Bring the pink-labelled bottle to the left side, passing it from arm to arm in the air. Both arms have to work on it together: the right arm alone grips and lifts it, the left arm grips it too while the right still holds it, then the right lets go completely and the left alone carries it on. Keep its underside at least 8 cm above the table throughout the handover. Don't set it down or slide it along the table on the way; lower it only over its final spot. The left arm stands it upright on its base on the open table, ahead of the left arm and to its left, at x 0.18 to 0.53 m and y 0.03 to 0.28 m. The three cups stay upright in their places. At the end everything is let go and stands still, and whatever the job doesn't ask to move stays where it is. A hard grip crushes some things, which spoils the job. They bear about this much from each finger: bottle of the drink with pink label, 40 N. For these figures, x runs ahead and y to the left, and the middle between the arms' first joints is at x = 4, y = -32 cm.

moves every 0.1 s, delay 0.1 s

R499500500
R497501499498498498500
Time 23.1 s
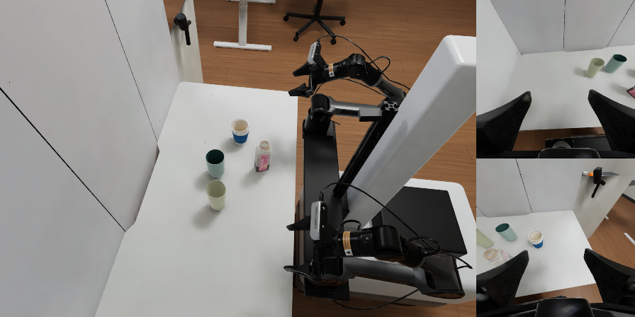C555 R556686467418553521524498597100 L538685313416553512516503599100

R493503496496496496500
R488504494494495494500
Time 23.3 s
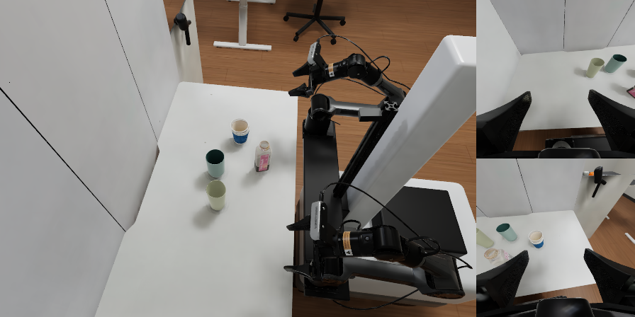C555 R556686467418554519522500597100 L538685313416553512516503599100

R484505492493494492500
R480505489493493490500
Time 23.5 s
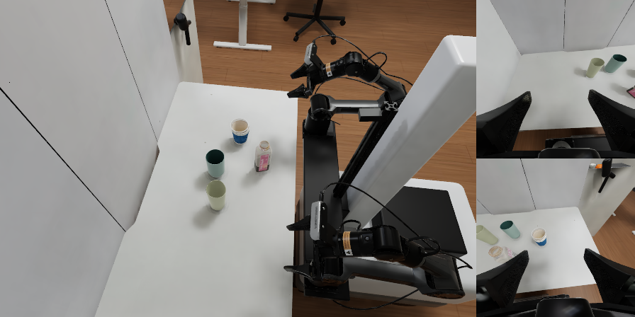C555 R554688465420559514519503598100 L538685313416553512516503599100

R477505484493491489500
R474505479494491489500
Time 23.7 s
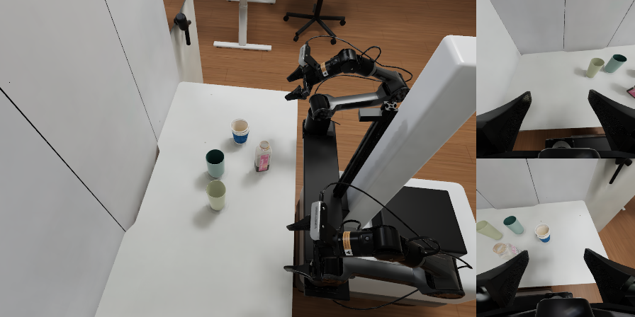C555 R551690463424565507514506599100 L538685313416553512516503599100

R473506474496490489500
R474508468498489489500
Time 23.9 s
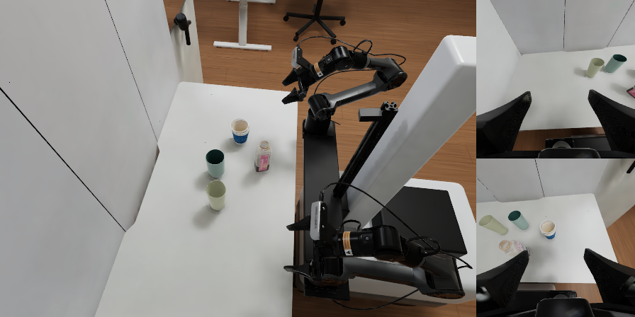C555 R548691459430571500509509599100 L538685313416553512516503599100

R476509461499488489500
R480511455500489490500
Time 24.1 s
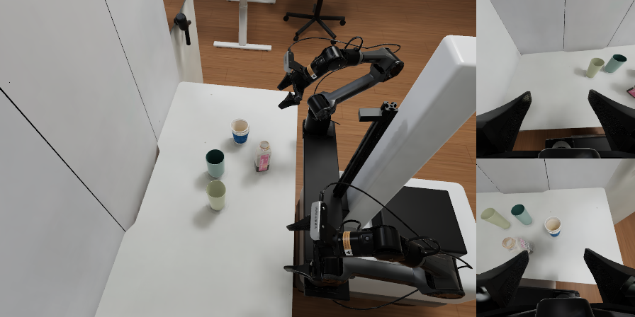C555 R544694454436576495502509600100 L538685313416553512516503599100

R483512453502490491500
R488513452503490493500
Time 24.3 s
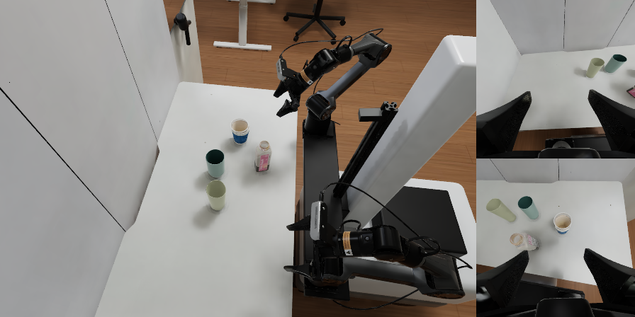C555 R542696446442581490496509600100 L538685313416553512516503599100

R493513451504490494500
R497513452505490496500
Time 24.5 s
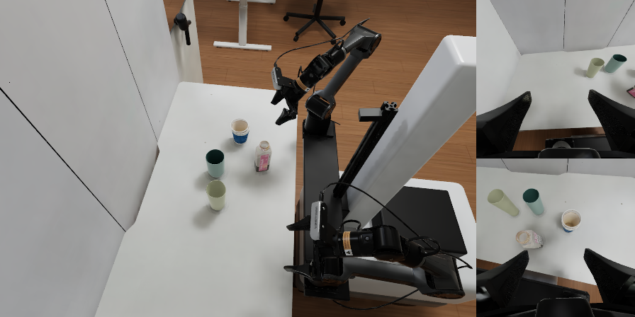C555 R540699439447584489490507599100 L538685313416553512516503599100

R501513455505491497500
R503512460504492499500
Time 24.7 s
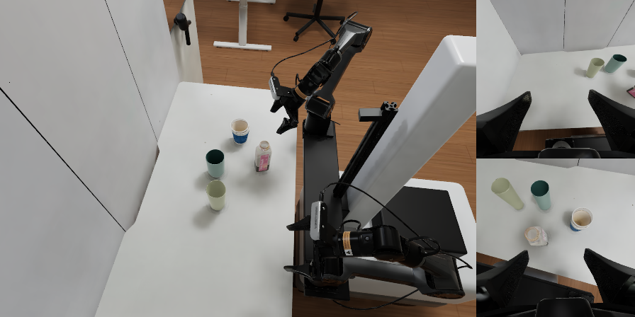C555 R541702431451586489484504599100 L538685313416553512516503599100

R505510465503493500500
R504507473503494501500
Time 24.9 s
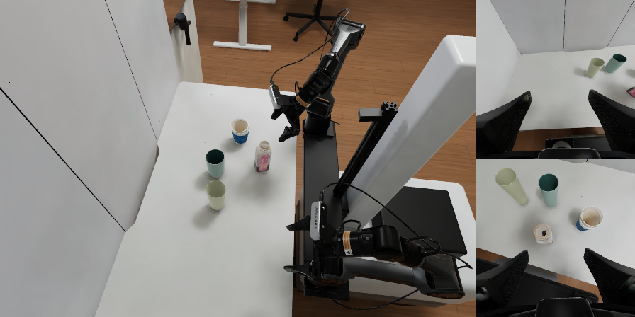C555 R542705425453587489480502598100 L538685313416553512516503599100

R502503482502496501500
R499500490
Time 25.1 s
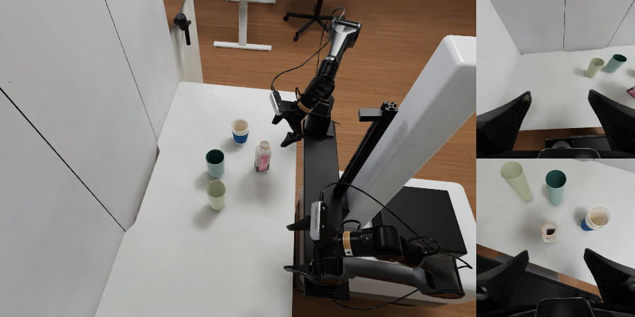C555 R543706421453588489477500597100 L538685313416553512516503599100

R498498494
R497498496
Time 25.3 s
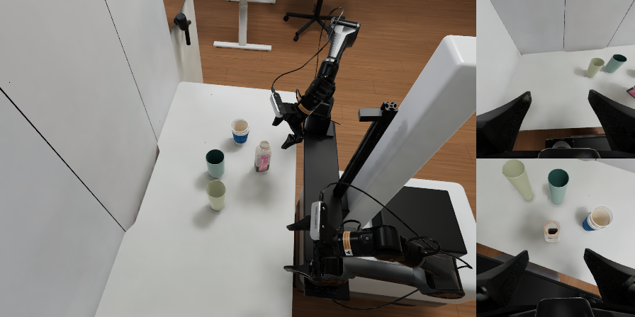C555 R543707420454588489476500597100 L538685313416553512516503599100

R497498496
R497498497
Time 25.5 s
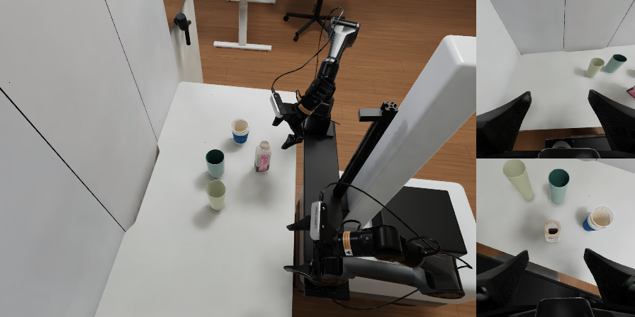C555 R544707420454588489476499597100 L538685313416553512516503599100

R497498497
R497498497
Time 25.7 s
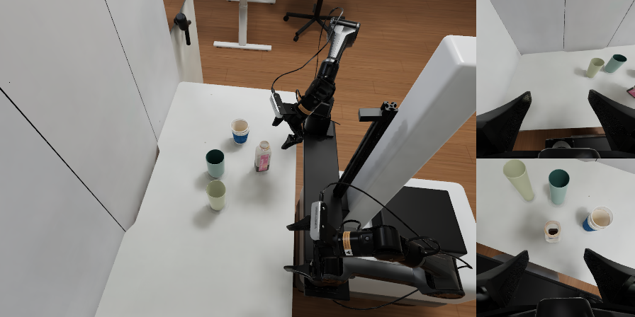C555 R543706420453588489476499597100 L538685313416553512516503599100

R498499498
hold
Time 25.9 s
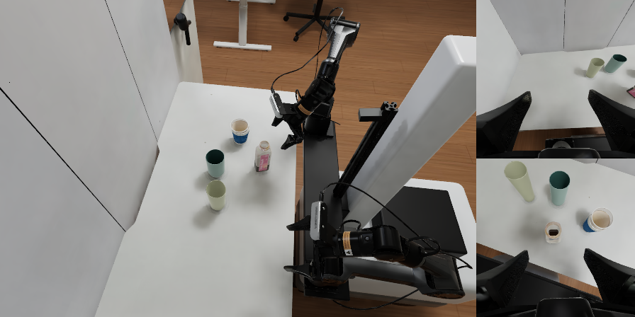C555 R543706419453587489475499597100 L538685313416553512516503599100

hold
hold
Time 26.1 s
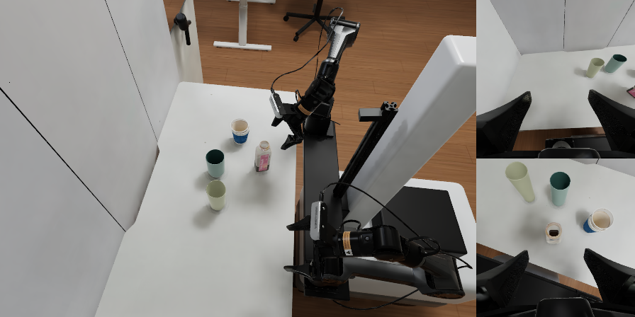C555 R543706419453587489475499597100 L538685313416553512516503599100

R494512496500500500495
R488524492500500500495
R483534491500500500492
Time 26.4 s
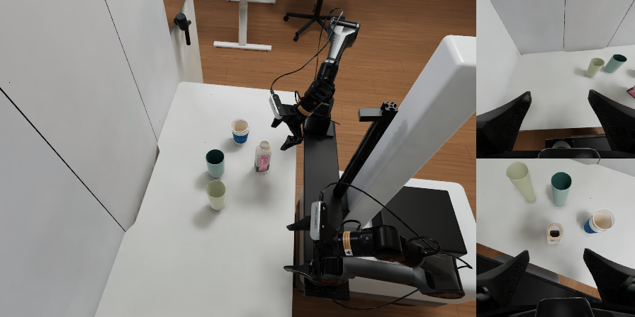C555 R542707418452587488475499597097 L538685313416553512516503599100

R481539494500500500492
R481541496500500499492
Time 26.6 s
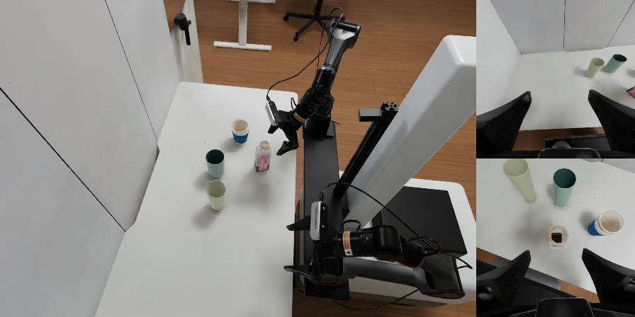C555 R539713416453587489474499597091 L538685313416553512516503599100

R481539497500501500492
R484533499500501500492
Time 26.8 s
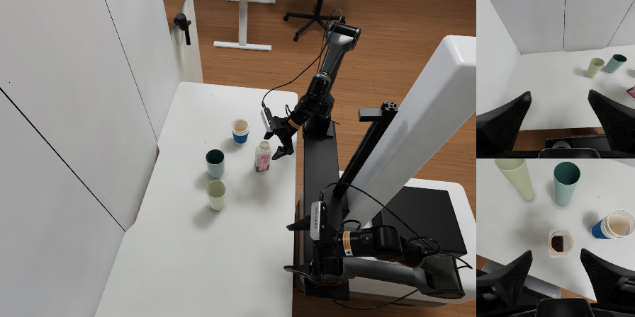C555 R535720414453587489474499597085 L538685313416553512516503599100

R488526500500501500492
R493516502500501499492
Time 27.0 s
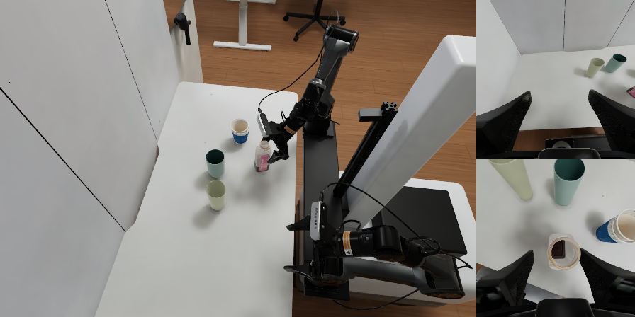C555 R532725413452587488474499597079 L538685313416553512516503599100

R498509504501501499492
R501505506501501499492
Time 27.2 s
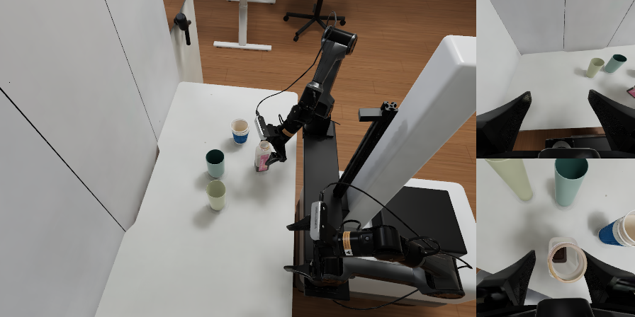C555 R531727413452587488474499597073 L538685313416553512516503599100

R501504506501501499492
R502504506501501499492
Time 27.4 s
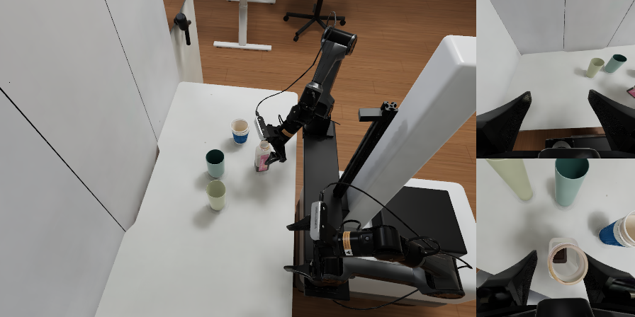C555 R531727413452587488474499597067 L538685313416553512516503599100

R502503506501501499492
R502503505501501499492
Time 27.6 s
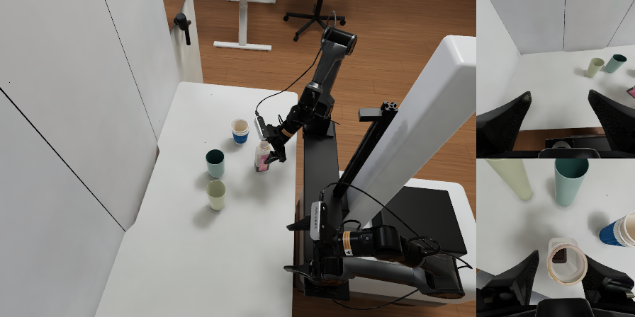C555 R531727413453587488474499597061 L538685313416553512516503599100

R501502504501501500492
R500501503500501500492
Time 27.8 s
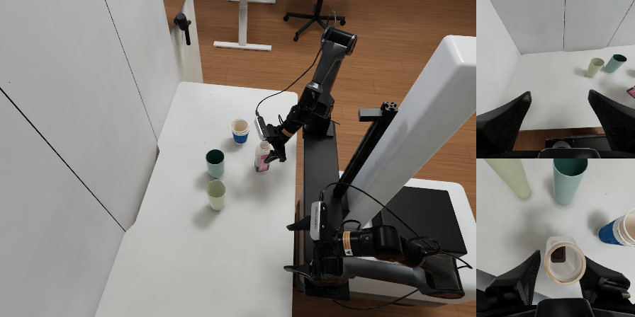C555 R531728414453587489474499597055 L538685313416553512516503599100

R500500502500500500492
R500499500500500500492
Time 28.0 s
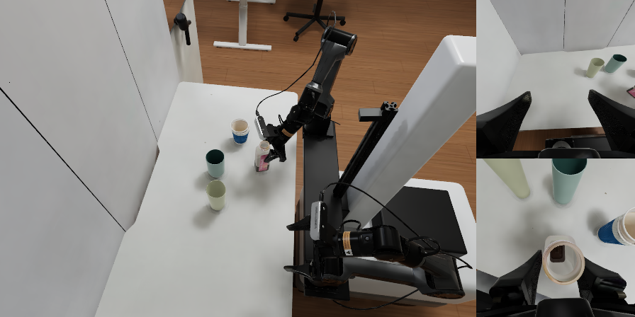C555 R531728414453588489475499597049 L538685313416553512516503599100

R500499499500500500492
R500499499500500500492
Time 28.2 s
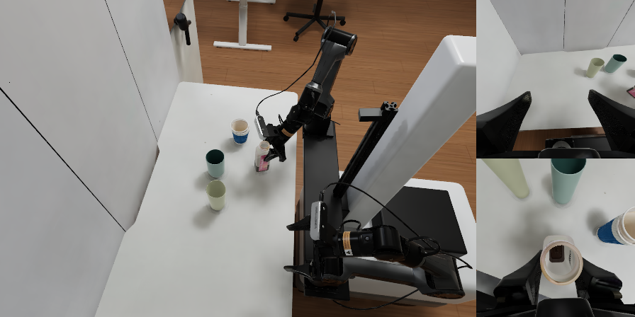C555 R531728414453588489475499597043 L538685313416553512516503599100

R500499499500500500492
R500499498500500500495
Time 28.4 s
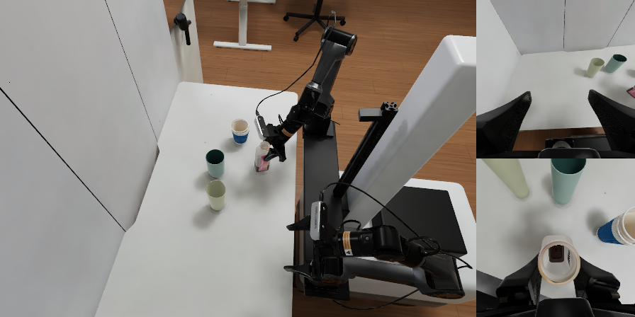C555 R531728414453588489475499597041 L538685313416553512516503599100

R500499498499499500495
R500488499499500500506 L492504508501506500495
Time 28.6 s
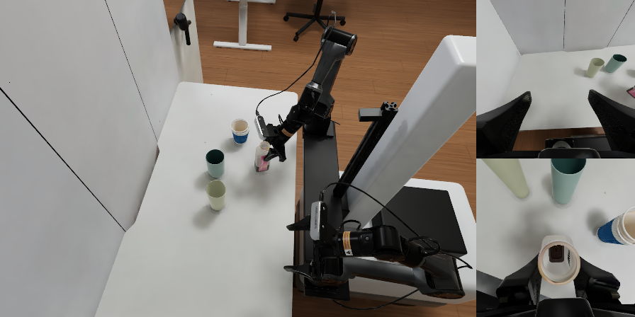C555 R531728414453588489475499597041 L538685313416553512516503599100

R500478499 L484508515502512501495
R499465498500499500500 L480510521503514501492
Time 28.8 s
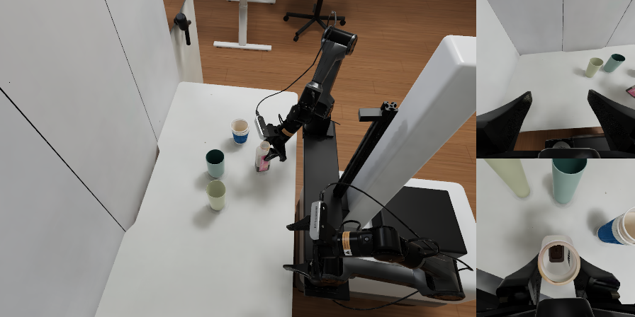C555 R532727414454588489475499597041 L537686314417553515520503598097

R498456498 L479509522503513501492
R498456498500498501500 L481508521502512502492
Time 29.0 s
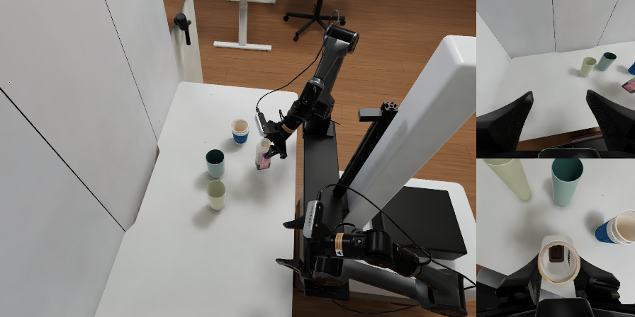C555 R531722414454588489475499597041 L534688317418552524529502596091

R498456495500494501500 L483508524502512502492
R498455491500491501500 L483509527501512502492
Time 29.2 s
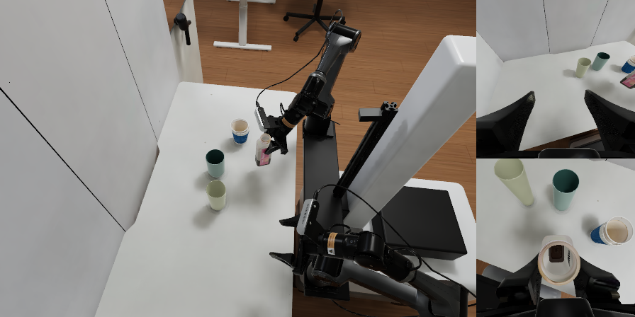C555 R531715414454588489474499597041 L531689321420551530536501593085

R497461490500490501500 L486508524501510502492
R497464487499487501500 L487508528501512503492
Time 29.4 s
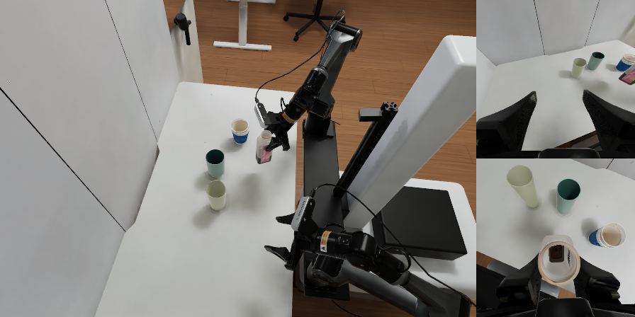C555 R531709412455588487469498595041 L529691325422551536542501591079

R497466485499483501500 L488510533501513504494
R497468483499480501500 L490511539501515504500
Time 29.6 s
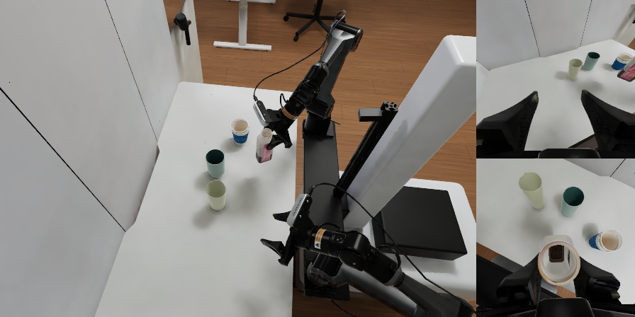C555 R531704410457589483462498592041 L527692329423549541548501588074

R497470481499478501500 L492510541501517505500
R499476481499477501500 L496509543501518505500
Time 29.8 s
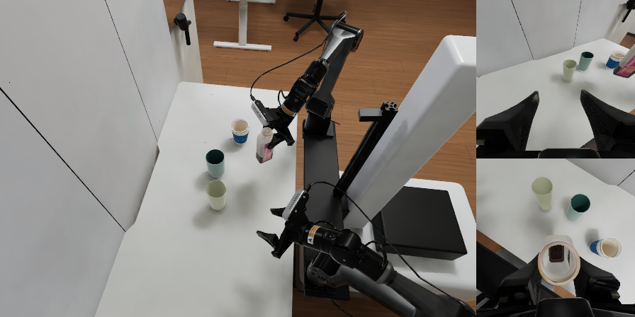C555 R531700407460589478451499587041 L525695335426548548555502583072

R500481482499476501500 L499509544500518506500
R501488483499476501500 L503509543500519506500
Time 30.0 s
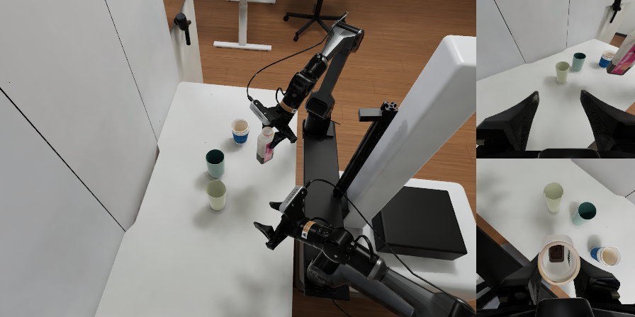C555 R531696404463589472440500580041 L525696342430546555563503578072

R502492483499476501500 L507508543500520505500
R503494484499476501500 L510508543500521504500
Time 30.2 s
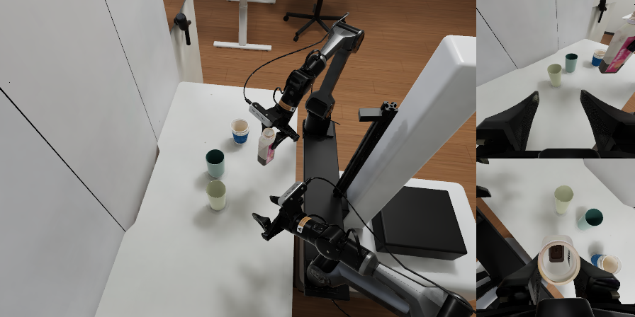C555 R532695402468589467429500571041 L525698349435545561570505571072

R503495484499476501500 L512508543500522503500
R504495486499476501500 L512506540501521502500
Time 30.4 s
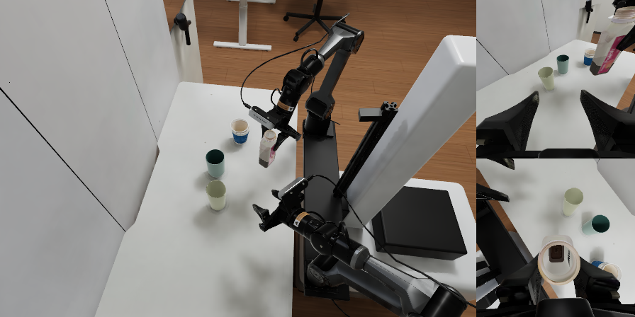C555 R533695399473589463420501560041 L526700356441544568578507563072

R502496491499484501500 L511505529501517499500
R503496492499483501500 L514506530502518497500
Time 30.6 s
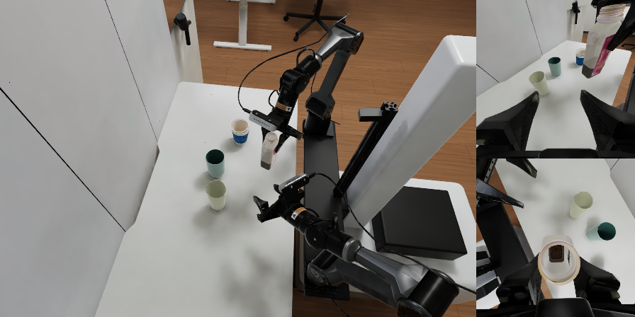C555 R534695398478589460413501549041 L528701362448543574584509554072

R504496493498481501500 L515506533501521496500
R505495493498479501500 L514503534502522497500
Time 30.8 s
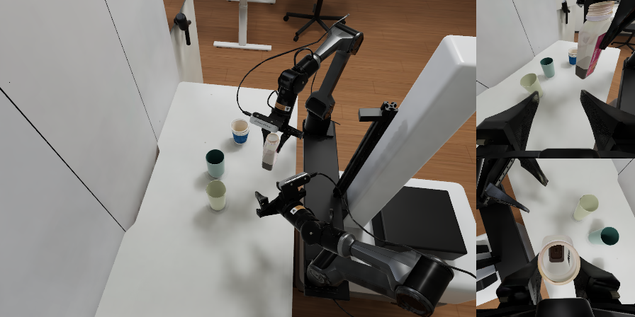C555 R535695397482589458409501541041 L530702366456544578589508545072

R504495494498484501500 L510500526503516497500
R504495496499485501500 L509501521502515496500
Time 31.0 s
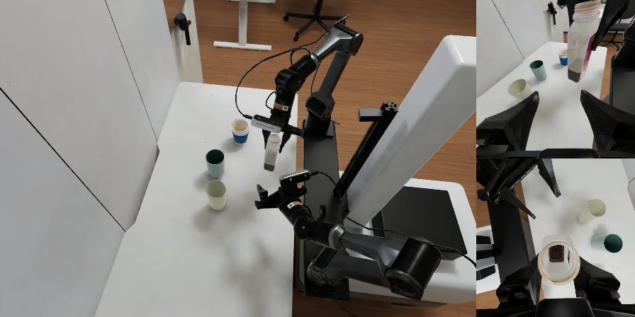C555 R536695396488589456404502530041 L532703371466544583594507534072

R504496497499485501500 L506502519502514496500
R504496498499485501500 L506501518502514496500
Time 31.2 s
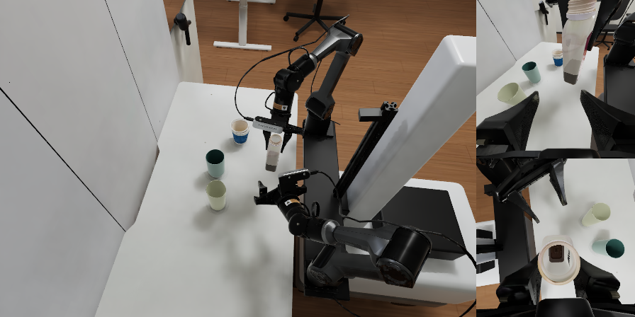C555 R537695396491589455402502522041 L533704374474545585596505527072

R502496498498490500500 L505500513502510497500
R500496498498495500500 L504499511501510497500
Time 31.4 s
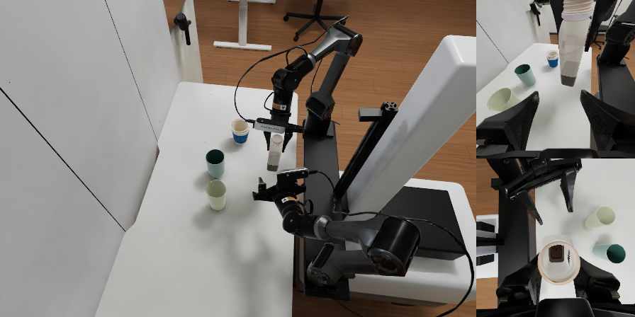C555 R538695396495589454401501513041 L534705377481545588598504519072

R499496497 L503500510501511497500
R498496497 L503501510501512497500
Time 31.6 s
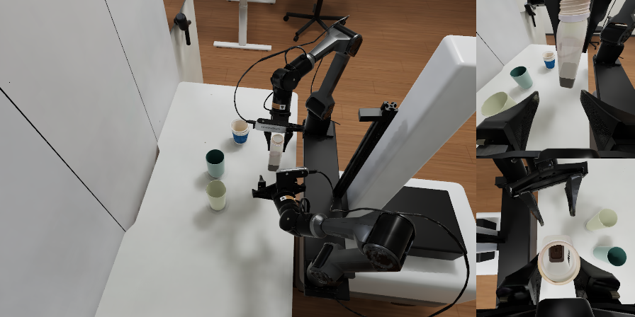C555 R539695396497588453401502510041 L535705378486544589599503514072

R498496498 L504501510501512497500
R498496498 L503501509502516497500
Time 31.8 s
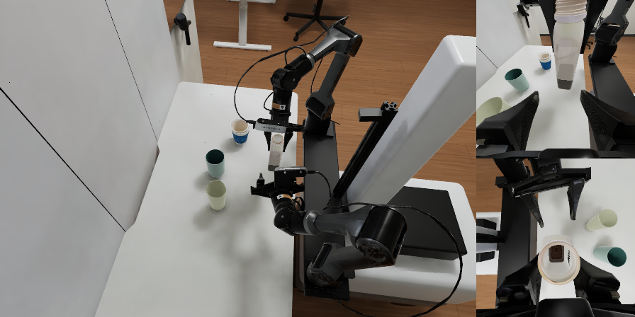C555 R539695396497588453401502510041 L535705380493544589600502507072

R498496498 L502501509502520497500
R499498499 L502501506501515498500
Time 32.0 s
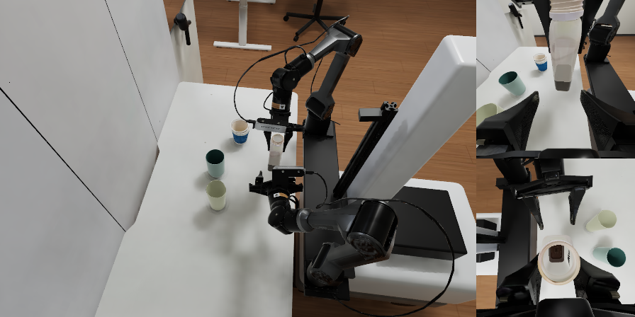C555 R538694396497588453401502510041 L535705381501544590600501499072

L503500503501509498500
L501501501500503498500
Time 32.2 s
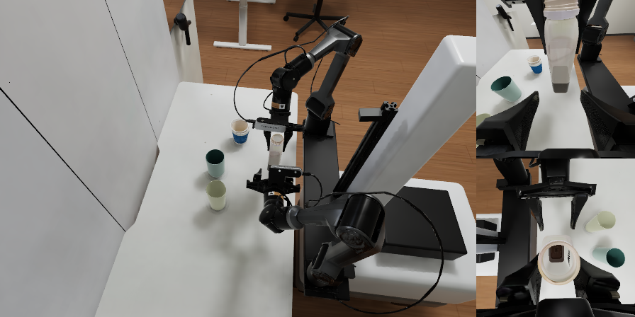C555 R538694395496588452401502510041 L536705382509543590599501490072

L500500501
hold
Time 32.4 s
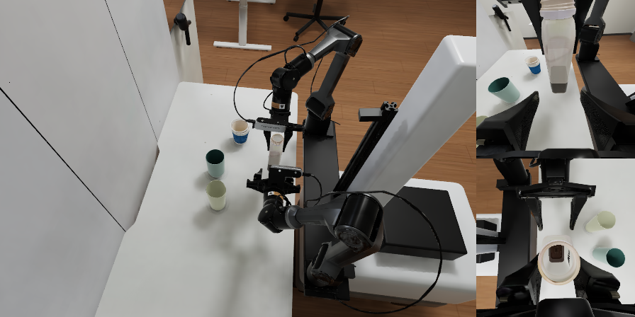C555 R538694395496588452401502510041 L536705382511543590599500488072

hold
hold
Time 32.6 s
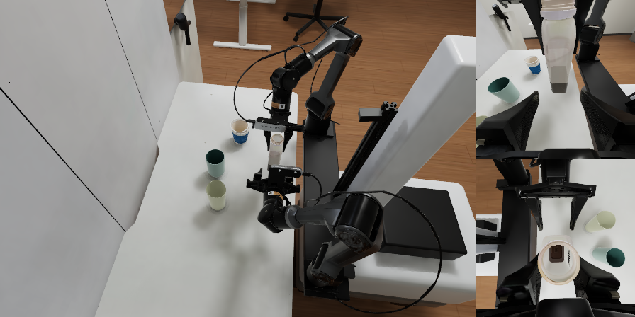C555 R538694395496588452401502510041 L536705382511543590599500488072

hold
hold
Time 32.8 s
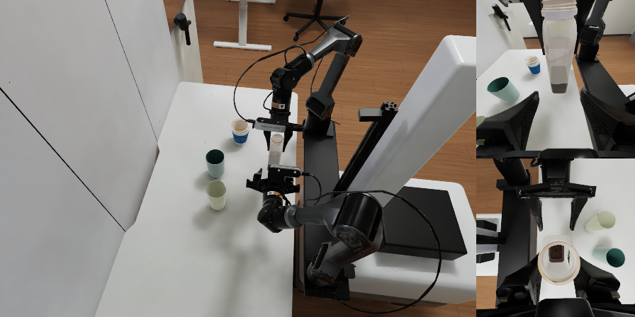C555 R538694395496588452401502510041 L536705383511543590599499488072

hold
hold
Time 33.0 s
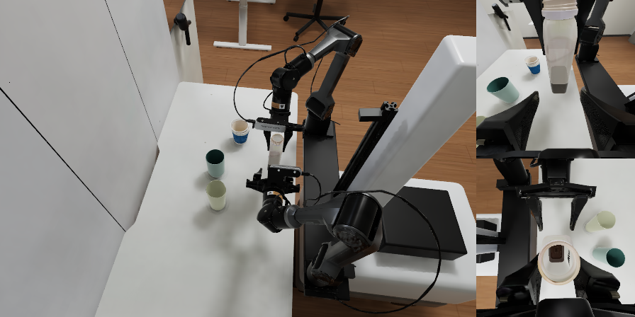C555 R538694395496588452401502510041 L536705383511543590599499488072

L502499510500500500495
L505499519500500500495
L505499524500499500492
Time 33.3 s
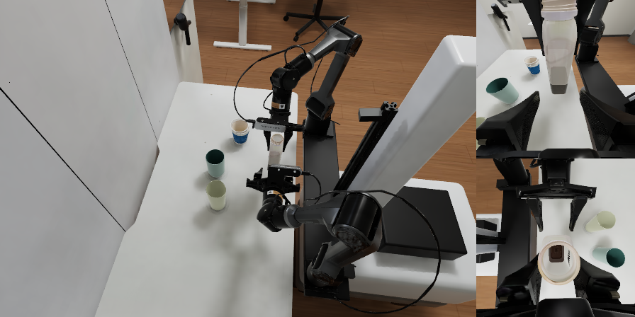C555 R538694395496588452401502510041 L537705384512543590599499487069

L501500517500498500492
L499500514500498500492
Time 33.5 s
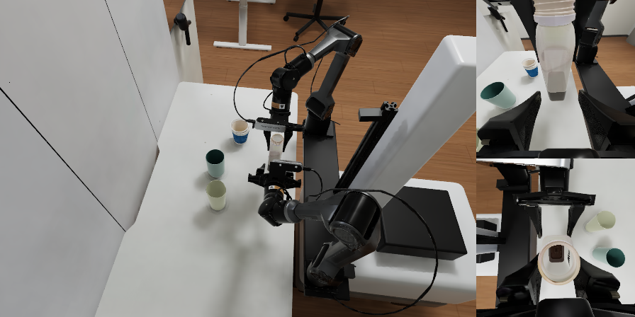C555 R538694395496588452401502510041 L538705388513542590599499487063

L499500513500498500493
L499500514
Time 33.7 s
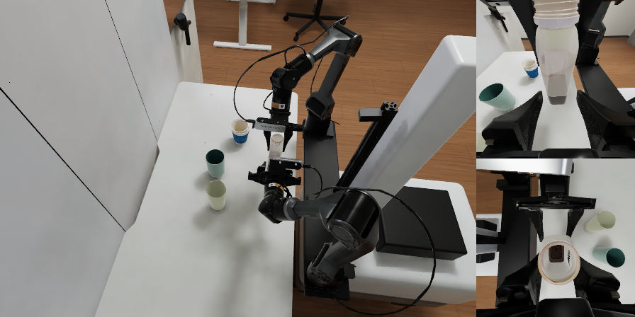C555 R538694395496588452401502510041 L538705390513542590599498487057

L499500512
L499500511
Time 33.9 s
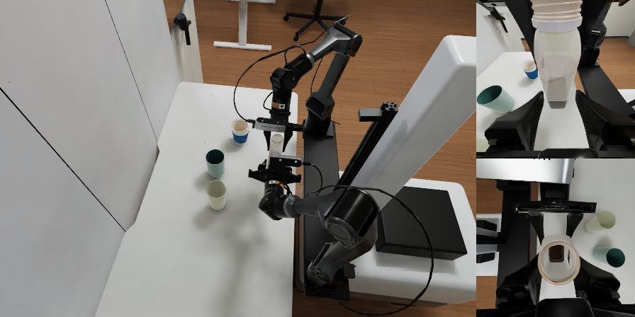C555 R538694395496588452401502510041 L538704392512542590599498487055

L499500510
L499500510
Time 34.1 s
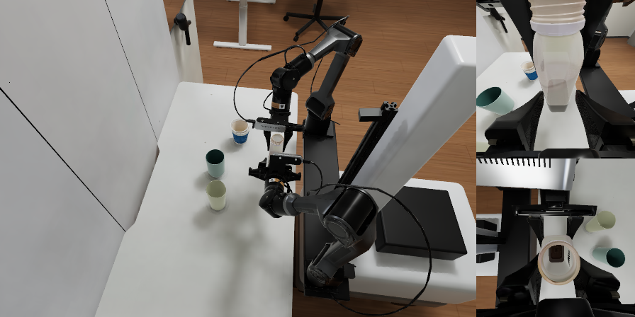C555 R538694395496588452401502510041 L538704393512542590599498487055

L499500509
L499500507499499500495
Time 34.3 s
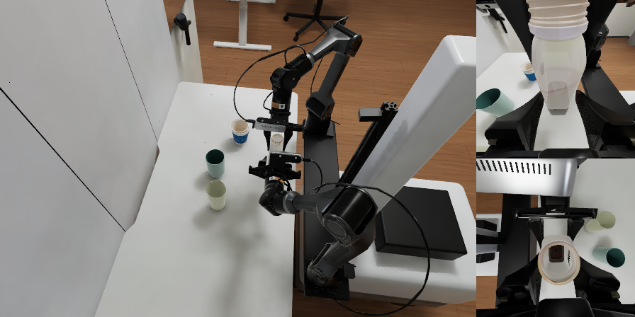C555 R538694395496588452401502510041 L538704395512542590599498487055

L499500504499499500495
L499501502499498500492
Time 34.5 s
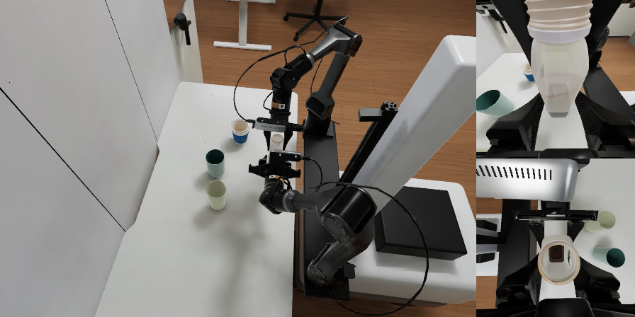C555 R538694395496588452401502510041 L538704396512542590599498487052

L500502501499499501492
L500501501499499501492
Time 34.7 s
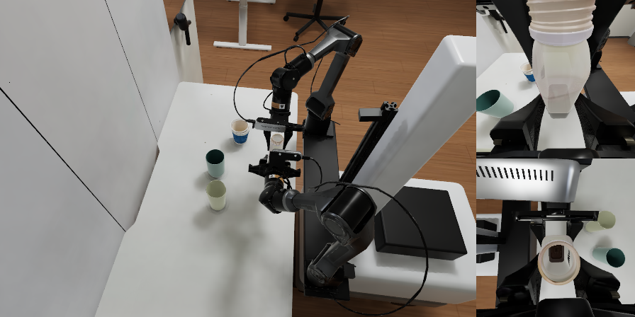C555 R538694395496588452401502510041 L538704396512542590599498488046

L499501500500499501492
L500501500500499500492
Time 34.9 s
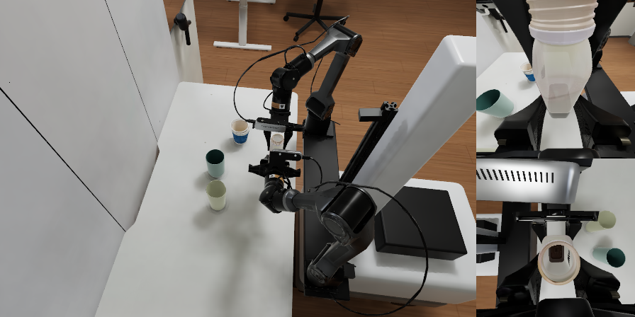C555 R538694395497588452401502510041 L538704396512543590599498488041

L500500500500500500492
L500500500500500500495
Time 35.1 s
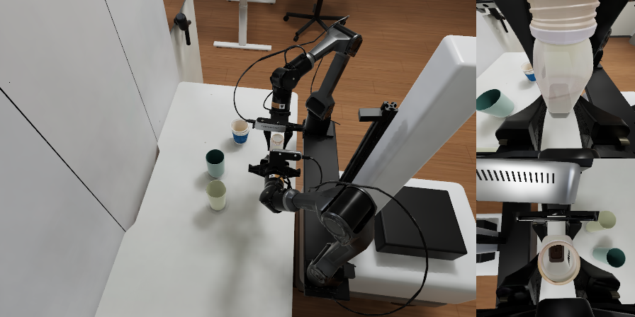C555 R538694396497588452401502510041 L538704396511543590599498488040

L500500500500500500495
L500500500500500500506
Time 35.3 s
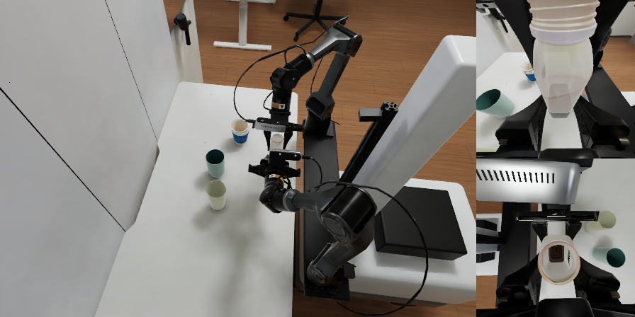C555 R538694396497588452401502510041 L538704396511543590599498488040

hold
hold
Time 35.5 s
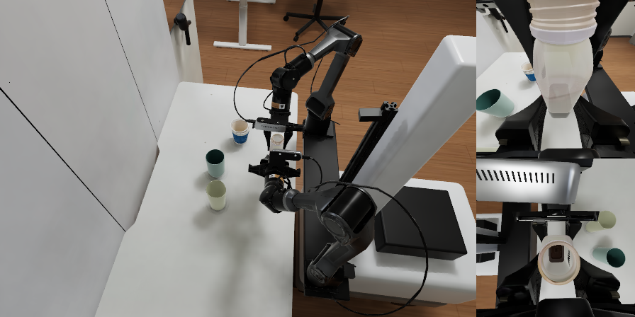C555 R538694396497588452401502510041 L538704396511543590599498488040

hold
R499500500500500500524
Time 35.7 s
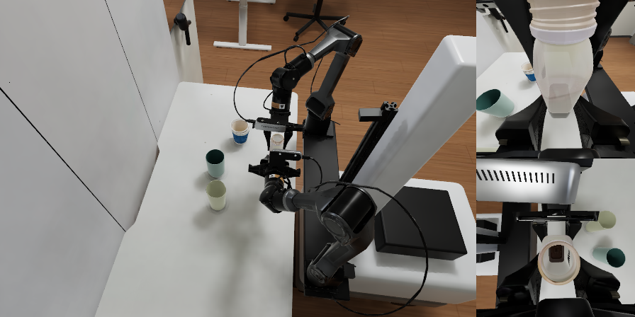C555 R538694396497588452401502510041 L538704396511543590599498488040

R499500500500500500524
R499500500500500500514
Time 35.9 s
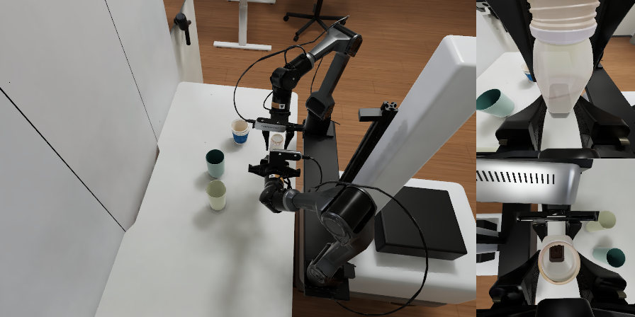C555 R538694396497588452401502510057 L538705396511543590599498489040

hold
hold
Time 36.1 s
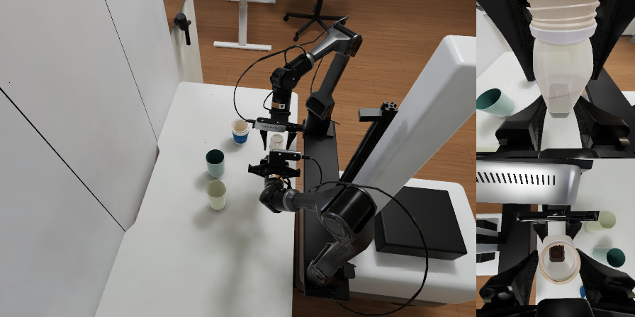C555 R538694396497588452401502510064 L538705396511543589599499489040

hold
hold
R501497511497501501536
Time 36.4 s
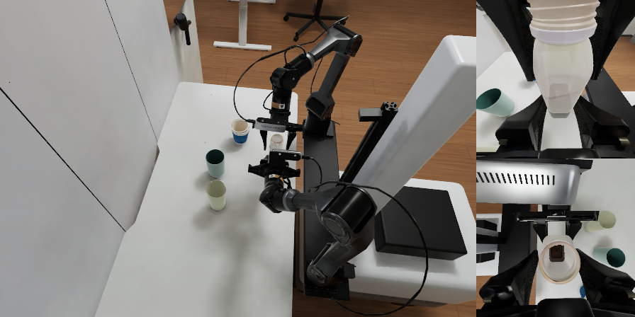C555 R538694396497588452401502510064 L538705396511543589599499489040

R503495523493502501536
R505494533491505502521 L490499497500497500500
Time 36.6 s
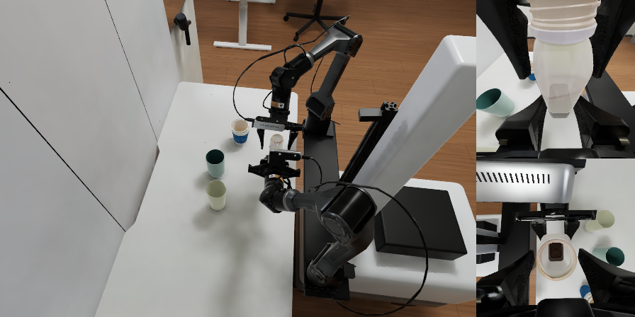C555 R538693397496587451401502512088 L538705396511543589599499489040

R508493537490507502500 L478499494500493500500
R510494535490509502500 L466500490500489500500
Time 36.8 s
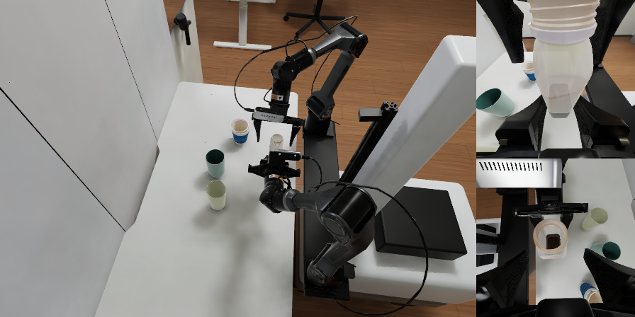C555 R537692403492584446401501517099 L537705396510543590599499490040

R511495532491511502500 L459500488500487500500
R511496526492511501500 L456499486500486500500
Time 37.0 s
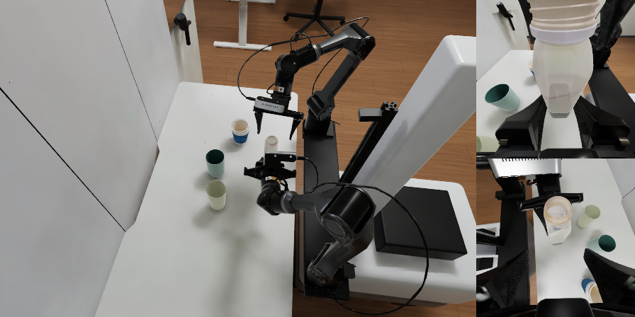C555 R538690409486580442403501524099 L532705394505544590600498495040

R510497522494510501500 L455498485501486501500
R509499517495508501500 L455497483501486501500
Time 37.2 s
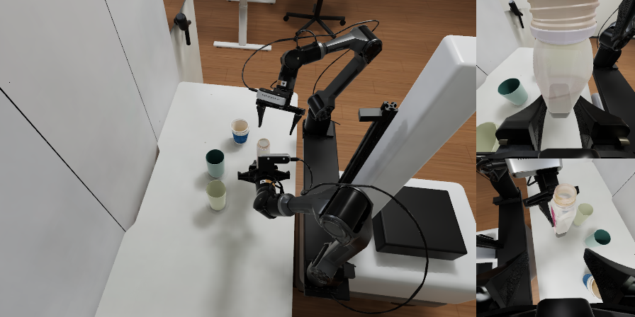C555 R538689413480577439405501531099 L526705391498544590600498503040

R508500514496508501500 L455497481500486501500
R508500512496507500500 L456497480500486501500
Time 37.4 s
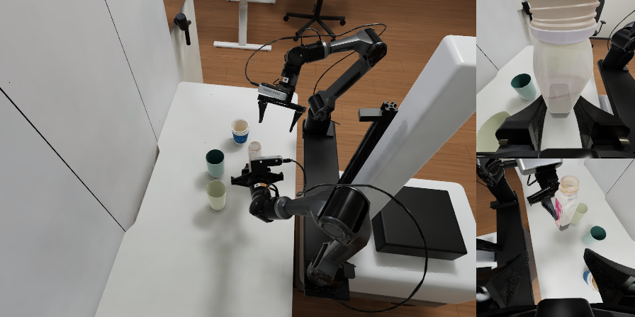C555 R538688416476575438407501537099 L519706388491544590599497511040

R508500511497507500500 L457497478500486501500
R508501509497506500500 L459498476500486500500
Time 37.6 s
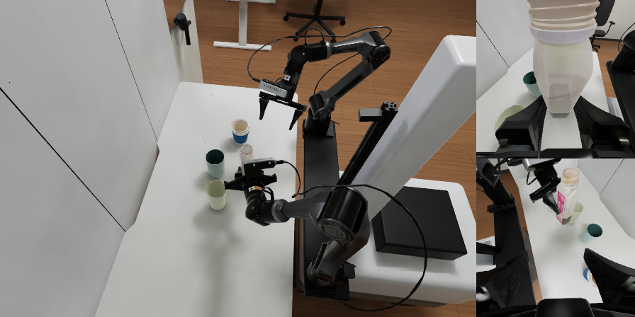C555 R538688419472573438409501542099 L512705385485543589598498518040

R508501507498505500500 L458498474500485500500
R507501506498504500500 L459498473500485500500
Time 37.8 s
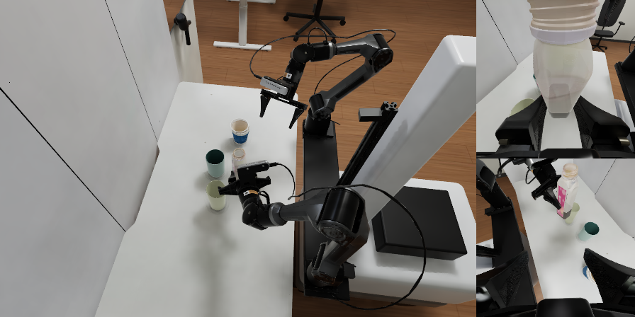C555 R539687420468572439411500546099 L506705381478544587597498525040

R507502505498503500500 L460498471500485501500
R507503502 L461499469500485501500
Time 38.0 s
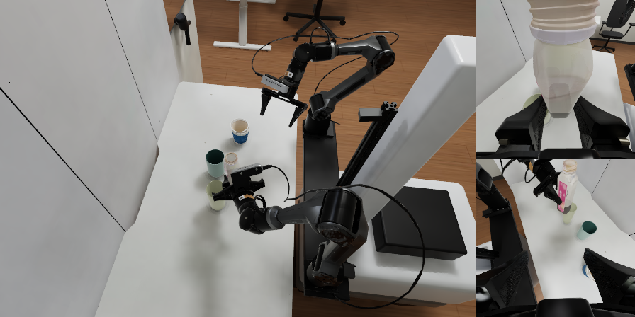C555 R539687422465571439413500549099 L501705377472543586595498532040

R507503500 L462499468500486501500
R507503499 L463498467499486501500
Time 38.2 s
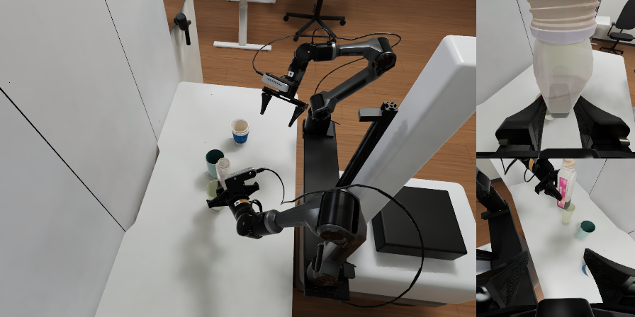C555 R539687422464571439414500551099 L495706372465543583592497539040

R507503498 L464498466499486501500
R507503498 L466498464499486501500
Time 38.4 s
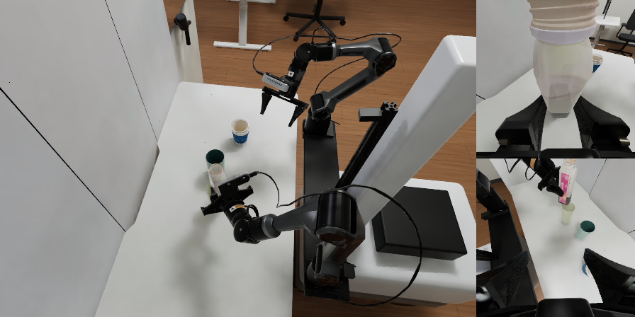C555 R539687422464571439414500551099 L490706367459543580589498546040

R507503498 L468499463499486500500
R506503498 L469498461500486500500
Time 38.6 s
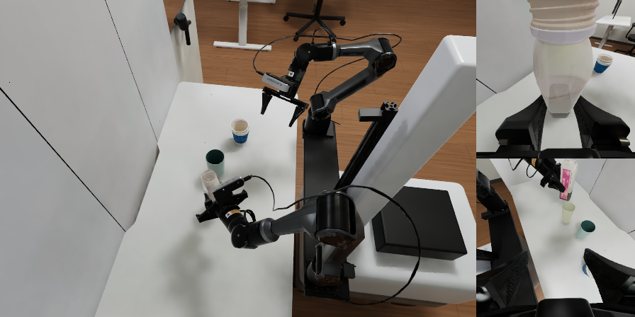C555 R539687422464571439414501551099 L485706362454543577585498552040

R504502499 L470498460500486500500
R502501499 L472498460500486500500
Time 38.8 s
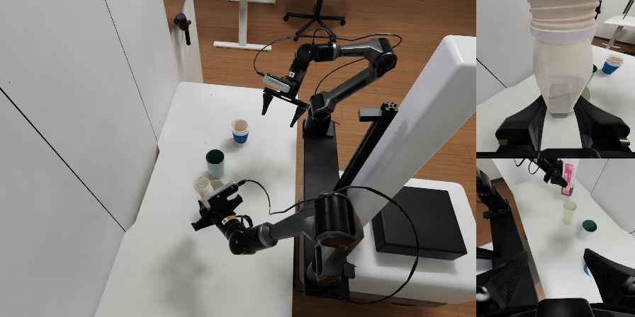C555 R540687422465571439414501550099 L481706356448544574581498558040

L474498460500486501500
L476498458499486501500
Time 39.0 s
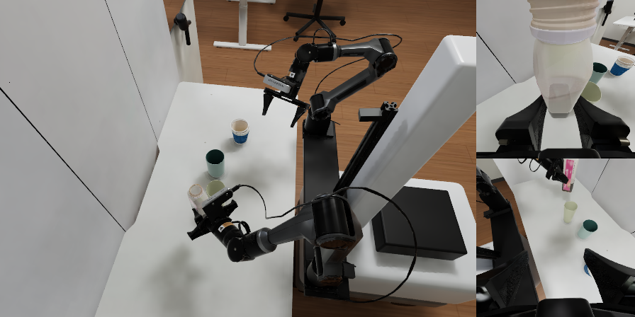C555 R540688422466571438413501550099 L477706350443544570577498564040

L476498457499486501500
L478498456499486501500
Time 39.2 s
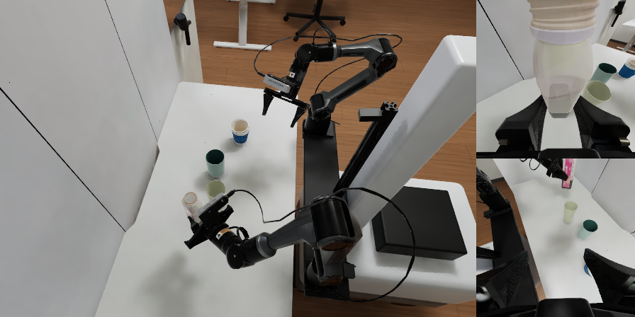C555 R540688422466571438413501550099 L474706344438544566572498569040

L479498455499486501500
L481498454499486500500
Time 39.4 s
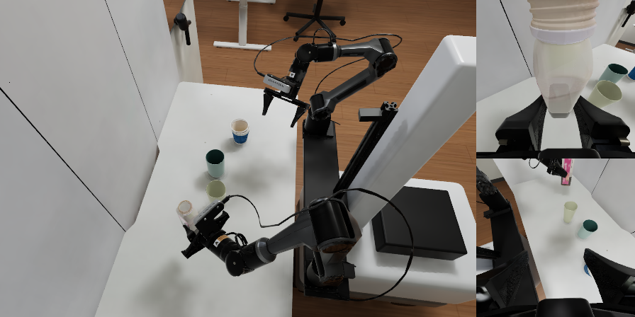C555 R540688422466571438413501550099 L471706337434544561567498574040

L482498453499486500500
L484497452499486500500
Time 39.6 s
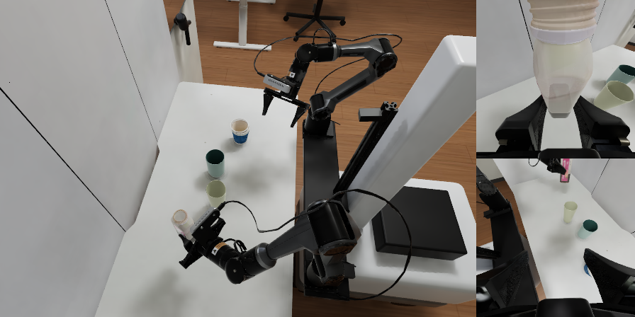C555 R540688422466571438413501550099 L468706330429544556561498579040

L486498452499486500500
L488498452499486500500
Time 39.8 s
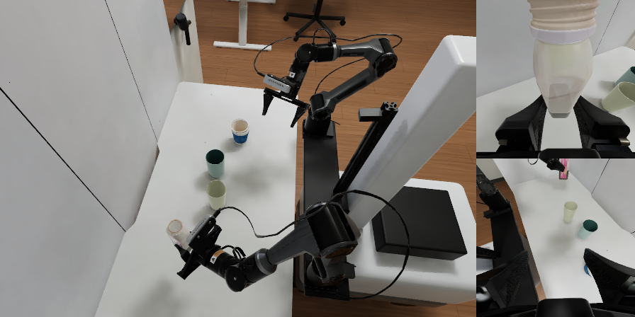C555 R540688422466571438413501550099 L466706323426544551555498583040

L490499452499487500500
L491499451499487500500
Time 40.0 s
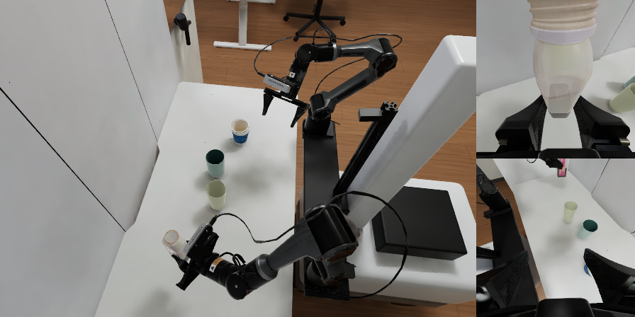C555 R540688422466571438413501550099 L465706316422544545549498587040

L493500451499486500500
L495506453499487500500
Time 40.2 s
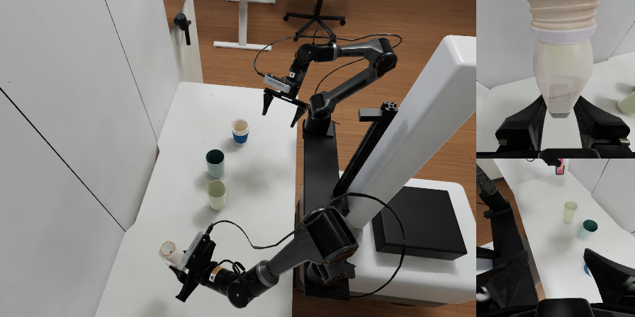C555 R540688422466571438413501550099 L464706308419544540543498590040

L496511454499487500500
L497521462499490501500
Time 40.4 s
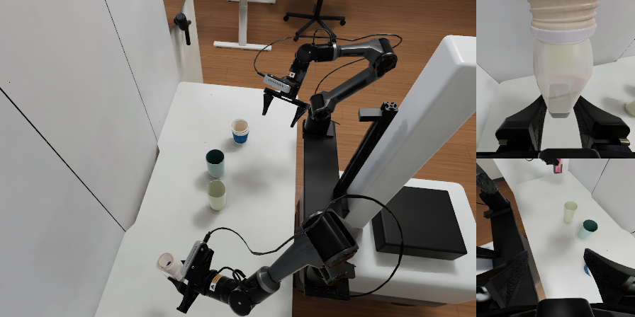C555 R540688422466571438413501550099 L463708302417545534537497593040

L498528470499492501500
L500534482499495501500
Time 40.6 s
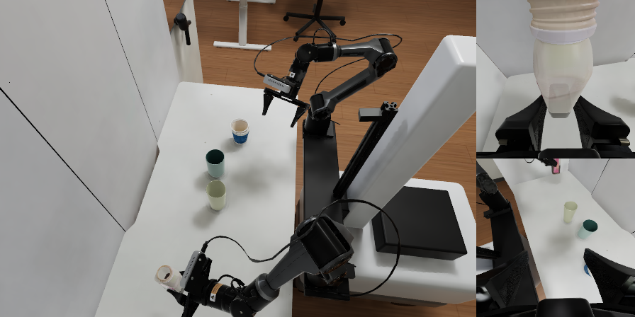C555 R540688422466571438413501550099 L463712296416545529531498595040

L501538491
L500538495
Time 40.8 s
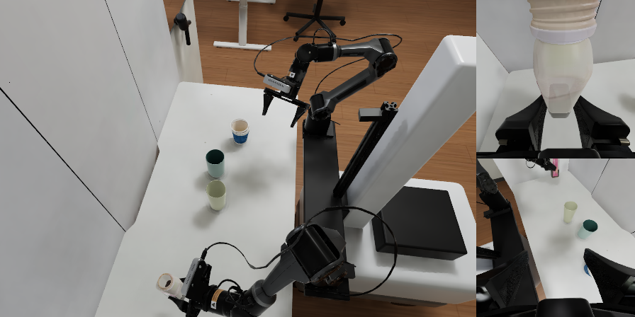C555 R540688422466571438413501550099 L463718293415545527529498596040

L500535497
L499523498
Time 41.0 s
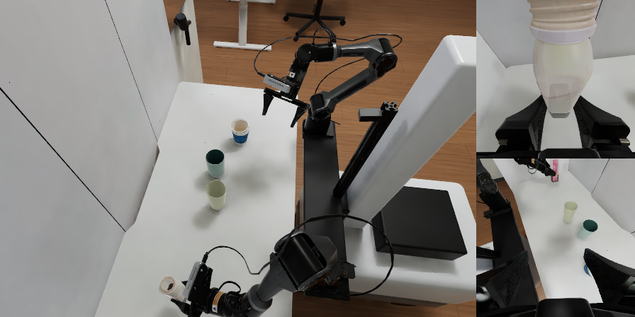C555 R540688422466571438413501550099 L463726293415546526529498596040

L500519498
L499516499
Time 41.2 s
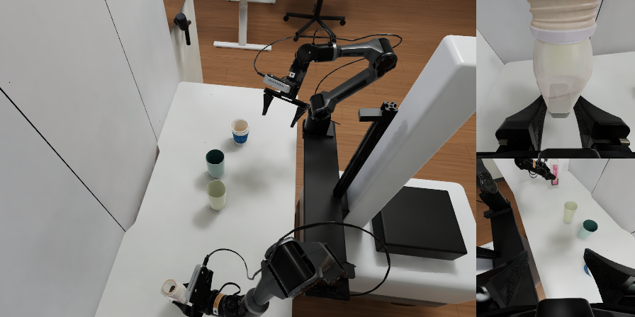C555 R540688422466571438413501550099 L463730292415546526528498596040

L500516499
L500513499
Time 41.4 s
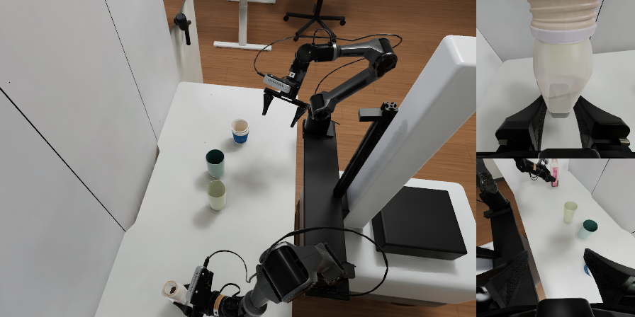C555 R540688422466571438413501550099 L463734292415546526528498596040

L499509499
L499507499
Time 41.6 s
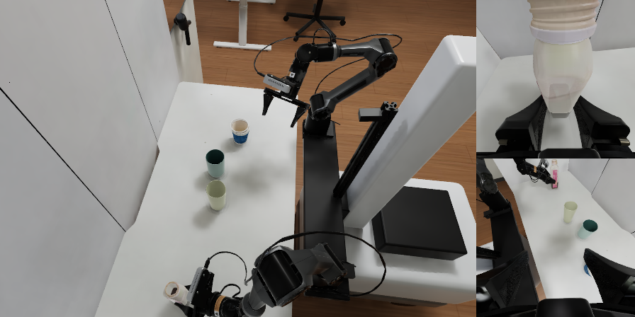C555 R540688422466571438413501550099 L463737292415546526528498596040

L498506499
L498505499
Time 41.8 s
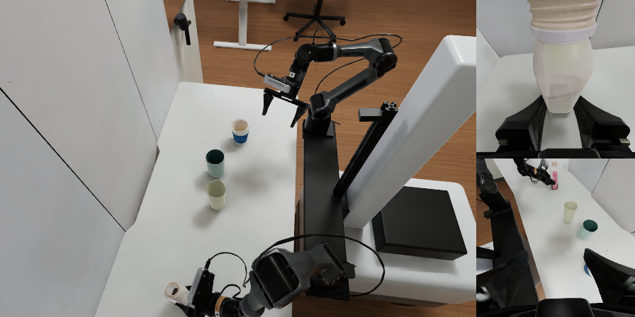C555 R540688422466571438413501550099 L464738292415546526528498596040

L498504499
L498506499
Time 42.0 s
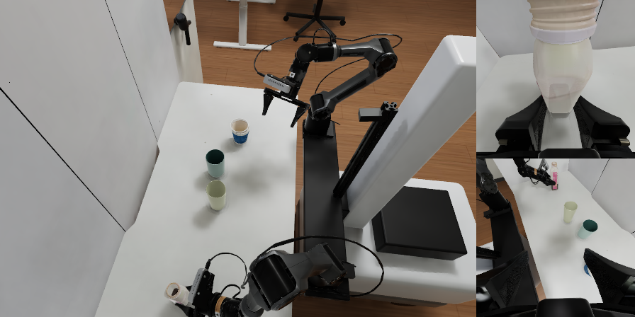C555 R540688422466571438413501550099 L463739292414545526528498596040

L499506499
L500506499
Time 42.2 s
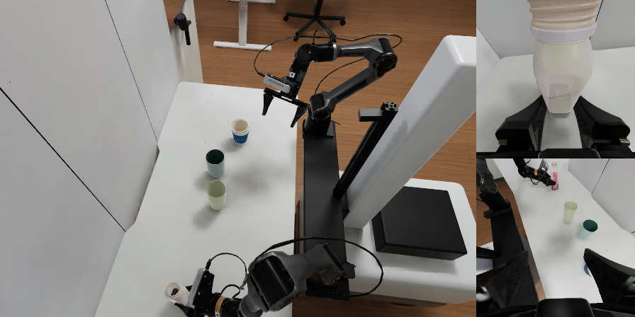C555 R540688422466571438413501550099 L463739292414543526528499596040

L501506499
L501506499
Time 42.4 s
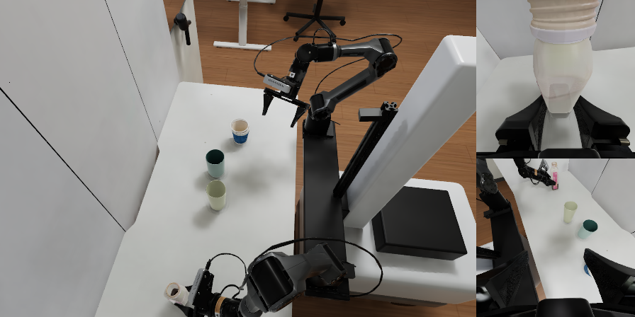C555 R540688422466571438413501550099 L463739292413543526528499596040

L501506499
L501506499
L502505499
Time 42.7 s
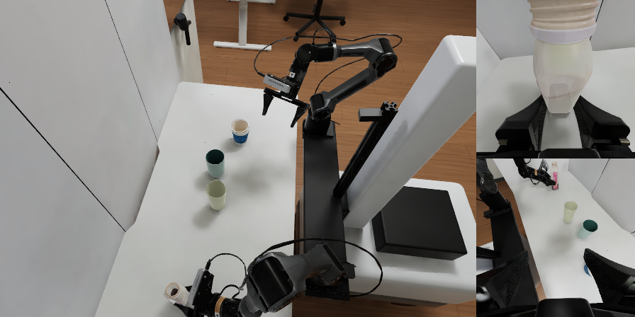C555 R540688422466571438413501550099 L463739292413542526528499596040

L502505499
L502505499
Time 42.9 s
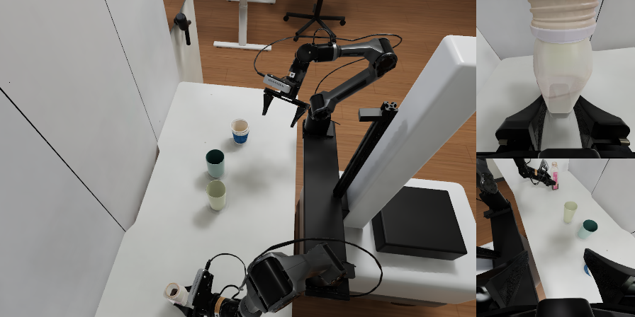C555 R540688422466571438413501550099 L462739292413542526528499596040

L502505500
L502504500
L502504500
L502504500
L502504500
L502504500
L502503500
L502502500
L501502501
L501502501
L501502500
L501502500
L501502500
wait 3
L501501500500500500524
L501501500500500500524
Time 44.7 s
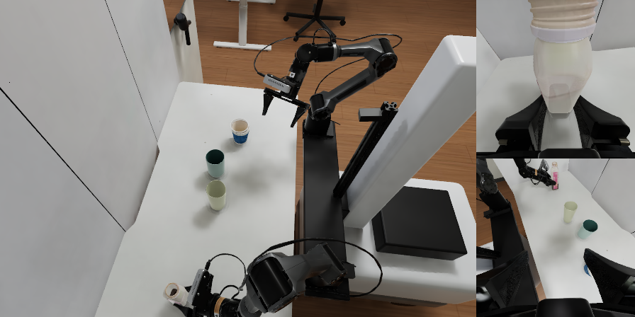C555 R540688422466571438413501550099 L463740292414544525528499596045

L499495501500501502514
L493483502501501507500
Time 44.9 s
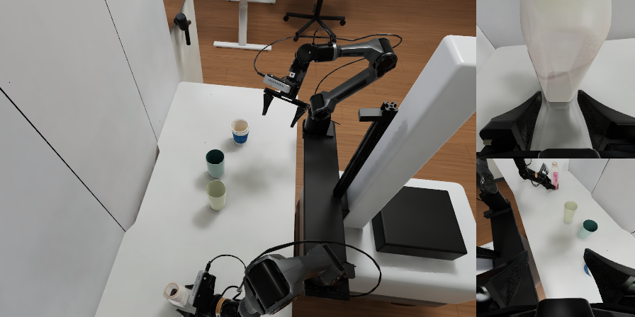C555 R540688422466571438413501550099 L465745292417550525527498596063

L492482501501501507500
L493484500501500506500
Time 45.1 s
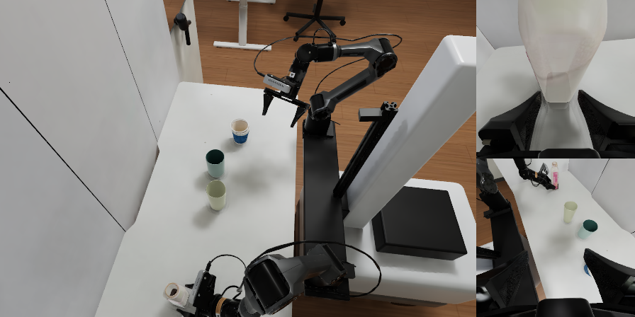C555 R540688422466571438413501550099 L465744292416548526528497596063

L495488499500500505500
L509490495500500503536
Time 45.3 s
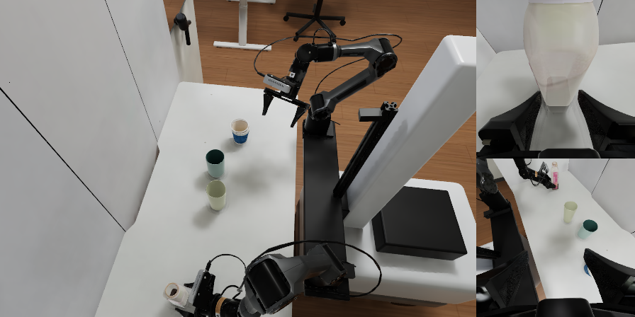C555 R540688422466571438413501550099 L464742292415546526528498596064

L523492492499500501536
L533491490499500500521
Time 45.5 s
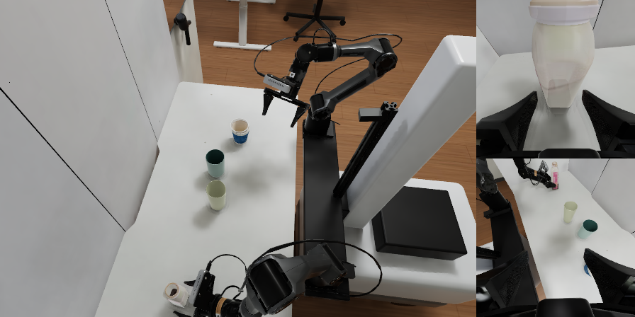C555 R540688422466571438413501550099 L465740291414544526527497596087

L536489491
L533482492
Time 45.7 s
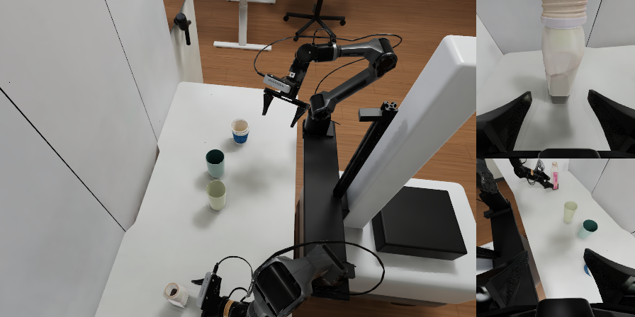C555 R540688422466571438413501550099 L470739289414544525527498596098

L531477493
L525465495
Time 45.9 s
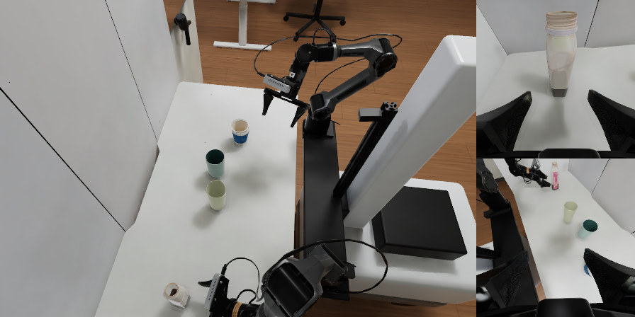C555 R540688422466571438413501550099 L475735288413543525527499596099

L521457496
L513471498
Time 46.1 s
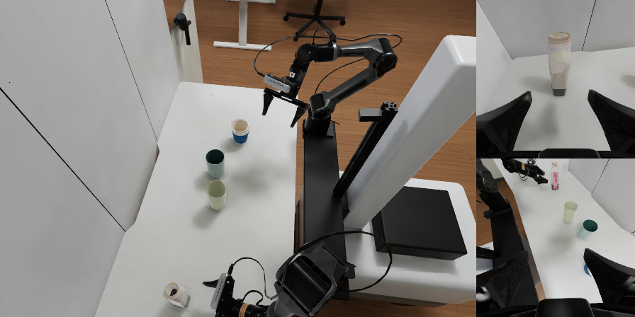C555 R540688422466571438413501550099 L479727287413542526528500596099

L508490499501500497500
L505503500501499496500
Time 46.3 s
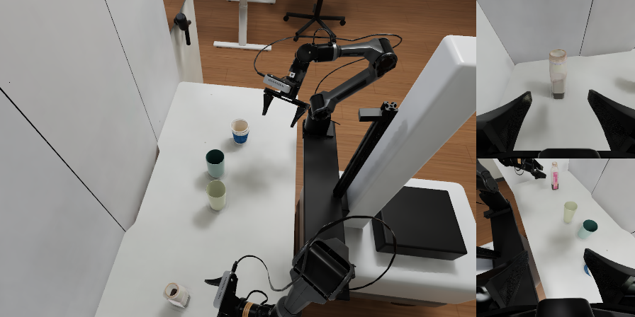C555 R540688422466571438413501550099 L481721287413541527529500596099

L504506499500499497500
L503506498
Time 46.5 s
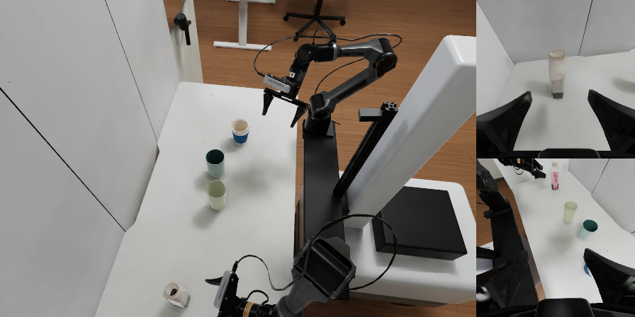C555 R540688422466571438413501550099 L481721287413542527529499596099

L503505499
L502505499
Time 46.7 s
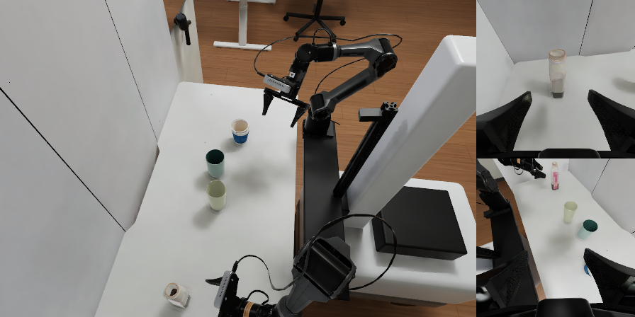C555 R540688422466571438413501550099 L481721287413542527529499596099

L501503499
hold
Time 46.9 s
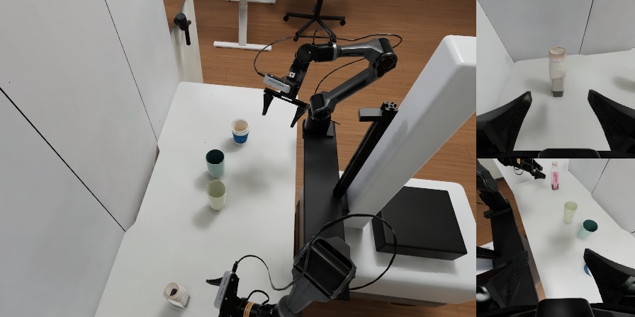C555 R540688422466571438413501550099 L481722287414543526529499596099

hold
hold
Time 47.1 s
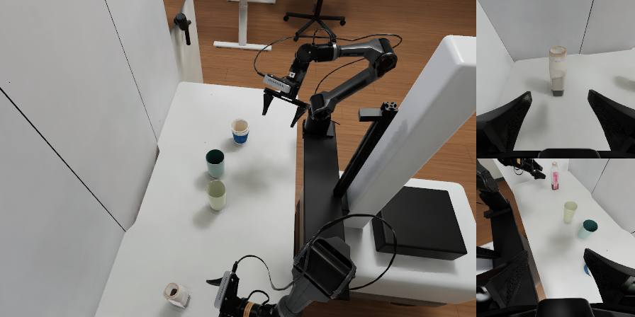C555 R540688422466571438413501550099 L482722287414543526529499596099

hold
hold
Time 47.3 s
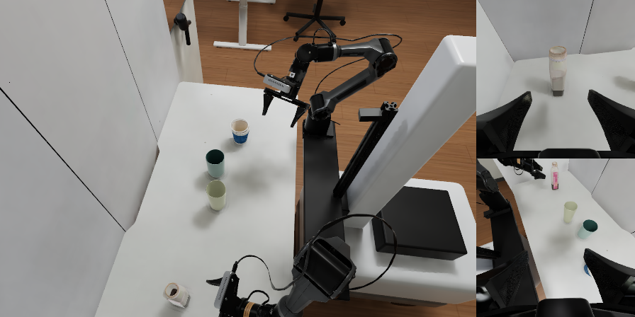C555 R540688422466571438413501550099 L482722287414544526529499596099

hold
hold
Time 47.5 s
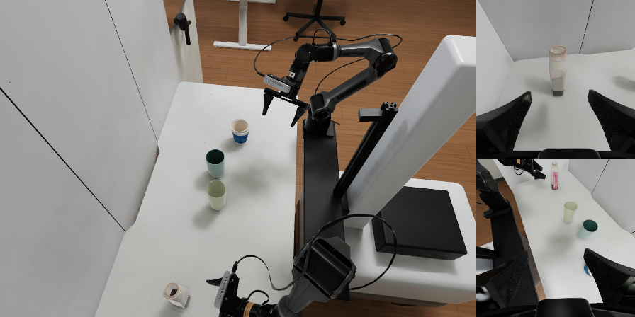C555 R540688422466571438413501550099 L482722287414544526529499596099

hold
hold
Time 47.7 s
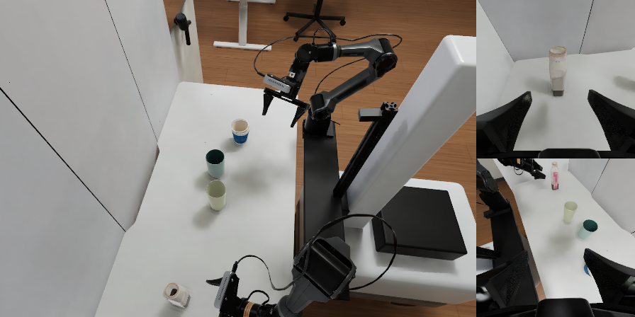C555 R540688422466571438413501550099 L482722287414544526529499596099

hold
hold
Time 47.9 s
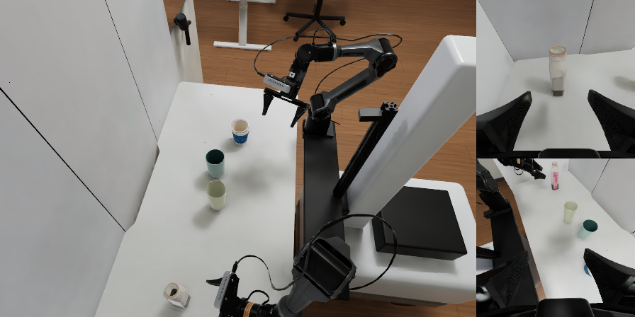C555 R540688422466571438413501550099 L482722287414544526529499596099

hold
hold
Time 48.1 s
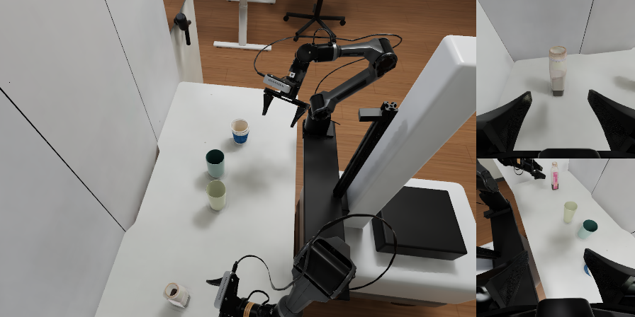C555 R540688422466571438413501550099 L482722287414544526529499596099

done
